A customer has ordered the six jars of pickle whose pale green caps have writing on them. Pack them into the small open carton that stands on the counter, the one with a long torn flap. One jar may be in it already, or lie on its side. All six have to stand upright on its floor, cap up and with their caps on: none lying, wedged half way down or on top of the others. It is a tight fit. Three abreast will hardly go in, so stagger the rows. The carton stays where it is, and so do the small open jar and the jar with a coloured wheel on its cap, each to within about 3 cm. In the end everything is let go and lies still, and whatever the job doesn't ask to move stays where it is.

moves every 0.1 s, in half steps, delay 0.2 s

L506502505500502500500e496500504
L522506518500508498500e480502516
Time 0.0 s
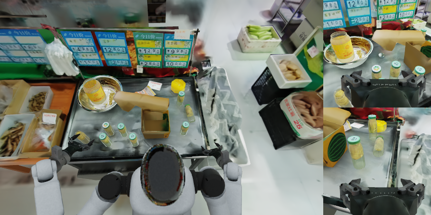C560 R585801352478562575596502527103e581753207 L385752347528556578593503464102e394726204

L547510537500516498500e461506534
L568514551498524498500e445506553
L589520559498532500500e431504572
L607526562496538500500e423500589
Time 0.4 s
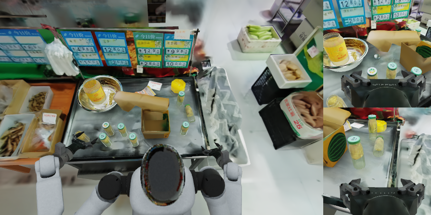C560 R585801352478562575596502527103e581753207 L391754352535556575590501457102e388726209

L621528558496542502500e420492605
L628532550493546505500e420482619
L629538538491548511500e425470632
L624542526491548515500e434456640
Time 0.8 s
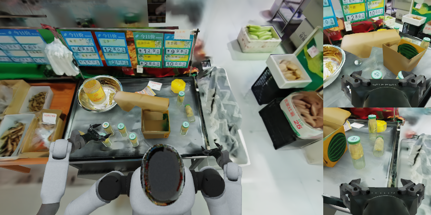C560 R585801352478562575596502527103e581753207 L414759364554558561575500434102e373725228

L613546513490548519500e448442642
L594554501488546525500e462430643
L573556491487542529500e477420636
L548556484489538531500e492412626
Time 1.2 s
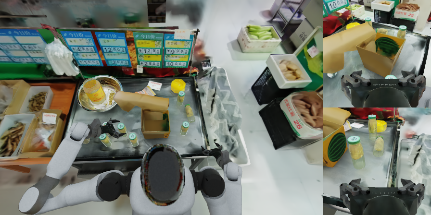C560 R585801352478562575596502527103e581753207 L439768368563569536548502412102e361715255

L526556482489534533500e505412613
L504552482491530535500e517406600
L485542489493524533500e522410582
L475534492493518529500e526424565
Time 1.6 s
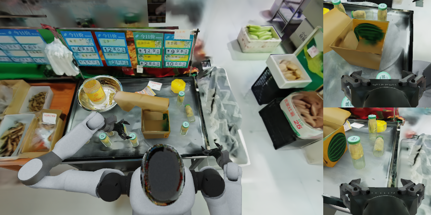C560 R585801352478562575596502527103e581753207 L449780365552584513522502402102e360698280

L472526495496514526500e525436551
L476518498498510518500e521452534
L482510500499506510500e512472517
L490504501e505490507
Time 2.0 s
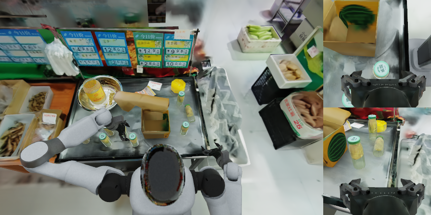C560 R585801352478562575596502527103e581753207 L445786363536593504509500400102e364684293

L496500502
hold
hold
hold
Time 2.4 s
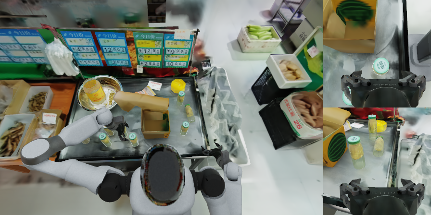C560 R585801352478562575596502527103e582753207 L443787362533594503507500400102e366681295

R489496513498488500475
R477492526496478498475
R475488536494468495482
R468488537492462497495e636476571
R474490538494460495500e641460582
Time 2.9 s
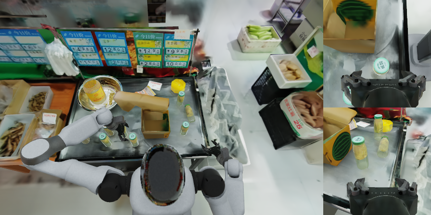C560 R581800354470564571593502537080e591753212 L443787363533594503507500400102e366681295

R479494532493460491500
R479494530493462493500
R479492532495462493500
R479494530495460493500e597432604
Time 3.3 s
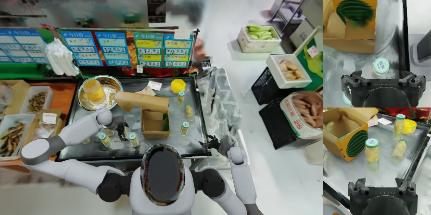C560 R575797361454568557579502561078e616747228 L443787363533594503507500400102e366681295

R481492530495460491500e592416611
R485496527495460489500
R483494527495462489500
R485494529495462489500
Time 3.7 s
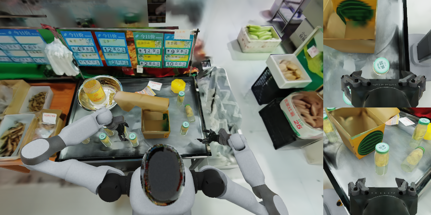C560 R570795366443572540559501581078e633734249 L443787363533594503507500400102e366681295

R485494529497462490500
R492498525497464490500
R509504515497478488500e485298633
R505512513495474485500e467380617
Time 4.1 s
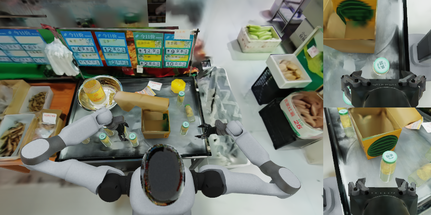C560 R563792372437574523535501594078e642711275 L443787363533594503507500400102e366681295

R486504517497466490500
R483496529499460488500
R481494530499460488500
R481494532499462490500
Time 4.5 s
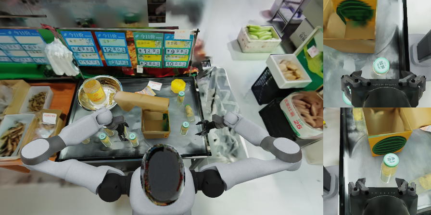C560 R562792375439579508514500599078e637682299 L443787363533594503507500400102e366681295

R479492534501462490500
R479494536501462490500
R486496525501478494500
R490498523503484494500e477500534
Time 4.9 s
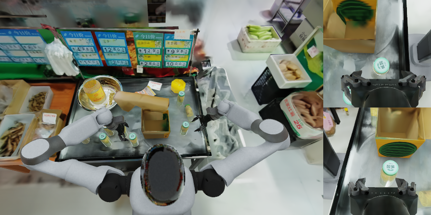C560 R558790380445583492486501599078e626675318 L443787363533594503507500400102e366681295

R488496519501482494500
R482492522502480496500
R486494519502484496500
R495500512500490498500
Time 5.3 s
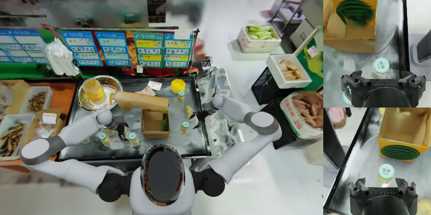C560 R555789384450585485472500596078e620674326 L443787363533594503507500400102e366681295

R493498511500492498500
R495498512500494498500
R491496511502492498500
R491498511502492498500
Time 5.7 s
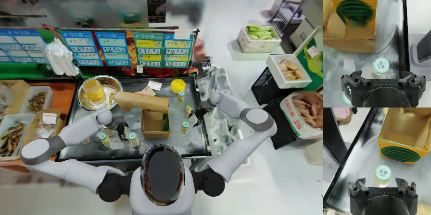C560 R553789386453586482465501594078e616674331 L443787363533594503507500400102e366681295

R491498509500492498500
R495498508
R498500504
hold
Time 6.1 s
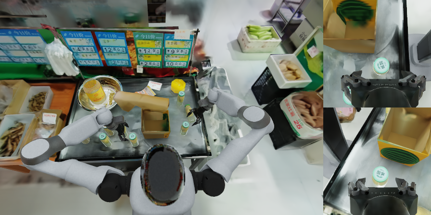C560 R552788388455587480460500592078e613673333 L443787363533594503507500400102e366681295

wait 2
R492516497
R484530495
R477548488
R471556483
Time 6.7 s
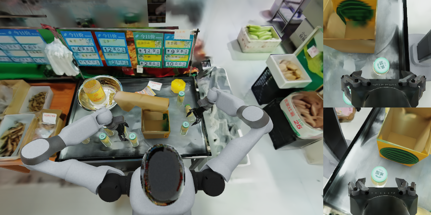C560 R551790389455587480460500592078e612674334 L443787363533594503507500400102e366681295

R476546482
R481534486
R489520493500498500460
R493514493500498500460
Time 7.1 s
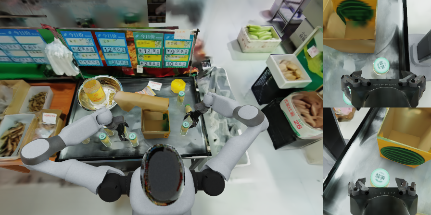C560 R546799386455587480460500592078e611677338 L443787363533594503507500400102e366681295

R496506498500500500460
R496502498500500500460
R498502498500500500460
R498502498500500500460
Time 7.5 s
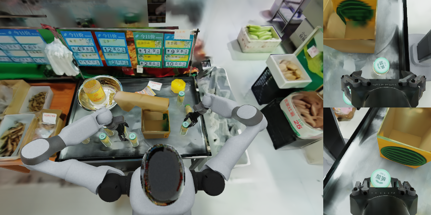C560 R545801386455587480460500592051e610678339 L443787363533594503507500400102e366681295

R498502496
R498502496
R500484498
R500468498
R496436502
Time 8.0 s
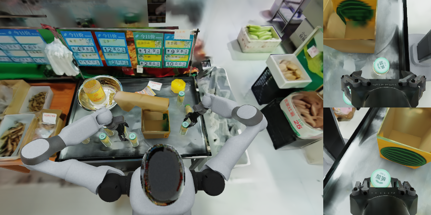C560 R545801386455587480460500591051e610678338 L443787363533594503507500400102e366681295

R491416505502498502490
R477394506e511464471
R467382505502496500490e509462471
R451378503502494502490
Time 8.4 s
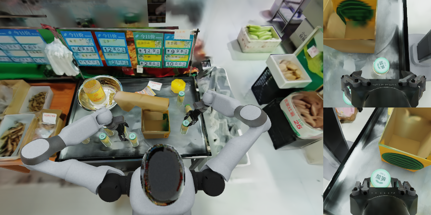C560 R544790384455587478459502591051e611673335 L443787363533594503507500400102e366681295

R443382505504494502490
R430392501504494500490
R422398499504494500490
R430422497502494502490
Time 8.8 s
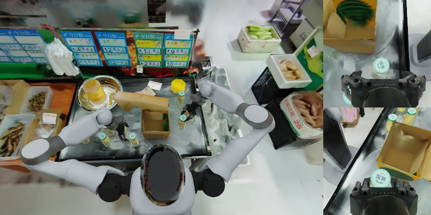C560 R535768384456587477456502590051e610665332 L443787363533594503507500400102e366681295

R444444499
R472472503
R489482505
R499490506
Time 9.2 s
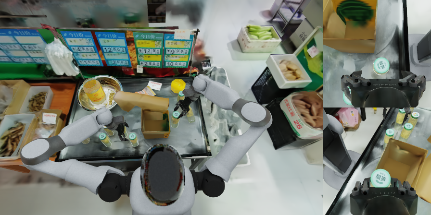C560 R523755383456587476454501589051e604659332 L443787363533594503507500400102e366681295

R499492506
R499492506
R499492506
R500492504
R500496502
hold
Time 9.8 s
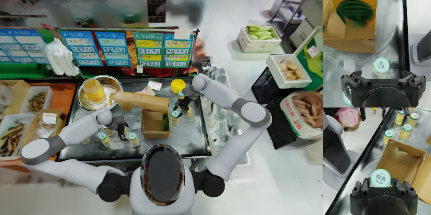C560 R522754384456587476454501589051e604659332 L443787363533594503507500400102e366681295

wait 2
R473494506502498498490e485498511
R408484513502496496490e446496537
R326476510502492496490e399500567
R274474489502490500490e374510576
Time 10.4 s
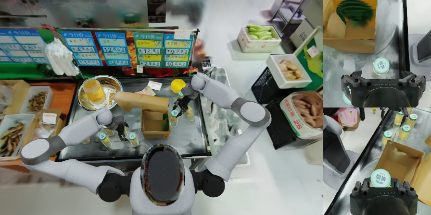C560 R518753385457587477454500589051e600659334 L443787363533594503507500400102e366681295

R278476465498490504490e379518567
R347486461496492504490e415518544
R433498482e462512519
R488502499
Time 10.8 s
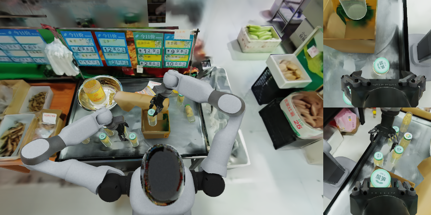C560 R479747381458587475449500586051e580660346 L443787363533594503507500400102e366681295

R502504502
hold
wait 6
R500512500 L506510501500500500476
R502524498 L510522501500500500476
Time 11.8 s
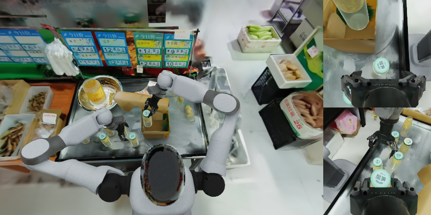C560 R474747380458587474448500586051e576661348 L443787363533594503507500400102e366681295

R502530496 L512528497500500500482
R502530496 L510526497500500500495
R500530498 L513526495e516480526
R502532498e509526511 L515526495e517476530
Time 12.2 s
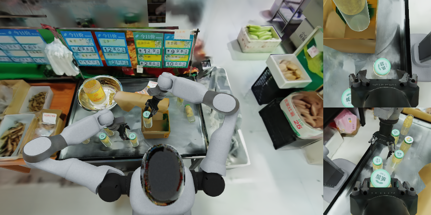C560 R474751380458587474449500586051e577663349 L444791363533594503508501400079e367680298

R502532498e511528513 L508526497
R496526496 L510526497
R496524496 L508522497
R498526498 L506514499
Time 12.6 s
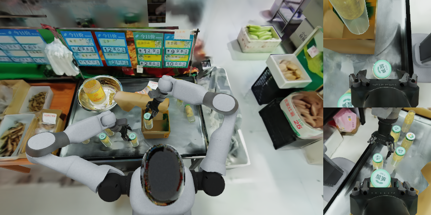C560 R475758380458587474449501586051e577667351 L447796363533594503507501400079e369678302

R498530498 L506512501e512486517
R500532498 L506512501e514484519
R498530496e507528511 L502512500
R499530494e507530511 L502508500500500500460
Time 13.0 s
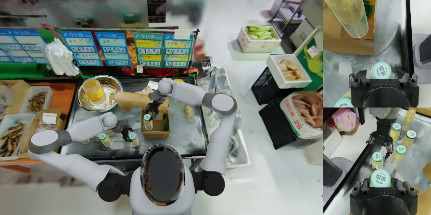C560 R475763381458587475449500586051e578670352 L448799363533594503507501400079e371677305

R495528493 L502508498500500500460
R496528498 L502506500500500500460
R498528498 L502506500500500500460e511488513
R498528496 L502508498500500500460e513486513
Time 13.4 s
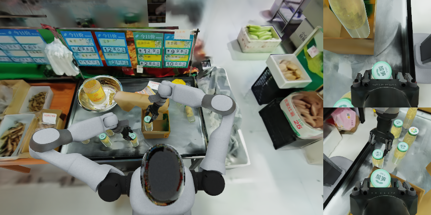C560 R475769380458587474449500586051e578675354 L448801363533594503507501400051e372676307

R498530496 L496508498500500502460
R497532494e501526508 L494506495
R497532494e503530508 L494506495
R495528493 L494508495
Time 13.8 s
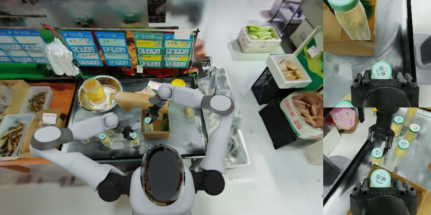C560 R475775381458587475449500586051e578678355 L449801363534594504507501400051e373675308

R496524498 L496506496
R496526498 L496506496
R498530498 L496506496e509490509
R498532498 L494506495e509488509
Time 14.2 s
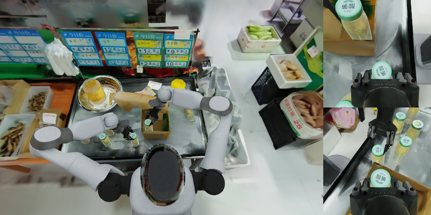C560 R474780380458587474449500586051e578682357 L449801363534594504507501400051e373674308

R496530498 L494508495
R496528498e501528506 L496508496
R496528498e503532506 L496506496
R494526497 L494506495
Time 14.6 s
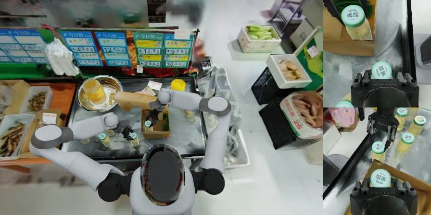C560 R474787380458587474448500586051e578685358 L449801363534594504507501400051e374673309

R496528502 L494506495
R496528502 L496506496
R498526498 L496506496
R496524498 L496494496
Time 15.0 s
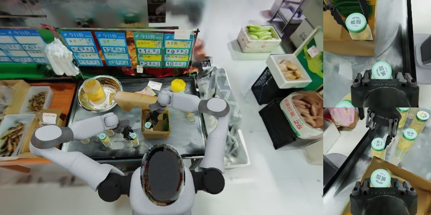C560 R474792380458587474449500586051e578690359 L449801363534594504507501400051e374672309

R496524500 L496482496e505482494
R496522500e502526502 L498476498e505480492
R498518498e504524502 L504472502
R496512498 L504474500
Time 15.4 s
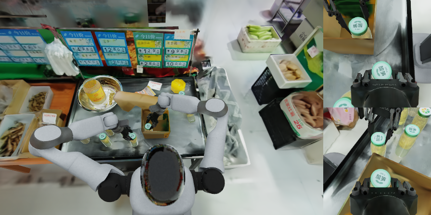C560 R474797379458587474448500586051e577693359 L448799363533594503507501400051e375671308

R498510500 L504472502
R498510500 L504470502
R498504498500498502514 L504470504
R498504498500498500507 L504472504
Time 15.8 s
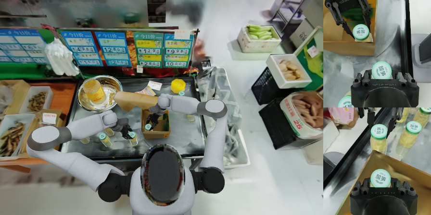C560 R474800379458587474449500586051e577697360 L448794363533594503507501400051e375668306

R498504498500500500505 L503472506e511478495
L503470508e512474497
R500488498 L501464512
R500472496 L501458514
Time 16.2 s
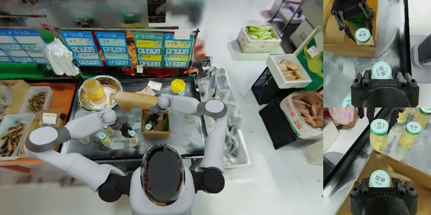C560 R474800380457587474448500586058e577696360 L449789364533594503507501400051e376665304

R500448500 L502440524
R500432502 L501424534
R516422520502508500520 L502410546
R533418537500516502520e546470480 L501406548
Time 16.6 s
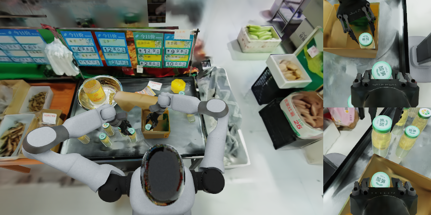C560 R474794379458587474448501586058e579694359 L449779366533594502507500400051e378661302

R553420555500522502515e557474475 L505408551e534456501
R560424564500524502505 L505414551e538456506
R566426569502526502500 L511416553
R567428573502528502500 L519416558
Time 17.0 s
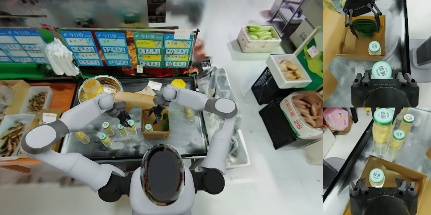C560 R481779387454586478459501591077e587688355 L449762374533594502507500400051e383653301

R566430569500530502500 L540416570
R560432566500530502500 L555422576
R549442555502524502500 L556436562
R540452544502520502500 L548448549
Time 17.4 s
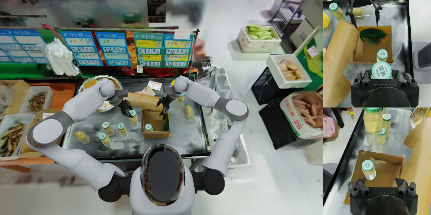C560 R494765400450586487477501597077e596683350 L455746385533594502507500400051e391647306

R522474522500510500500 L526472525
R507490509e498486496 L509488511e518490506
Le510494501
L502496504
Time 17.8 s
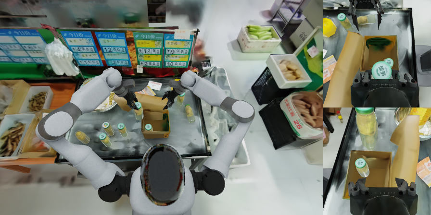C560 R501758406448585493488501599077e600680346 L463738392533594503507501400051e399644312

L502494504
L502494504
L502496502
hold
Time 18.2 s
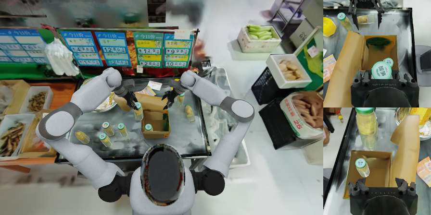C560 R501758406448585493488501599077e600679346 L462739392533594503507501400051e400643312

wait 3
R510512523500510504500e504506500
R542546582495534508500e506520505
R600594650493562509500e507538509
R668632695495584508500e509550511
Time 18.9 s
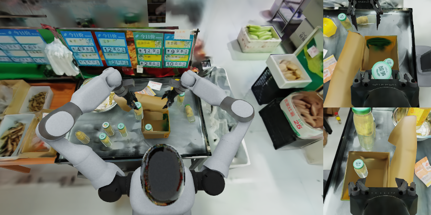C560 R501759411446584496494500600077e600680347 L463738392533594503507501400051e400643311

R719640695500588500500e511552509
R650588611500552496500e506534505
R633566579503540494500e504528504
R602546566504534498500e502522504
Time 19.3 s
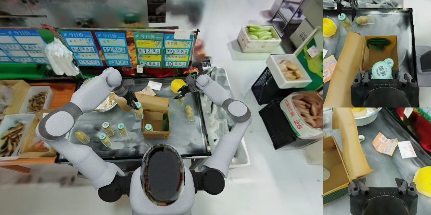C560 R531780445447582523544502590077e601687348 L463738392533594503507501400051e400643311

R581542536500522496500e502518502
R522514504
hold
hold
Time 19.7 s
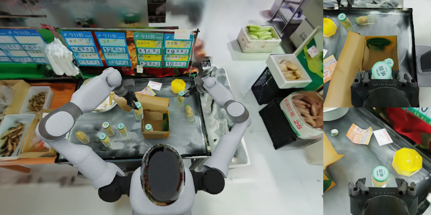C560 R548788455454582534559500581077e601691349 L463738392533594503507501400051e401643312

hold
L526518519e524502526
L580552548e563508572
L596570549e574516585
L552544523e542514548
L507510509
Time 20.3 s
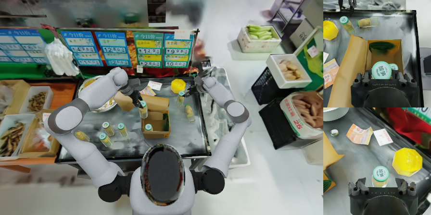C560 R548788455454582534559500581077e601691349 L473744398533594504507502400051e406643318

L495500506
L496502502
L496502500
L496502500
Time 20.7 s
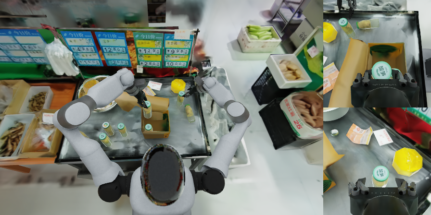C560 R548788455454582534559500580077e601691349 L477747400533594503507501400051e411644323

L496502500
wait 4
R495510506 L500512498
R491520511 L498524498
R485526513 L498532496
R483526512 L501530494
R485524515 L502528496
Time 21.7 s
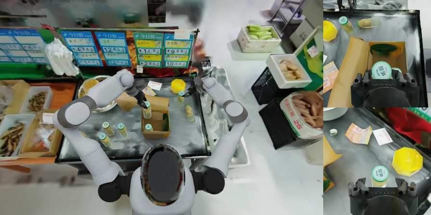C560 R547790456454582534560500580078e600693350 L476750400533594504507501400051e410645324

R485526515 L500528496e511500507
R485526513 L500528496e511500507
R487520509 L500520496
R489514509 L504522496
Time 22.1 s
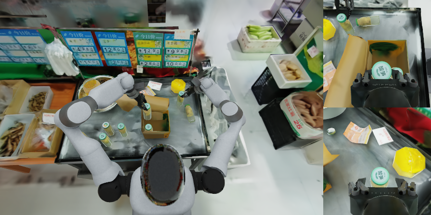C560 R544795459454582534560500580078e597696352 L476755400533594504507501400051e411647325

R489512509 L504528496
R489514507 L503532494
R489514505 L503530494
R491510505500498500460 L502530496
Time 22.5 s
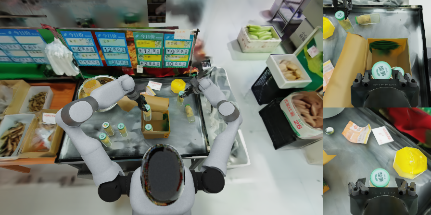C560 R543798460454582534560500580078e594699354 L476760400533594504507501400051e411648327

R492506503500498500460 L502530496
R494506503500500500460 L502532496
R496506504500500500460 L502530496
R496506502500500500460 L501530494
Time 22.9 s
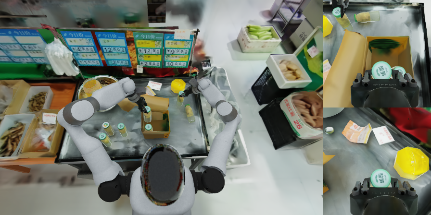C560 R542800461454582534559500580051e592700355 L476766400533594504507501400051e411650329

R498506500500498500460 L501530494
R498506498e489494505 L501530494
R498506498e489492505 L503532494
R498506498 L503530494
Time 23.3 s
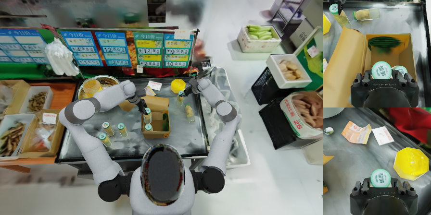C560 R541800461453582534559501580051e592701355 L476772400533594504507501400051e411652331

R498506498 L503530494
R498506498 L501530494
R500506498 L501530494
R500506498 L501530494
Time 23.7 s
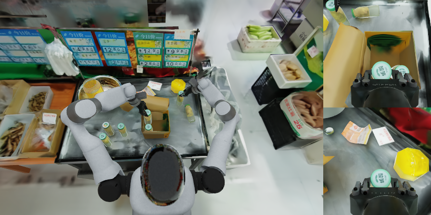C560 R541800461453582534559500581051e591700355 L476778400533594504507501400051e411655333

R500506498 L503530494
R500506496 L503530494
R500506496 L503530492
R500506496 L503530492
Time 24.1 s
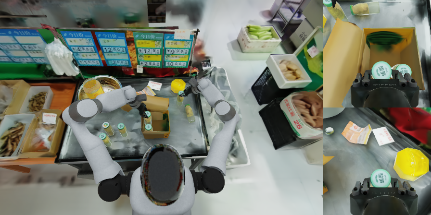C560 R541800461453582534559500581051e591700355 L475783400533594504508501400051e411658335

R500506496 L503532492
R500506496 L503530494
R500494496 L503530494
R500482496 L500530496
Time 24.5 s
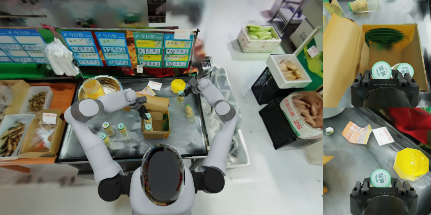C560 R541800461453582534559500581051e591700355 L475789399533594504508501400051e411660337

R500472498 L500530496
R500466504 L500526498
R499460508 L500526498
R500460504e500470496 L500526500
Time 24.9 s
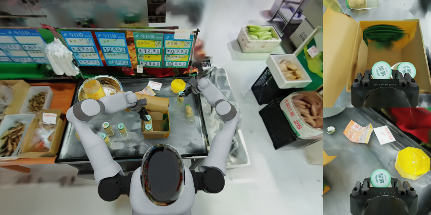C560 R541798460454583533559501581051e591698355 L475795398533594503507501400051e411663339

R498460502e500470496 L500522498
R498460504 L500516500
R494460501 L500510500
R498460502 L500508500
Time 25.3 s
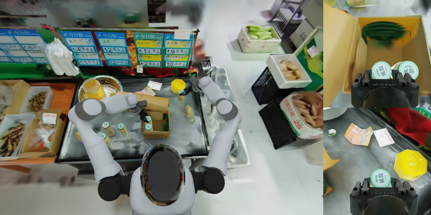C560 R541793460454583533559501581051e592694354 L476799398533594503507501400051e412666341

R498460502 L500508500500500502514
R496460502 L498506498500500502507
R496460502502498500490 L498506498500500500506
R496458500 L498504496
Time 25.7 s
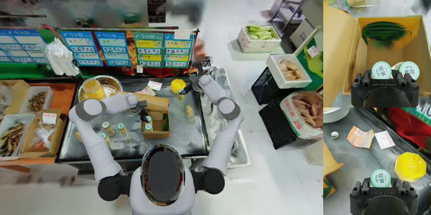C560 R540788459454583532559501581051e593690353 L476800398533594503507501400055e412666341

R494452497 L500490496
R491448493 L500474496
R487430487 L500448498500498500500
R482416478502498502490 L500436498500494498500
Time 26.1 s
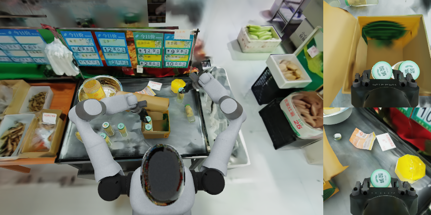C560 R539782457454583532558500582051e594685351 L475799398533594503507501400058e411665340

R473398467 L481424490501486494500
R468392459502496502490 L460418480501478492500
R459396446504494502490e510418455 L434422472501472490520
R454402439504494504490e507418450 L425430465501470488520
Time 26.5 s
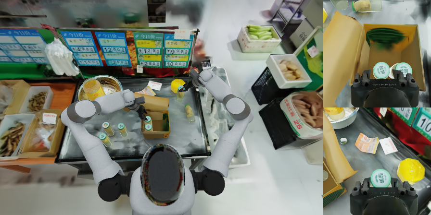C560 R536768451455584531557500582051e597675346 L472786398535594506515501401058e406659333

R456418432502494500490 L425442465501470490515
R456426432 L437446468503474492500
R466446453 L462462476503484494500
R474460473502496504490e484456476 L479480484500492496500e491484463
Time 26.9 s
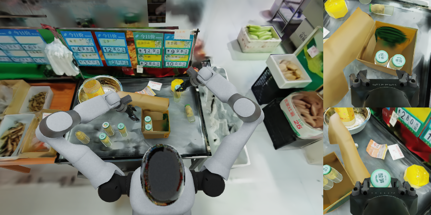C560 R528752439454583530555500584051e599662338 L457772393539591516536501407078e391654315

R491480493e481468488 L495492491e507484487
R500486502 L498496496
R500490504 L502498496
R496488504
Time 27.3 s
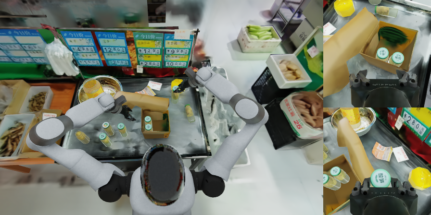C560 R525747433452583529554501584051e598656334 L452768390539590519542501409078e387652307

R496488504
R496488504
R498490502
R498494502
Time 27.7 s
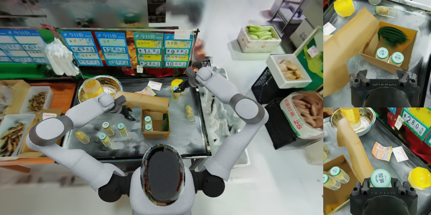C560 R525747434452583530554501584051e598655334 L452768390539590519542501409078e387652307

hold
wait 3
L490506501502498498500e495502493
L464518499504490498500e488502483
L430536491504480498500e481502468
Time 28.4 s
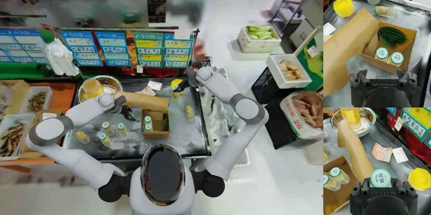C560 R524746434452582530553500585051e598655334 L452768390540590519541501409078e387652306

L411550482505474494500e474504457
L400560472505470492500e470508451
L399564462505466490500e469512449
L412560455505466490500e471514449
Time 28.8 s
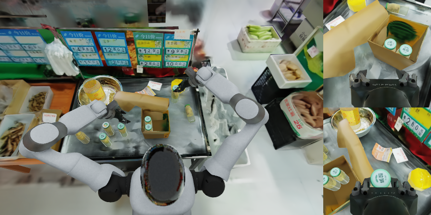C560 R524746434452582530553500585051e598655334 L438775389539587529554503416078e383653300

L428556453505468490500e474514455
L450542459503474492500e481514466
L471528471501484494500e488510479
L491510489500494498500e495504491
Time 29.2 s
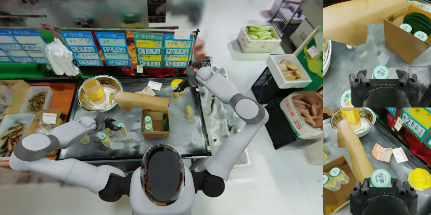C560 R524746434452582530553500585051e598655334 L421786381537583541572502431078e377655291

hold
hold
hold
hold
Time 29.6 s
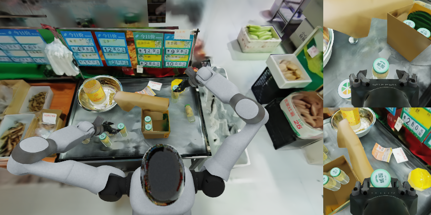C560 R524746434452582530553500585051e598655333 L419789378536583543576501435078e376656288

R487500491e498496498
R449498469502498502490e497488494
R402498430502494504490e491478487
R368502389501490506490e488470481
R367508361500488502490e488466477
R384518344498490498490e488468477
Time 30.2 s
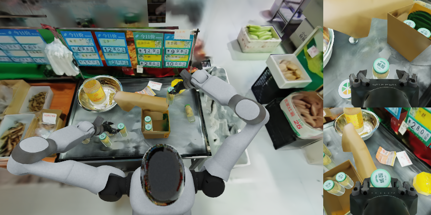C560 R512745427450580532553500585051e597652332 L418789378536583543576501435078e376656288

R410524347496492496490e488470477
R442528366497492494490e490476481
R470520411499494494490e493484487
R488510459e499494494
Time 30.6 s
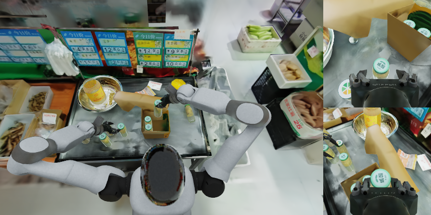C560 R492747400449581529550501587051e594647328 L418789378536583543576501435078e376656288

R497502488
hold
hold
hold
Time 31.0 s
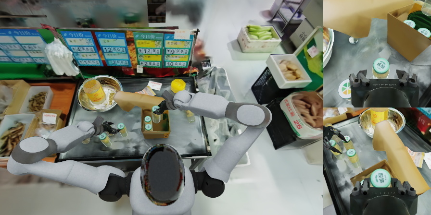C560 R489749392450582527548500588051e594645326 L418789378536583543576501435078e376656289

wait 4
R500512500 L503510506
R502524502 L509518511
R502534500e479494508 L509526511
R502536496e473490508 L509526513
R502534496 L507526513
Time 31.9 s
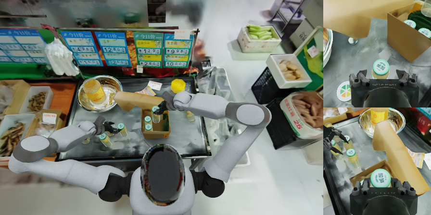C560 R489751392449582528548500588051e593645327 L420791380536583543576501435078e375658290

R502532498 L507526513
R502536498 L507528513
R502528496 L505520509
R502528496e485500509 L503516506
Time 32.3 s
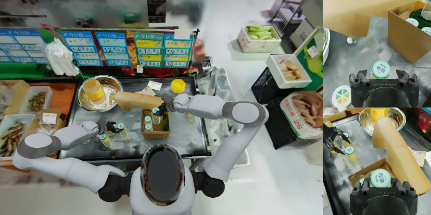C560 R489757392450582528548500588051e590645329 L422796382536583543576501435078e374662295

R500532498e483502512 L503514508
R503538494 L503516506
R502538496 L501514508
R502538496 L499510506500500500460
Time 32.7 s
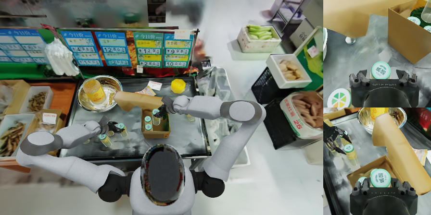C560 R489761392450582528548500588051e588646331 L424799384536583543576501434078e374664298

R500538496 L500506504500500500460
R500538496 L500506504500500500460
R500538496 L500506502500500500460
R500536496 L498508500500500500460
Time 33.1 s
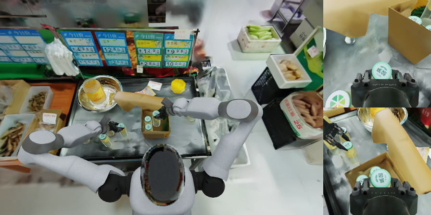C560 R489767392450582528548500588051e587648334 L424800385536583543575501434050e374666299

R500536496 L496506500500498500460
R500536496 L494506497
R500538496 L494506495
R500538498 L496506496
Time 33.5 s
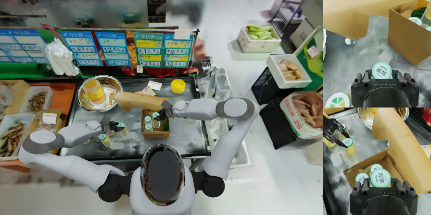C560 R489773392450582528548500588051e586651337 L425800385537582543575501434050e374666300

R500536498 L496506496
R500534500 L496506496
R498534500e502528520 L496506496
R500536500e504530520 L496506496
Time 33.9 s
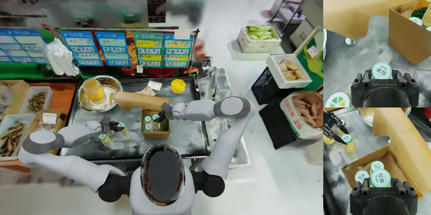C560 R488779392450582528548500588051e585654340 L425800385537582544576501435050e373666300

R498534498 L496506496
R498532500 L496506496
R498532500 L496506496
R498536498 L496506496
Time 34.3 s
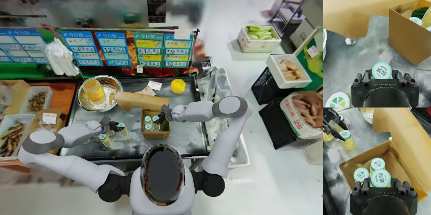C560 R488785391450582528548500588051e585659344 L425800385537582544576501435050e373666300

R498536498 L496506496
R500536498e502532518 L496506496
R500532500e507532515 L496506496
R498528500 L496494496
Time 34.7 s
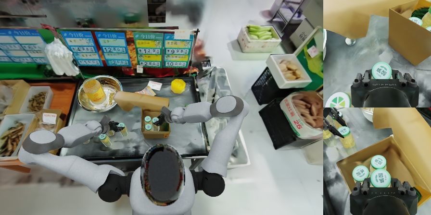C560 R487791391450582528548500588051e583663347 L425800385537582544576501435050e373666300

R498526500 L496482496
R500526500 L498476500
R500524498 L505468507
R502524498 L506470505
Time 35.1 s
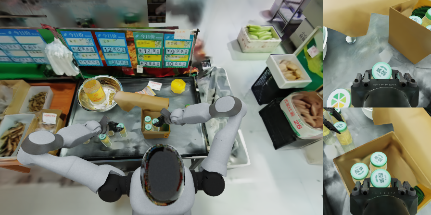C560 R487796391450582528548500588051e584667349 L424799384536583543576501435050e374665298

R500518500e505520509 L508468505
R502516500e509520507 L508468505
R500508500498500500514 L508468505
R500506498498500500508 L508470505
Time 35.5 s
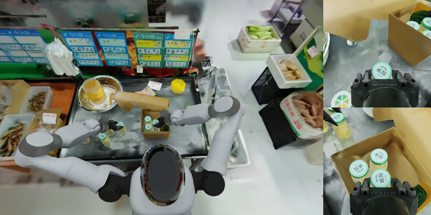C560 R487799391450582528548500588051e584670350 L424794384536583543576501435050e375662296

R502506498498500500506 L510470505
R502508496 L509468507
R502492496 L513462507
R502478496 L515456507
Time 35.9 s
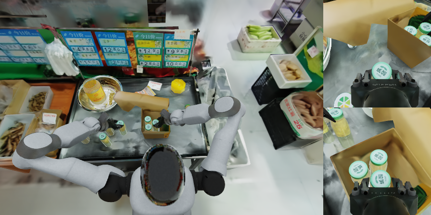C560 R487799392450582528548500588058e585671350 L425788385536583543576501435050e376658294

R506452501500502500517 L525438512
R508440501500506498517e525468472 L533424517
R536432521498512498513 L542414522
R561430540498516498500 L544414522
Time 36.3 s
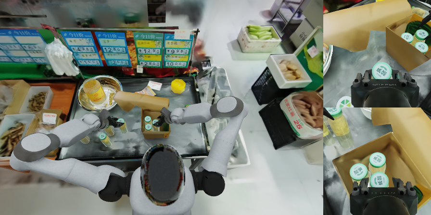C560 R488793392451582528549500587067e587667347 L428779386536583542576500435050e378654291

R581430554498520496500 L550414523
R583430556498522496500 L552414525
R583430558498526496500 L559414530
R583430556498526496500 L563412534
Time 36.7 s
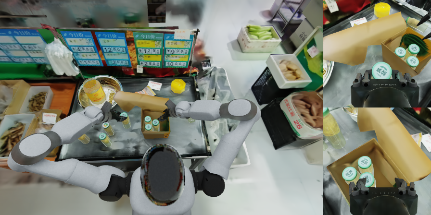C560 R500779399456584532559500581075e595660339 L437763389536583542576500435050e384646288

R579432554498526496500e504452454 L572414541
R576436551496526498500e490448459 L582418544e574446523
R562450544498520496500 L571434539e578448523
R551460537498518496500 L555446531
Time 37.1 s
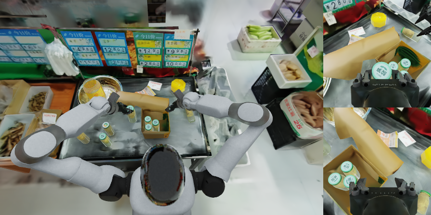C560 R515765410463585537573501569075e599653330 L451748395536583542576500435050e392639290

R529482517498510496500e483476488 L526470521
R513494509e482482494 L511484511
R504504498 L499496506
R502504498 L499496506
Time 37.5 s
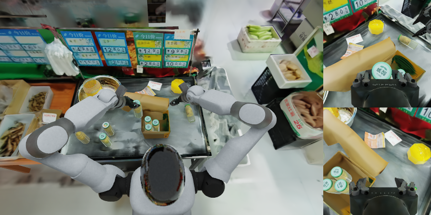C560 R523758415469586540579500561075e598647326 L460740399536583543576501435050e402633293

L502496504
R502504498 L502494504
L502494504
L502494504
L502496504
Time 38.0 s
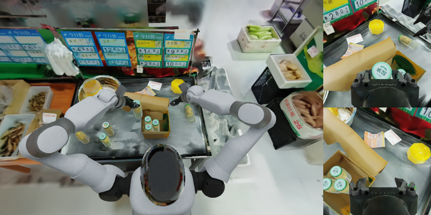C560 R523758415469586540579500561075e597646325 L460740399536583543576501435050e402633293

hold
hold
hold
hold
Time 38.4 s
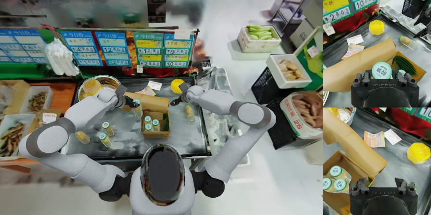C560 R523758415469587540579500561075e596647326 L460739400536583543576501435050e402633293

R507516511498504502500e497506510
R530556539494516503500e486524537
R567614575488530503500e471550570
R602664594484542500500e457576594
R625692598486546497500e450596602
R634696589493542491500e449610596
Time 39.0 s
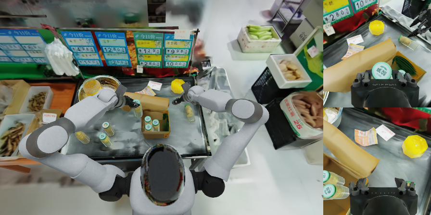C560 R531773425472588539587505549075e592653334 L460739400536583543576501435050e402633293

R628680570497536488500e452612580
R604644550499526488500e460596559
R567590530501516490500e473566536
R529536515500506496500e489530515
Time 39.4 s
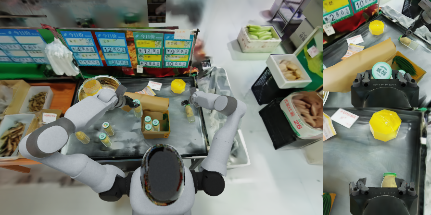C560 R555808441487591541597503523075e583671351 L460739400536583543576501435050e402633293

R507508507
R502502502
R502504498
R502504498
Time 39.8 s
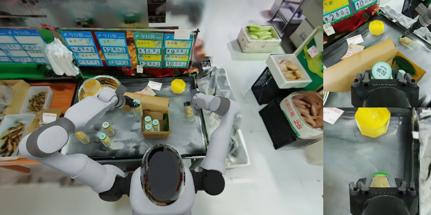C560 R560815444492591542598501519075e581678355 L460739400536583543576501435050e402633293

R502504498
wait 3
L530506519e520496526
L606528552502500502490e568496587
L677558563e608504633
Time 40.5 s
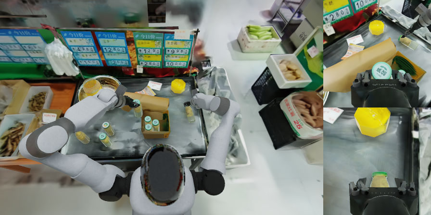C560 R561816444492591541598500519075e581678355 L461740400536583543576501435050e404633296

L667562538498504500490e596514614
L581536510e545512554
L511506507
L493498505
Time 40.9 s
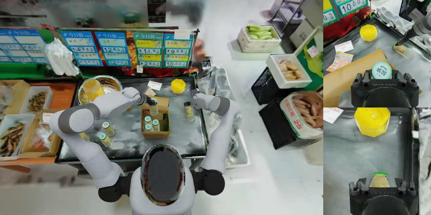C560 R561816444492591541598500519075e581678355 L489749409537583542575500434050e419634314

hold
hold
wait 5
L502510498
L502522498
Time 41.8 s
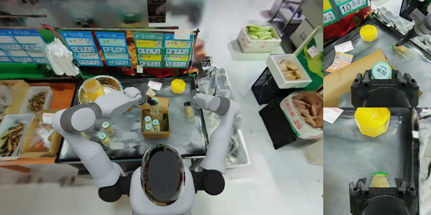C560 R561816444492591541598500519075e581678355 L489749410536583543576501435050e420634315

L502532496
L503536494
L502534496e486520521
L502536496e482524522
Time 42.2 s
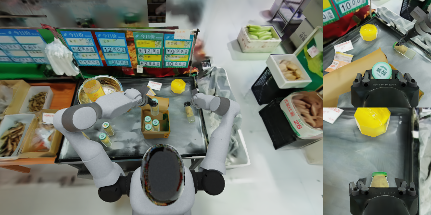C560 R561816444492591541598500519075e581678355 L489753410536583543576501435050e420635317

L503534494
L505532494
L502532496
L500534498
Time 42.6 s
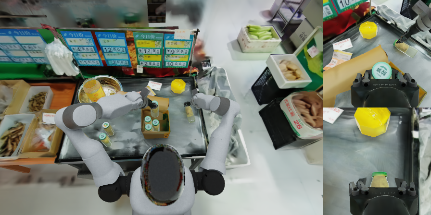C560 R561816444492591541598500519075e581678355 L489759410536583543576501435050e418639321

L500534496
L500534496e490522519
L502534496e488524521
L504534496
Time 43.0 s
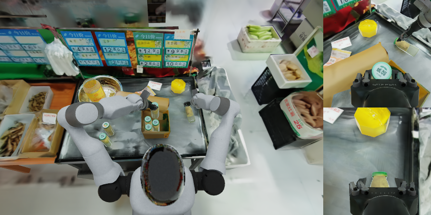C560 R561816444492591541598500519075e581678355 L489765410536583543576501435050e418641324

L504532496
L502530496
L500530496
L500532496
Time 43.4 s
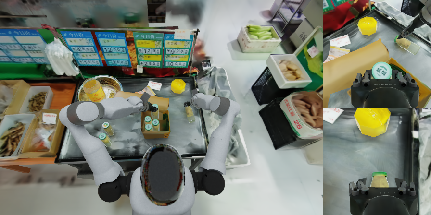C560 R561816444492591541598500519075e581678355 L489771410536583543576501435050e417645328

L500534496
L502534496
L502532496e492524517
L500530498e490524517
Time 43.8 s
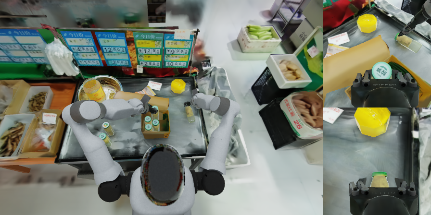C560 R561816444492591541598500519075e581678355 L489776409536583543576501435050e417648331

L502530498
L502530500
L502532498
L500530498
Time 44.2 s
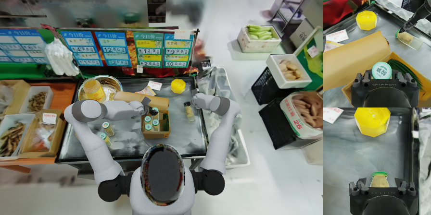C560 R561816444492591541598500519075e581678355 L489782409536583543576501435050e416652334

L500530498
L500530500
L500532500
L500532500e495528516
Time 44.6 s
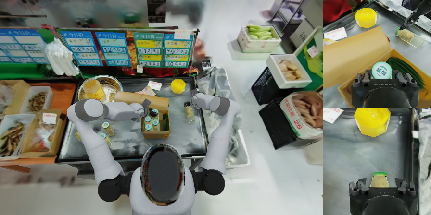C560 R561816444492591541598500519075e581678355 L489788409536583543576501435050e417655337

L500530500e493526515
L502528498
L504528500
L502524500
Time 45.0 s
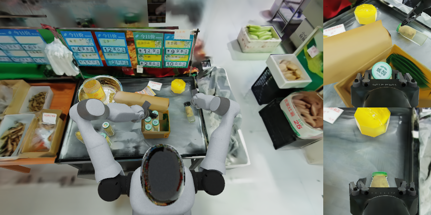C560 R561816444492591541598500519075e581678355 L489794408536583543576501435050e417660339

L500520500
L502518500
L502516500
L502512500e493516505
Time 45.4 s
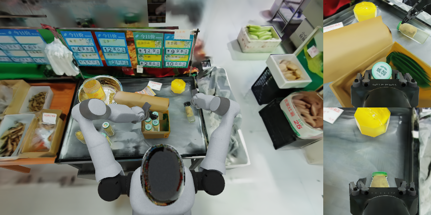C560 R561816444492591541598500519075e581678355 L489798408536583543576501435050e417663341

L500508500500500500514e492512503
L500508498500500500509
L498506496500500500507
L499506494
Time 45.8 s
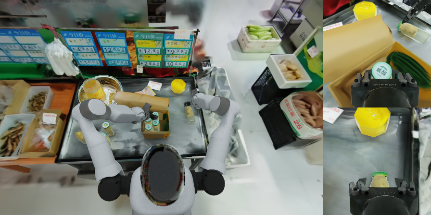C560 R561816444492591541598500519075e581678355 L489799409536582543576501435054e416664342

L499508494
L501508492
L501508494
L500504496
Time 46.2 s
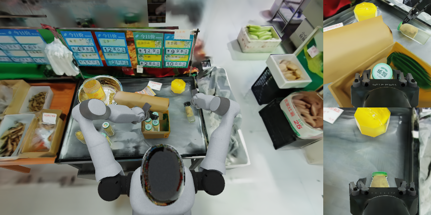C560 R561816444492591541598500519075e581678355 L489799409537582544576501435059e416664342

L498486496
L500466498
L494438499500502500500
L486424495
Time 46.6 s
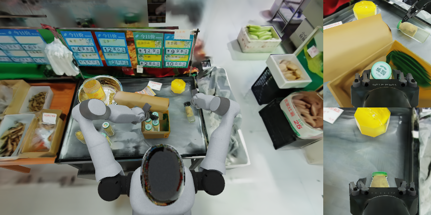C560 R561816444492591541598500519075e581678355 L489798408536583543576501435059e415663341

L456418482500506500520
L427424465498508502520
L429442469498504502515
L452456475498504502505
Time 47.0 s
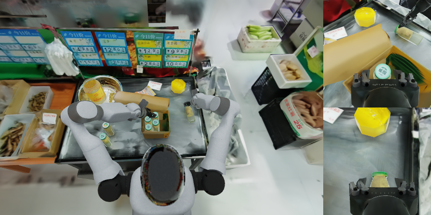C560 R561816444492591541598500519075e581678355 L483784406537583541573501432069e410654332

L477478484
L494490497
hold
hold
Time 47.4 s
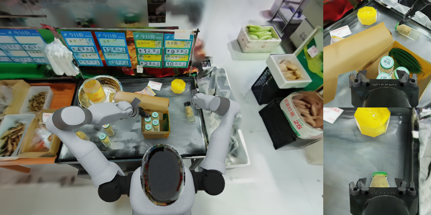C560 R561816444492591541598500519075e581678355 L474777402537584539572501430078e403649322

hold
L491498505e496500496
L464494515506500501500e489496487
L425490531510502501500e480492474
L388488534512504503500e473490463
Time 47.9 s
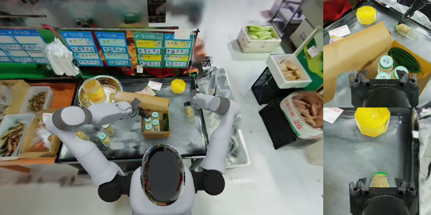C560 R561816444492591541598500519075e581678355 L473777402537584539571501430079e402649321

L357488529514504505500e468490453
L336492509511508507500e463490446
L321502481507510509500e461492442
L314510452501512510500e460496438
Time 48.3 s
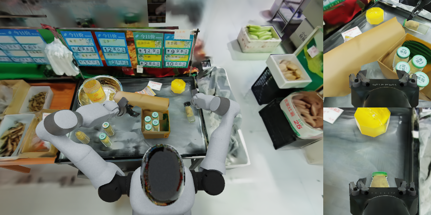C560 R561816444492591541598500519075e581678355 L450775406537582544567509426079e397647314

L317522418495516512500e460500438
L329530391489518509500e463504440
L347536373485516509500e467506447
L368536367481514506500e470508451
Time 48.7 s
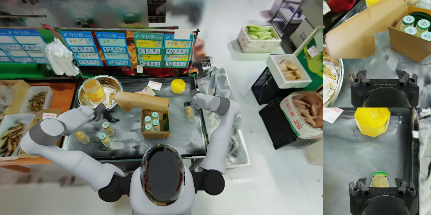C560 R561816444492591541598500519075e581678355 L415779392537585538556512418079e389647302

L397532374482514504500e476510460
L423524400486510503500e481508470
L455512442492506501500e490504483
L482504480e497502494
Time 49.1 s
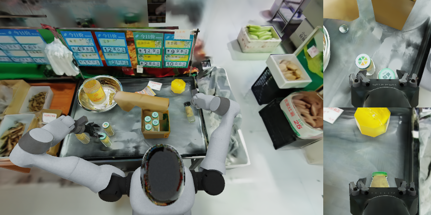C560 R561816444492591541598500519075e581678355 L391787365537590522546503411079e384648294

L496498500
L498498504
hold
hold
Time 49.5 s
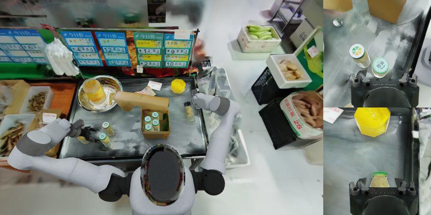C560 R561816444492591541598500519075e581679355 L388788360537591519544501410079e383649292

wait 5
R500518504
R497534510
R493556513e513562513
R490566519e515574513
R496562518
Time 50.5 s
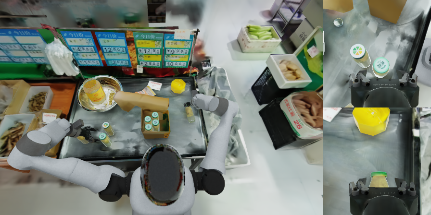C560 R561820445492591541598500519075e580683356 L387788360537591519544501410079e383649292

R498552520
R494534520
R495526514e504538502
R497516508e512526499
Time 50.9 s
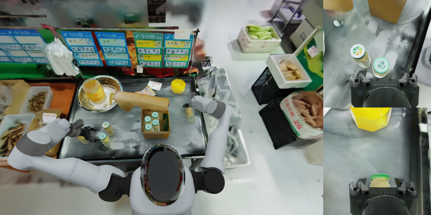C560 R560831448492591541598500518075e581694358 L387788360537591519544501410079e383649292

R500508504
R500502502500502500495
R502500500500500500495
R500502498500500500490
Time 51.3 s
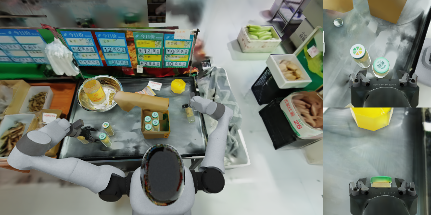C560 R559834450492591541598500519075e581699359 L387788360537591519544501410079e383649292

R500502498500500500490
R502502500500500500490
R500502498500500500490
R500500500500500500490
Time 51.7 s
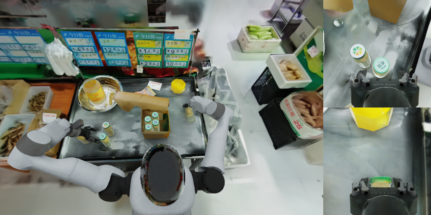C560 R559834450492591541598500519064e581699359 L387788360537591519544501410079e383649292

R500500500500500500490
R500500500500500500490
R500500500500500500490
R500500500500500500490
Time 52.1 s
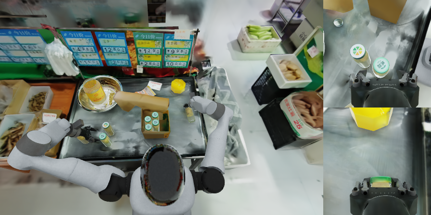C560 R559834450492591541598500519052e581699359 L387788360537591519544501410079e383649292

R500500500500500500495
R500500500500500500495
R500488500500500500495
R500478500500500500505
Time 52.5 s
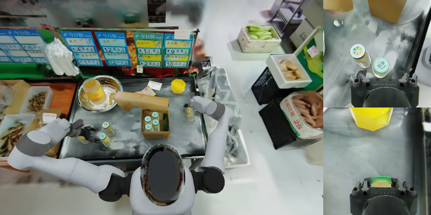C560 R559834450492591541598500519051e582699359 L387788360537591519544501410079e383649292

R500460502
R501448506
R501436506
R502430504e522454484
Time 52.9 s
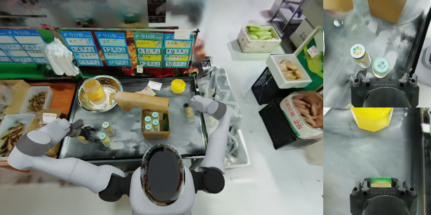C560 R559830449492591541598500519051e583695358 L387788360537591519544501410079e383649292

R502422496e526444478
R499416492
R500412480
R505412472
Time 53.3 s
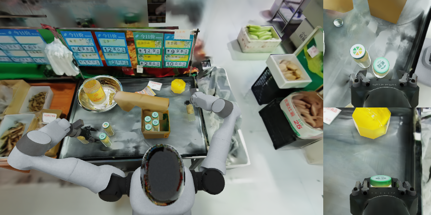C560 R560817448492591541598500519051e587686355 L387788360537591519544501410079e383649292

R510420455504500500500
R509426445506500501500
R506456454510500503500
R502478476514500503500
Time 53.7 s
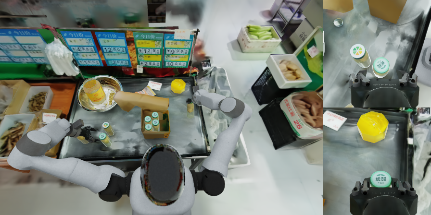C560 R561802441492590542598500518051e593673348 L387788360537591519544501410079e383649292

R504496480512500501500
R502496484512500501500
R501492490512500503500
R503492490510500503500
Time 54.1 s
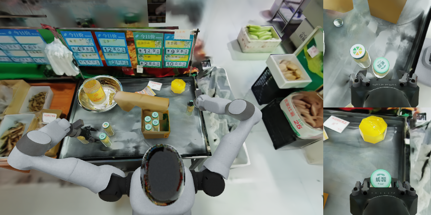C560 R562799435491586549598500518051e599668342 L387788360537591519544501410079e383649292

R503492492510500501500
R500490498508500501500
R500492500510500501500
R501490506514500501500
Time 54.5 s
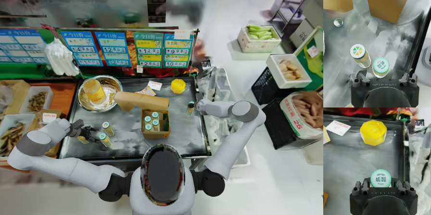C560 R562798433490583555598500518051e602668339 L387788360537591519544501410079e383649292

R500494504510500503500
R500496502
R500496502
R500496504
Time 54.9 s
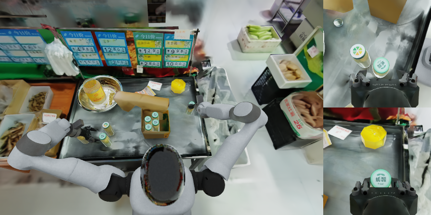C560 R562798433489579560598500518051e604669339 L387788360537591519544501410079e383649292

R500494504
R499494506
R502496504
R502496504
R502496504
R500496504
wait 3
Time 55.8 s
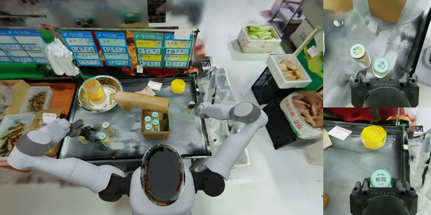C560 R562797434488579560598500518051e604669338 L387788360537591519544501410079e383649292

R500504500496500498500
R500510498492500497500
R498512500490498497500
R496516500490498499500
R498514498492500499500
R498512498
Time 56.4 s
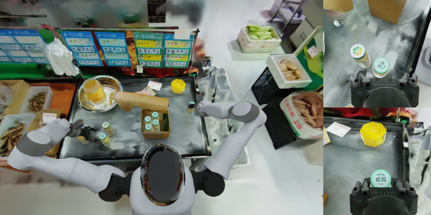C560 R563799434489582556598500519051e603668339 L387788360537591519544501410079e383649292

R496512498
R496510498498500500516
R496506498498500500516
R496504498500500500512
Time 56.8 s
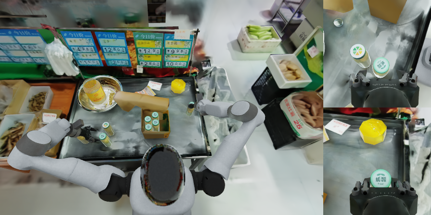C560 R563800434490583554598500518052e602669340 L387788360537591519544501410079e383649292

R499508492
R499510490
R499508492
R501508494
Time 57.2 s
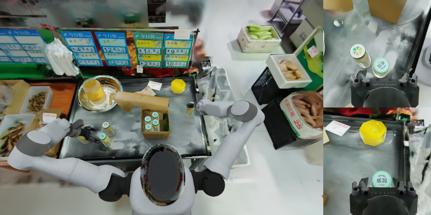C560 R562800434490583555598500518065e602669341 L387788360537591519544501410079e383649292

R501506494
R500504496
hold
hold
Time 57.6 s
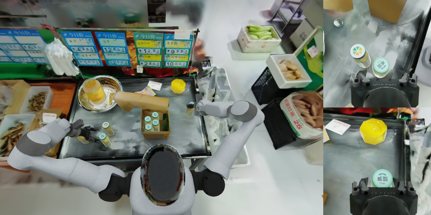C560 R562801434490583554598500518065e602669341 L387788360537591519544501410079e383649292

hold
R506502505502488500460
R509504509506476501460
R513504507504486500460
R514504503500500500460
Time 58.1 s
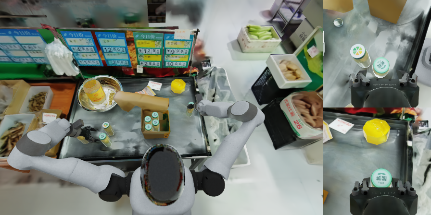C560 R561801434486583554597500525053e602670341 L387788360537591519544501410079e383649292

R506504501498502500460
R506504501498502500460
R504504500
R504504498
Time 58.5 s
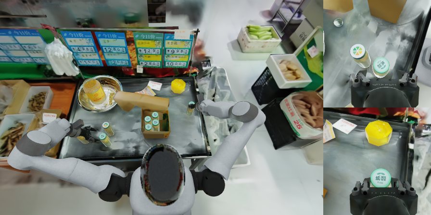C560 R563801435483582555596500528051e603670340 L387788360537591519544501410079e383649292

R502486498500498498490
R500468498
R487438493500490500490
R470414497504482502490
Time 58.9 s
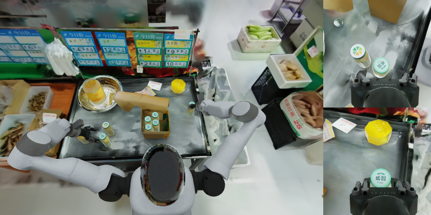C560 R563801434484583554596500529051e603669339 L387788360537591519544501410079e383649292

R447402487504472502490
R428404471504464502490
R419408466504460502490
R421414466504460502490
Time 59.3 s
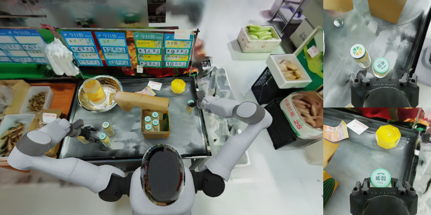C560 R557787430476583550590500543051e604661334 L387788360537591519544501410079e383649292

R425418469502460502490
R423420469502460502490
R422420471504460500490
R422420471506460501490
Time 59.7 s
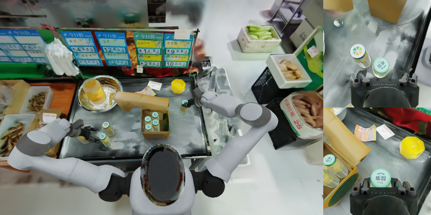C560 R542774421462583540574501567051e603653328 L387788360537591519544501410079e383649292

R424424471504464502490
R426428471504466502490
R451446487504480502490
R472462499504490502490
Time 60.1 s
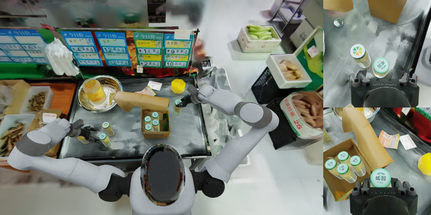C560 R528762412453583529554501584051e599648325 L387788360537591519544501410079e383649292

R489478505
R491482507
R493484507
R493484507
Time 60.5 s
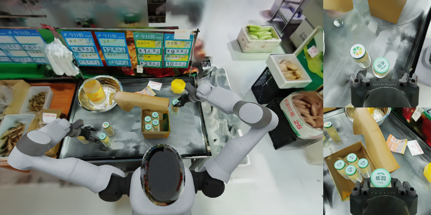C560 R524758411450583525548501588051e598646324 L387788360537591519544501410079e383649292

R491484507
R491484507
R493488505
R498492502
R498496502
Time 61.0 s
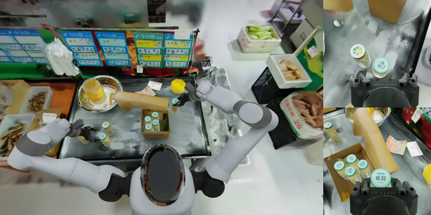C560 R523756411450583526547501588051e597646324 L387788360537591519544501410079e383649292

hold
hold
hold
hold
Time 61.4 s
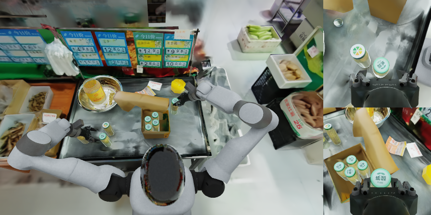C560 R523756412450582527547500588051e597645324 L387788360537591519544501410079e383649292

R454494480502486500490e483494506
R373482436502458500490e450486523
R349482413498448500490e439486528
R415494446498470500490e464494519
R485506489500494498490
R506506503
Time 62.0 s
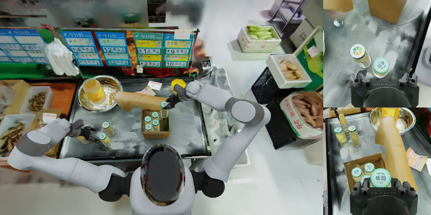C560 R502752401444582514525500597051e590643327 L387788360537591519544501410079e383649292

R504504500
R504504498
R504504498
R504504498
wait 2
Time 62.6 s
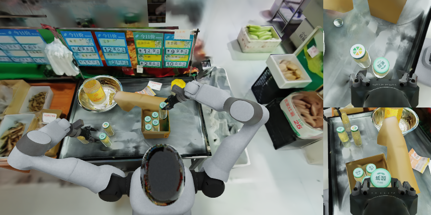C560 R501752400445582514524500597051e589643328 L387788360537591519544501410079e383649292

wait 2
R502516498
R504534498
R502552496
R501558494
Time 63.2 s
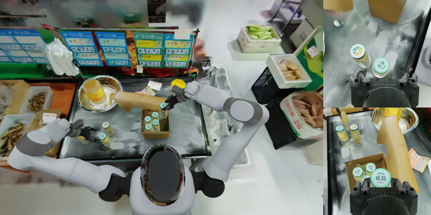C560 R502754401445582514524499597051e589644328 L387788360537591519544501410079e383649292

R500560496
R498562496
R498570496
R496574496
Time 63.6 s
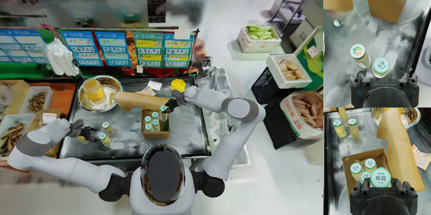C560 R502765401445582514524499597051e588648333 L387788360537591519544501410079e383649292

R497578494
R496576498
R496576500
R496576502
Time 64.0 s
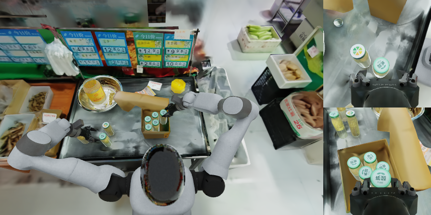C560 R502779400445582514524500597051e587655340 L387788360537591519544501410079e383649292

R496568500
R496560500
R496546502
R498536500
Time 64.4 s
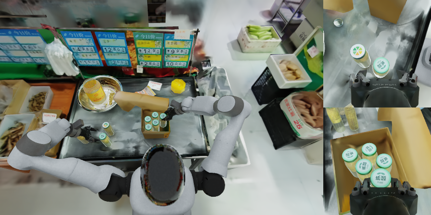C560 R502793400445582514524500597051e585663346 L387788360537591519544501410079e383649292

R498522502e507524509
R498516502e509520507
R496508502
R498504502
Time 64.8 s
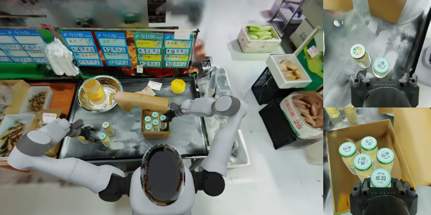C560 R502800400445583513524500597051e584667349 L387788360537591519544501410079e383649292

R498504502500500502514
R498504502500500502508
R498504500500500500506
hold
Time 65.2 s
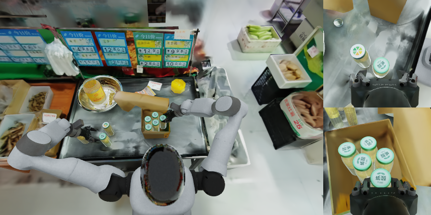C560 R501800400445582514524500597054e585669349 L387788360537591519544501410079e383649292

hold
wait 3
R500484498
R500466498
R506436501
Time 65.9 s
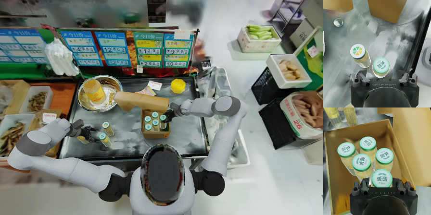C560 R501800400445582514524500597058e585668349 L387788360537591519544501410079e383649292

R512420499
R518436500500500502540
R518462498500500502540
R516488500500502500532
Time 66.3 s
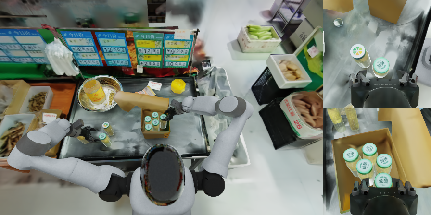C560 R502789400445582513523500597063e587662345 L387788360537591519544501410079e383649292

R508496501500502500513
R504498500
R504498500
R504498500
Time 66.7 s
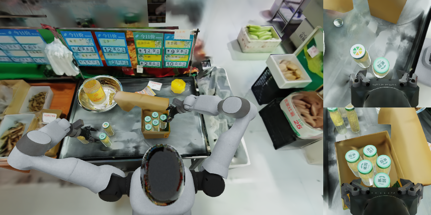C560 R504786399444582513523500597099e590660342 L387788360537591519544501410079e383649292

R504498502
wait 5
R529484507502500498500e518490484
R601442516504500496500e560470441
R678398511506502497500e607456390
R718378490504504500500e635466348
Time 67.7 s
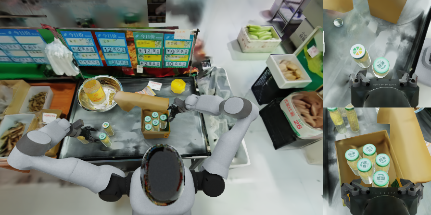C560 R509783400445583513523500597099e594659338 L387788360537591519544501410079e383649292

R707392453500504504500e632492336
R659422437497502508500e608516356
R589456448497500508500e567522406
R532482477e528512458
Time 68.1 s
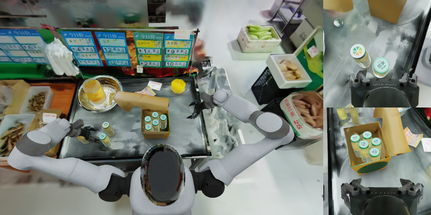C560 R549763394445583514523499597099e615654313 L387788360537591519544501410079e383649292

R505496492
hold
hold
hold
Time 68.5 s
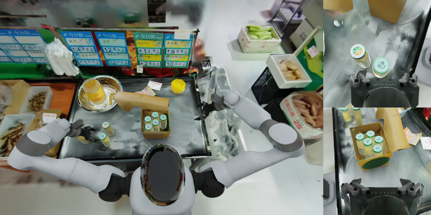C560 R557759390443581513524500597099e623656303 L387788360537591519544501410079e382649292

hold
L506510503
L510522505
L514528503
L514528503
L514528503
L514528503
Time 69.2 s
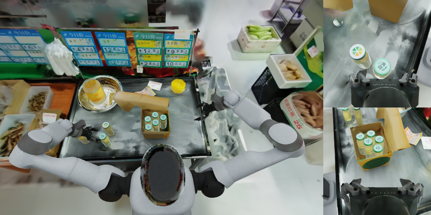C560 R557759390443581513523501597099e623656303 L389791362537591519544501410079e381651294

L514528503
L512522503
L512522503
L512526503
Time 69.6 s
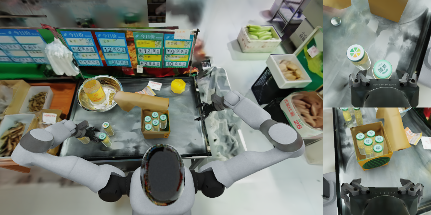C560 R557759390443581513523501597099e623656303 L391796363537591519544501410079e380654296

L508520501
L504512500500500500460
L504508502500500500460
L502506500498500500460
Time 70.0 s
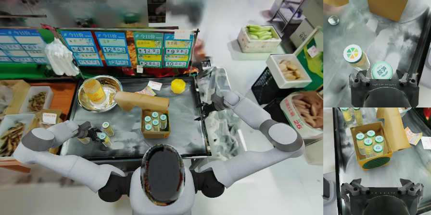C560 R557759390443581513523501597099e623656303 L393800363537591519544501410074e379656298

L500504500500500502460
L498502498500500502460
L498502498498500500460
hold
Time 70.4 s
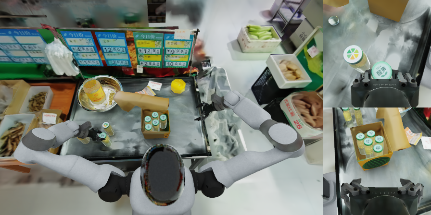C560 R557759390443581513523501597099e623656303 L394801364537591519544501410051e379657299

hold
L500484498
L500466498
L520440506502504500490
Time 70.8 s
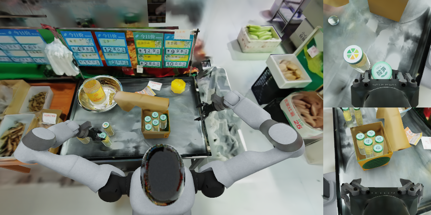C560 R557759390443581513523501597099e623656303 L393801363537591519544500410051e379656298

L537426514502508500490
L567420514500512498490
L585420518502514498490
L598420521502516498490
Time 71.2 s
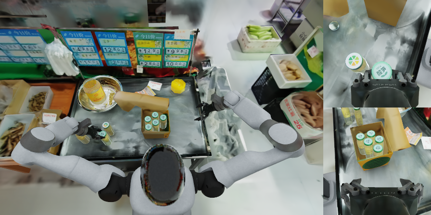C560 R557759390443581513523501597099e623656303 L397790364537592517542500409051e384649296

L601422518500516500490
L599420517502518500490
L597416517502520498490
L593416517500520498490
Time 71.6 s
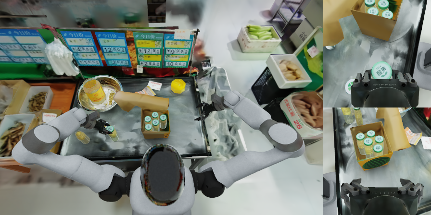C560 R557759390443581513523501597099e623656303 L416775367538592513532500405051e393640294

L592416521502520500490
L592418521502520500490
L594420521502520498490
L594422523502518498490
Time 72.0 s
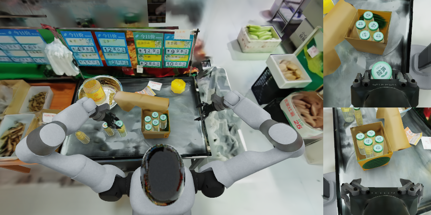C560 R557759390443581513523501597099e623656303 L434759370540591508519500402051e401633293

L594420525502518500490
L580434522502516500490
L564446520504512500490
L533470511
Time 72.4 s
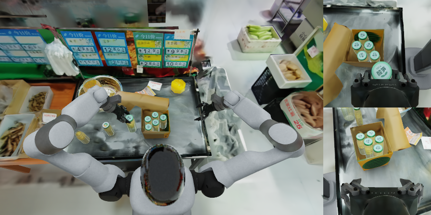C560 R557759390443581513523501597099e623656303 L453745373541591502507500400051e410629294

L513484507
L502494504
L502494502
L502494502
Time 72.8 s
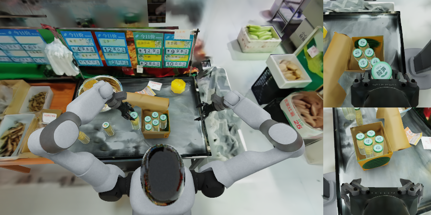C560 R557759390443581513523501597099e623656303 L459740374540591502503501400051e413627295

L502494502
L502494502
L502496502
L502496502
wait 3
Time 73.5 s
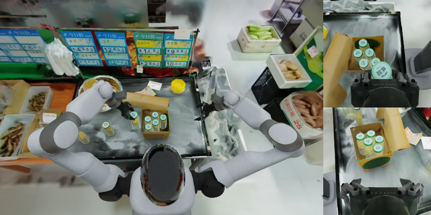C560 R557759390443581513523501597099e623656303 L459740375541591502503501400051e413628295

hold
L512504505e503502510
L539512518500506502490e513506535
L577528531499514506490e526514569
L615538539499518506490e536524592
L645544534500520504490e541534602
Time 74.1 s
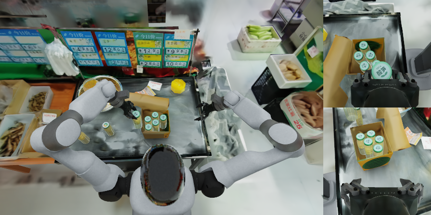C560 R557759390443581513523501597099e623656303 L464741377540592501500501400051e415629299

L659546523500522500490e543542600
L656540509498520496490e539546592
L629530500499514494490e531542571
L583518498499508494490e520528544
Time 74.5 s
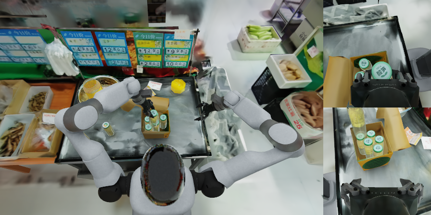C560 R557759390443581513523501597099e623656303 L493749383538592495486501401051e422635317

L532510499e508512519
L504506502
hold
hold
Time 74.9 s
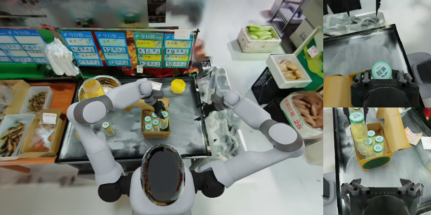C560 R557759390443581513523501597099e623656303 L508752382541591492481501402051e426640326

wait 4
L500512498
L500524498
L499530494
L501530492e478524518
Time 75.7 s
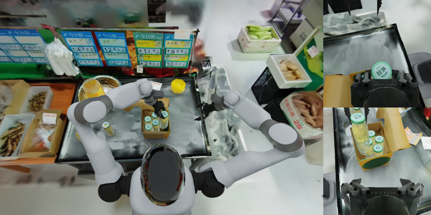C560 R557759390443581513523501597099e623656303 L507754383541591493482501402051e426641327

L501530494e474528520
L503528492
L503526492
L503528494
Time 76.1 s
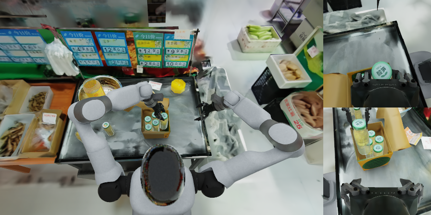C560 R557759390443581513523501597099e623656303 L507760383541591493482501402051e423645330

L501530494e484524517
L501532494e482528518
L505528494
L505528494
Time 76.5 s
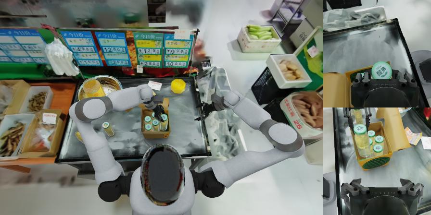C560 R557759390443581513523501597099e623656303 L507766383540591493481501402051e422648333

L501528494
L501530494
L501532494e488526517
L500530496e484528517
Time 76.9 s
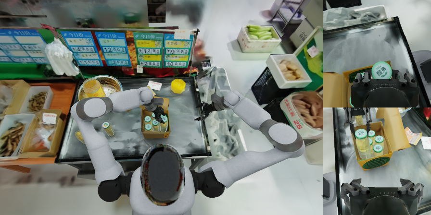C560 R557759390443581513523501597099e623656303 L507771383541591493482501402051e421652336

L500526496
L502526496
L502528496
L500530496
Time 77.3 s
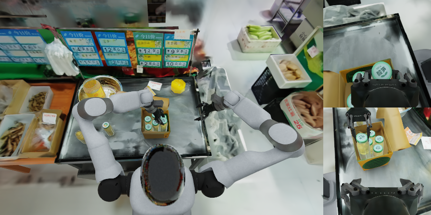C560 R557759390443581513523501597099e623656303 L507777383541591493481501402051e420656339

L500528496
L500528498e491526513
L500528500e489528513
L502528500
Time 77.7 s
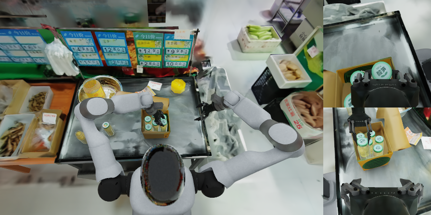C560 R557759390443581513523501597099e623656303 L507783382540591493481500402051e420660341

L502526500
L502526498
L500528498
L500528498
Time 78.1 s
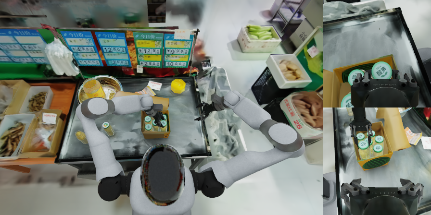C560 R557759390443581513523501597099e623656303 L507789383541591493481500402051e419664343

L500528500e493526511
L500526498e491526509
L502524498
L504522500
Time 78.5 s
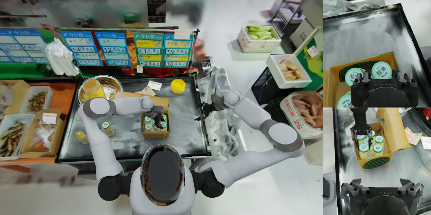C560 R557759390443581513523501597099e623656303 L506795382540591493481500402051e419668345

L504518500
L502514498
L500508498
L502506498e490514503
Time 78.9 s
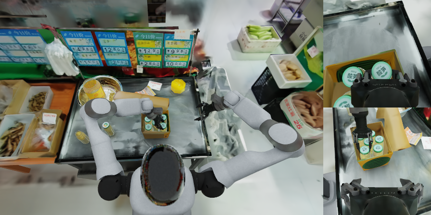C560 R557759390443581513523501597099e623656303 L506799383541591493481500402051e419671347

L502504498500502500514e490512501
L500504498500500500508
L498504498500500500506
L498502496
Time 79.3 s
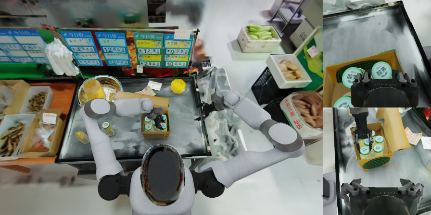C560 R557759390443581513523501597099e623656303 L507800383541591493481501402055e418673347

L499502494
L501502494
hold
hold
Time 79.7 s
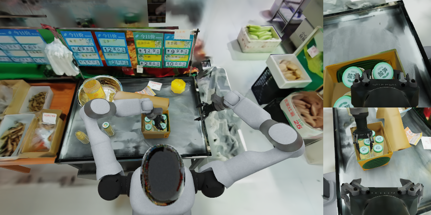C560 R557759390443581513523501597099e623656303 L506800383541591493481501402059e418673347

L500482498
L500464500
L496436504502498500500
L491422505500494500500
L485438505500494498540
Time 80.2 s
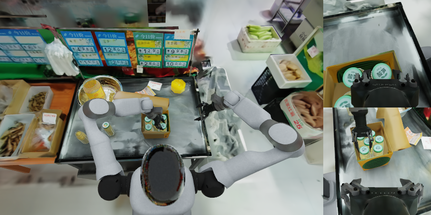C560 R557759390443581513523501597099e623656303 L506796382541591492481500402059e417671346

L479460506500494498540
L484484500500496500533
L494492501500500500514
hold
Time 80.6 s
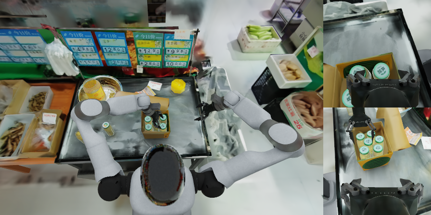C560 R557759390443581513523501597099e623656303 L503785383542591494485501401092e413665341

hold
L500500504
L500500504
L500498504
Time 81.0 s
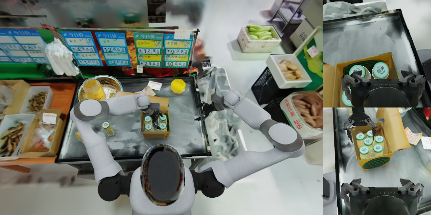C560 R557759390443581513523501597099e623656303 L503785383542591494485500401101e412665341

hold
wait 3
L473484513502494500500e483488484
L406446537502482500500e445466447
L338400553502468496500e403450402
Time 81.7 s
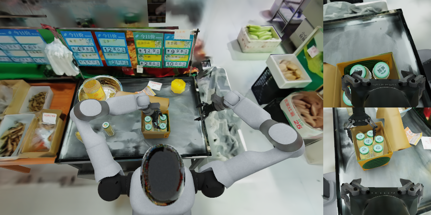C560 R557759390443581513523501597099e623656303 L502784384542591494485501401101e410664339

L315378545501462492500e387454373
L344390515499468486500e399472378
L404430499499480488500e434490413
L463474492499492494500e473498463
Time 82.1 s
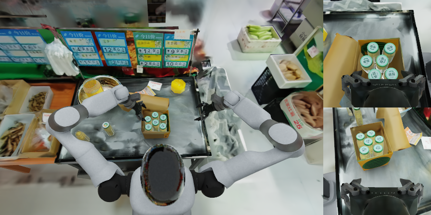C560 R557759390443581513523501597099e623656303 L471765392545589504506501400101e395656322

L497496494
L503502494
L502500496
L502500496
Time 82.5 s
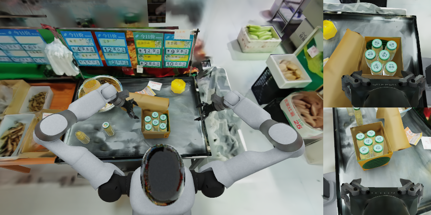C560 R557759390443581513523501597099e623656303 L463759392549587507512501401101e388655313

L502500496
hold
hold
hold
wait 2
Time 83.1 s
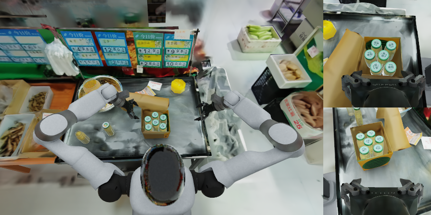C560 R557759390443581513523501597099e623656303 L463759391549587506512500401101e388655313

hold
hold
hold
hold
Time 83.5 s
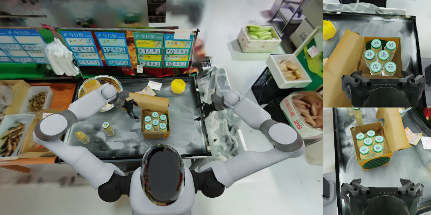C560 R557759390443581513523501597099e623656303 L463759391549587506512500401101e388655313

hold
hold
hold
hold
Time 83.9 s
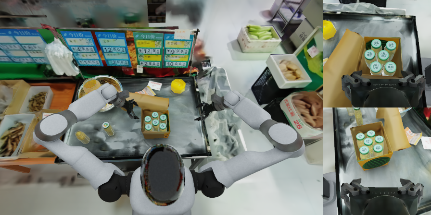C560 R557759390443581513523501597099e623656303 L463759391549587506512500401101e388655313

hold
hold
hold
hold
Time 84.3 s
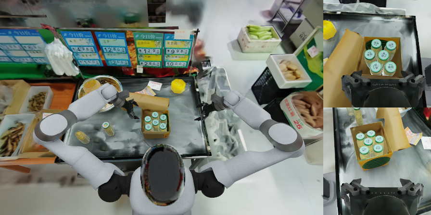C560 R557759390443581513523501597099e623656303 L463759391549587506512500401101e388655313

done
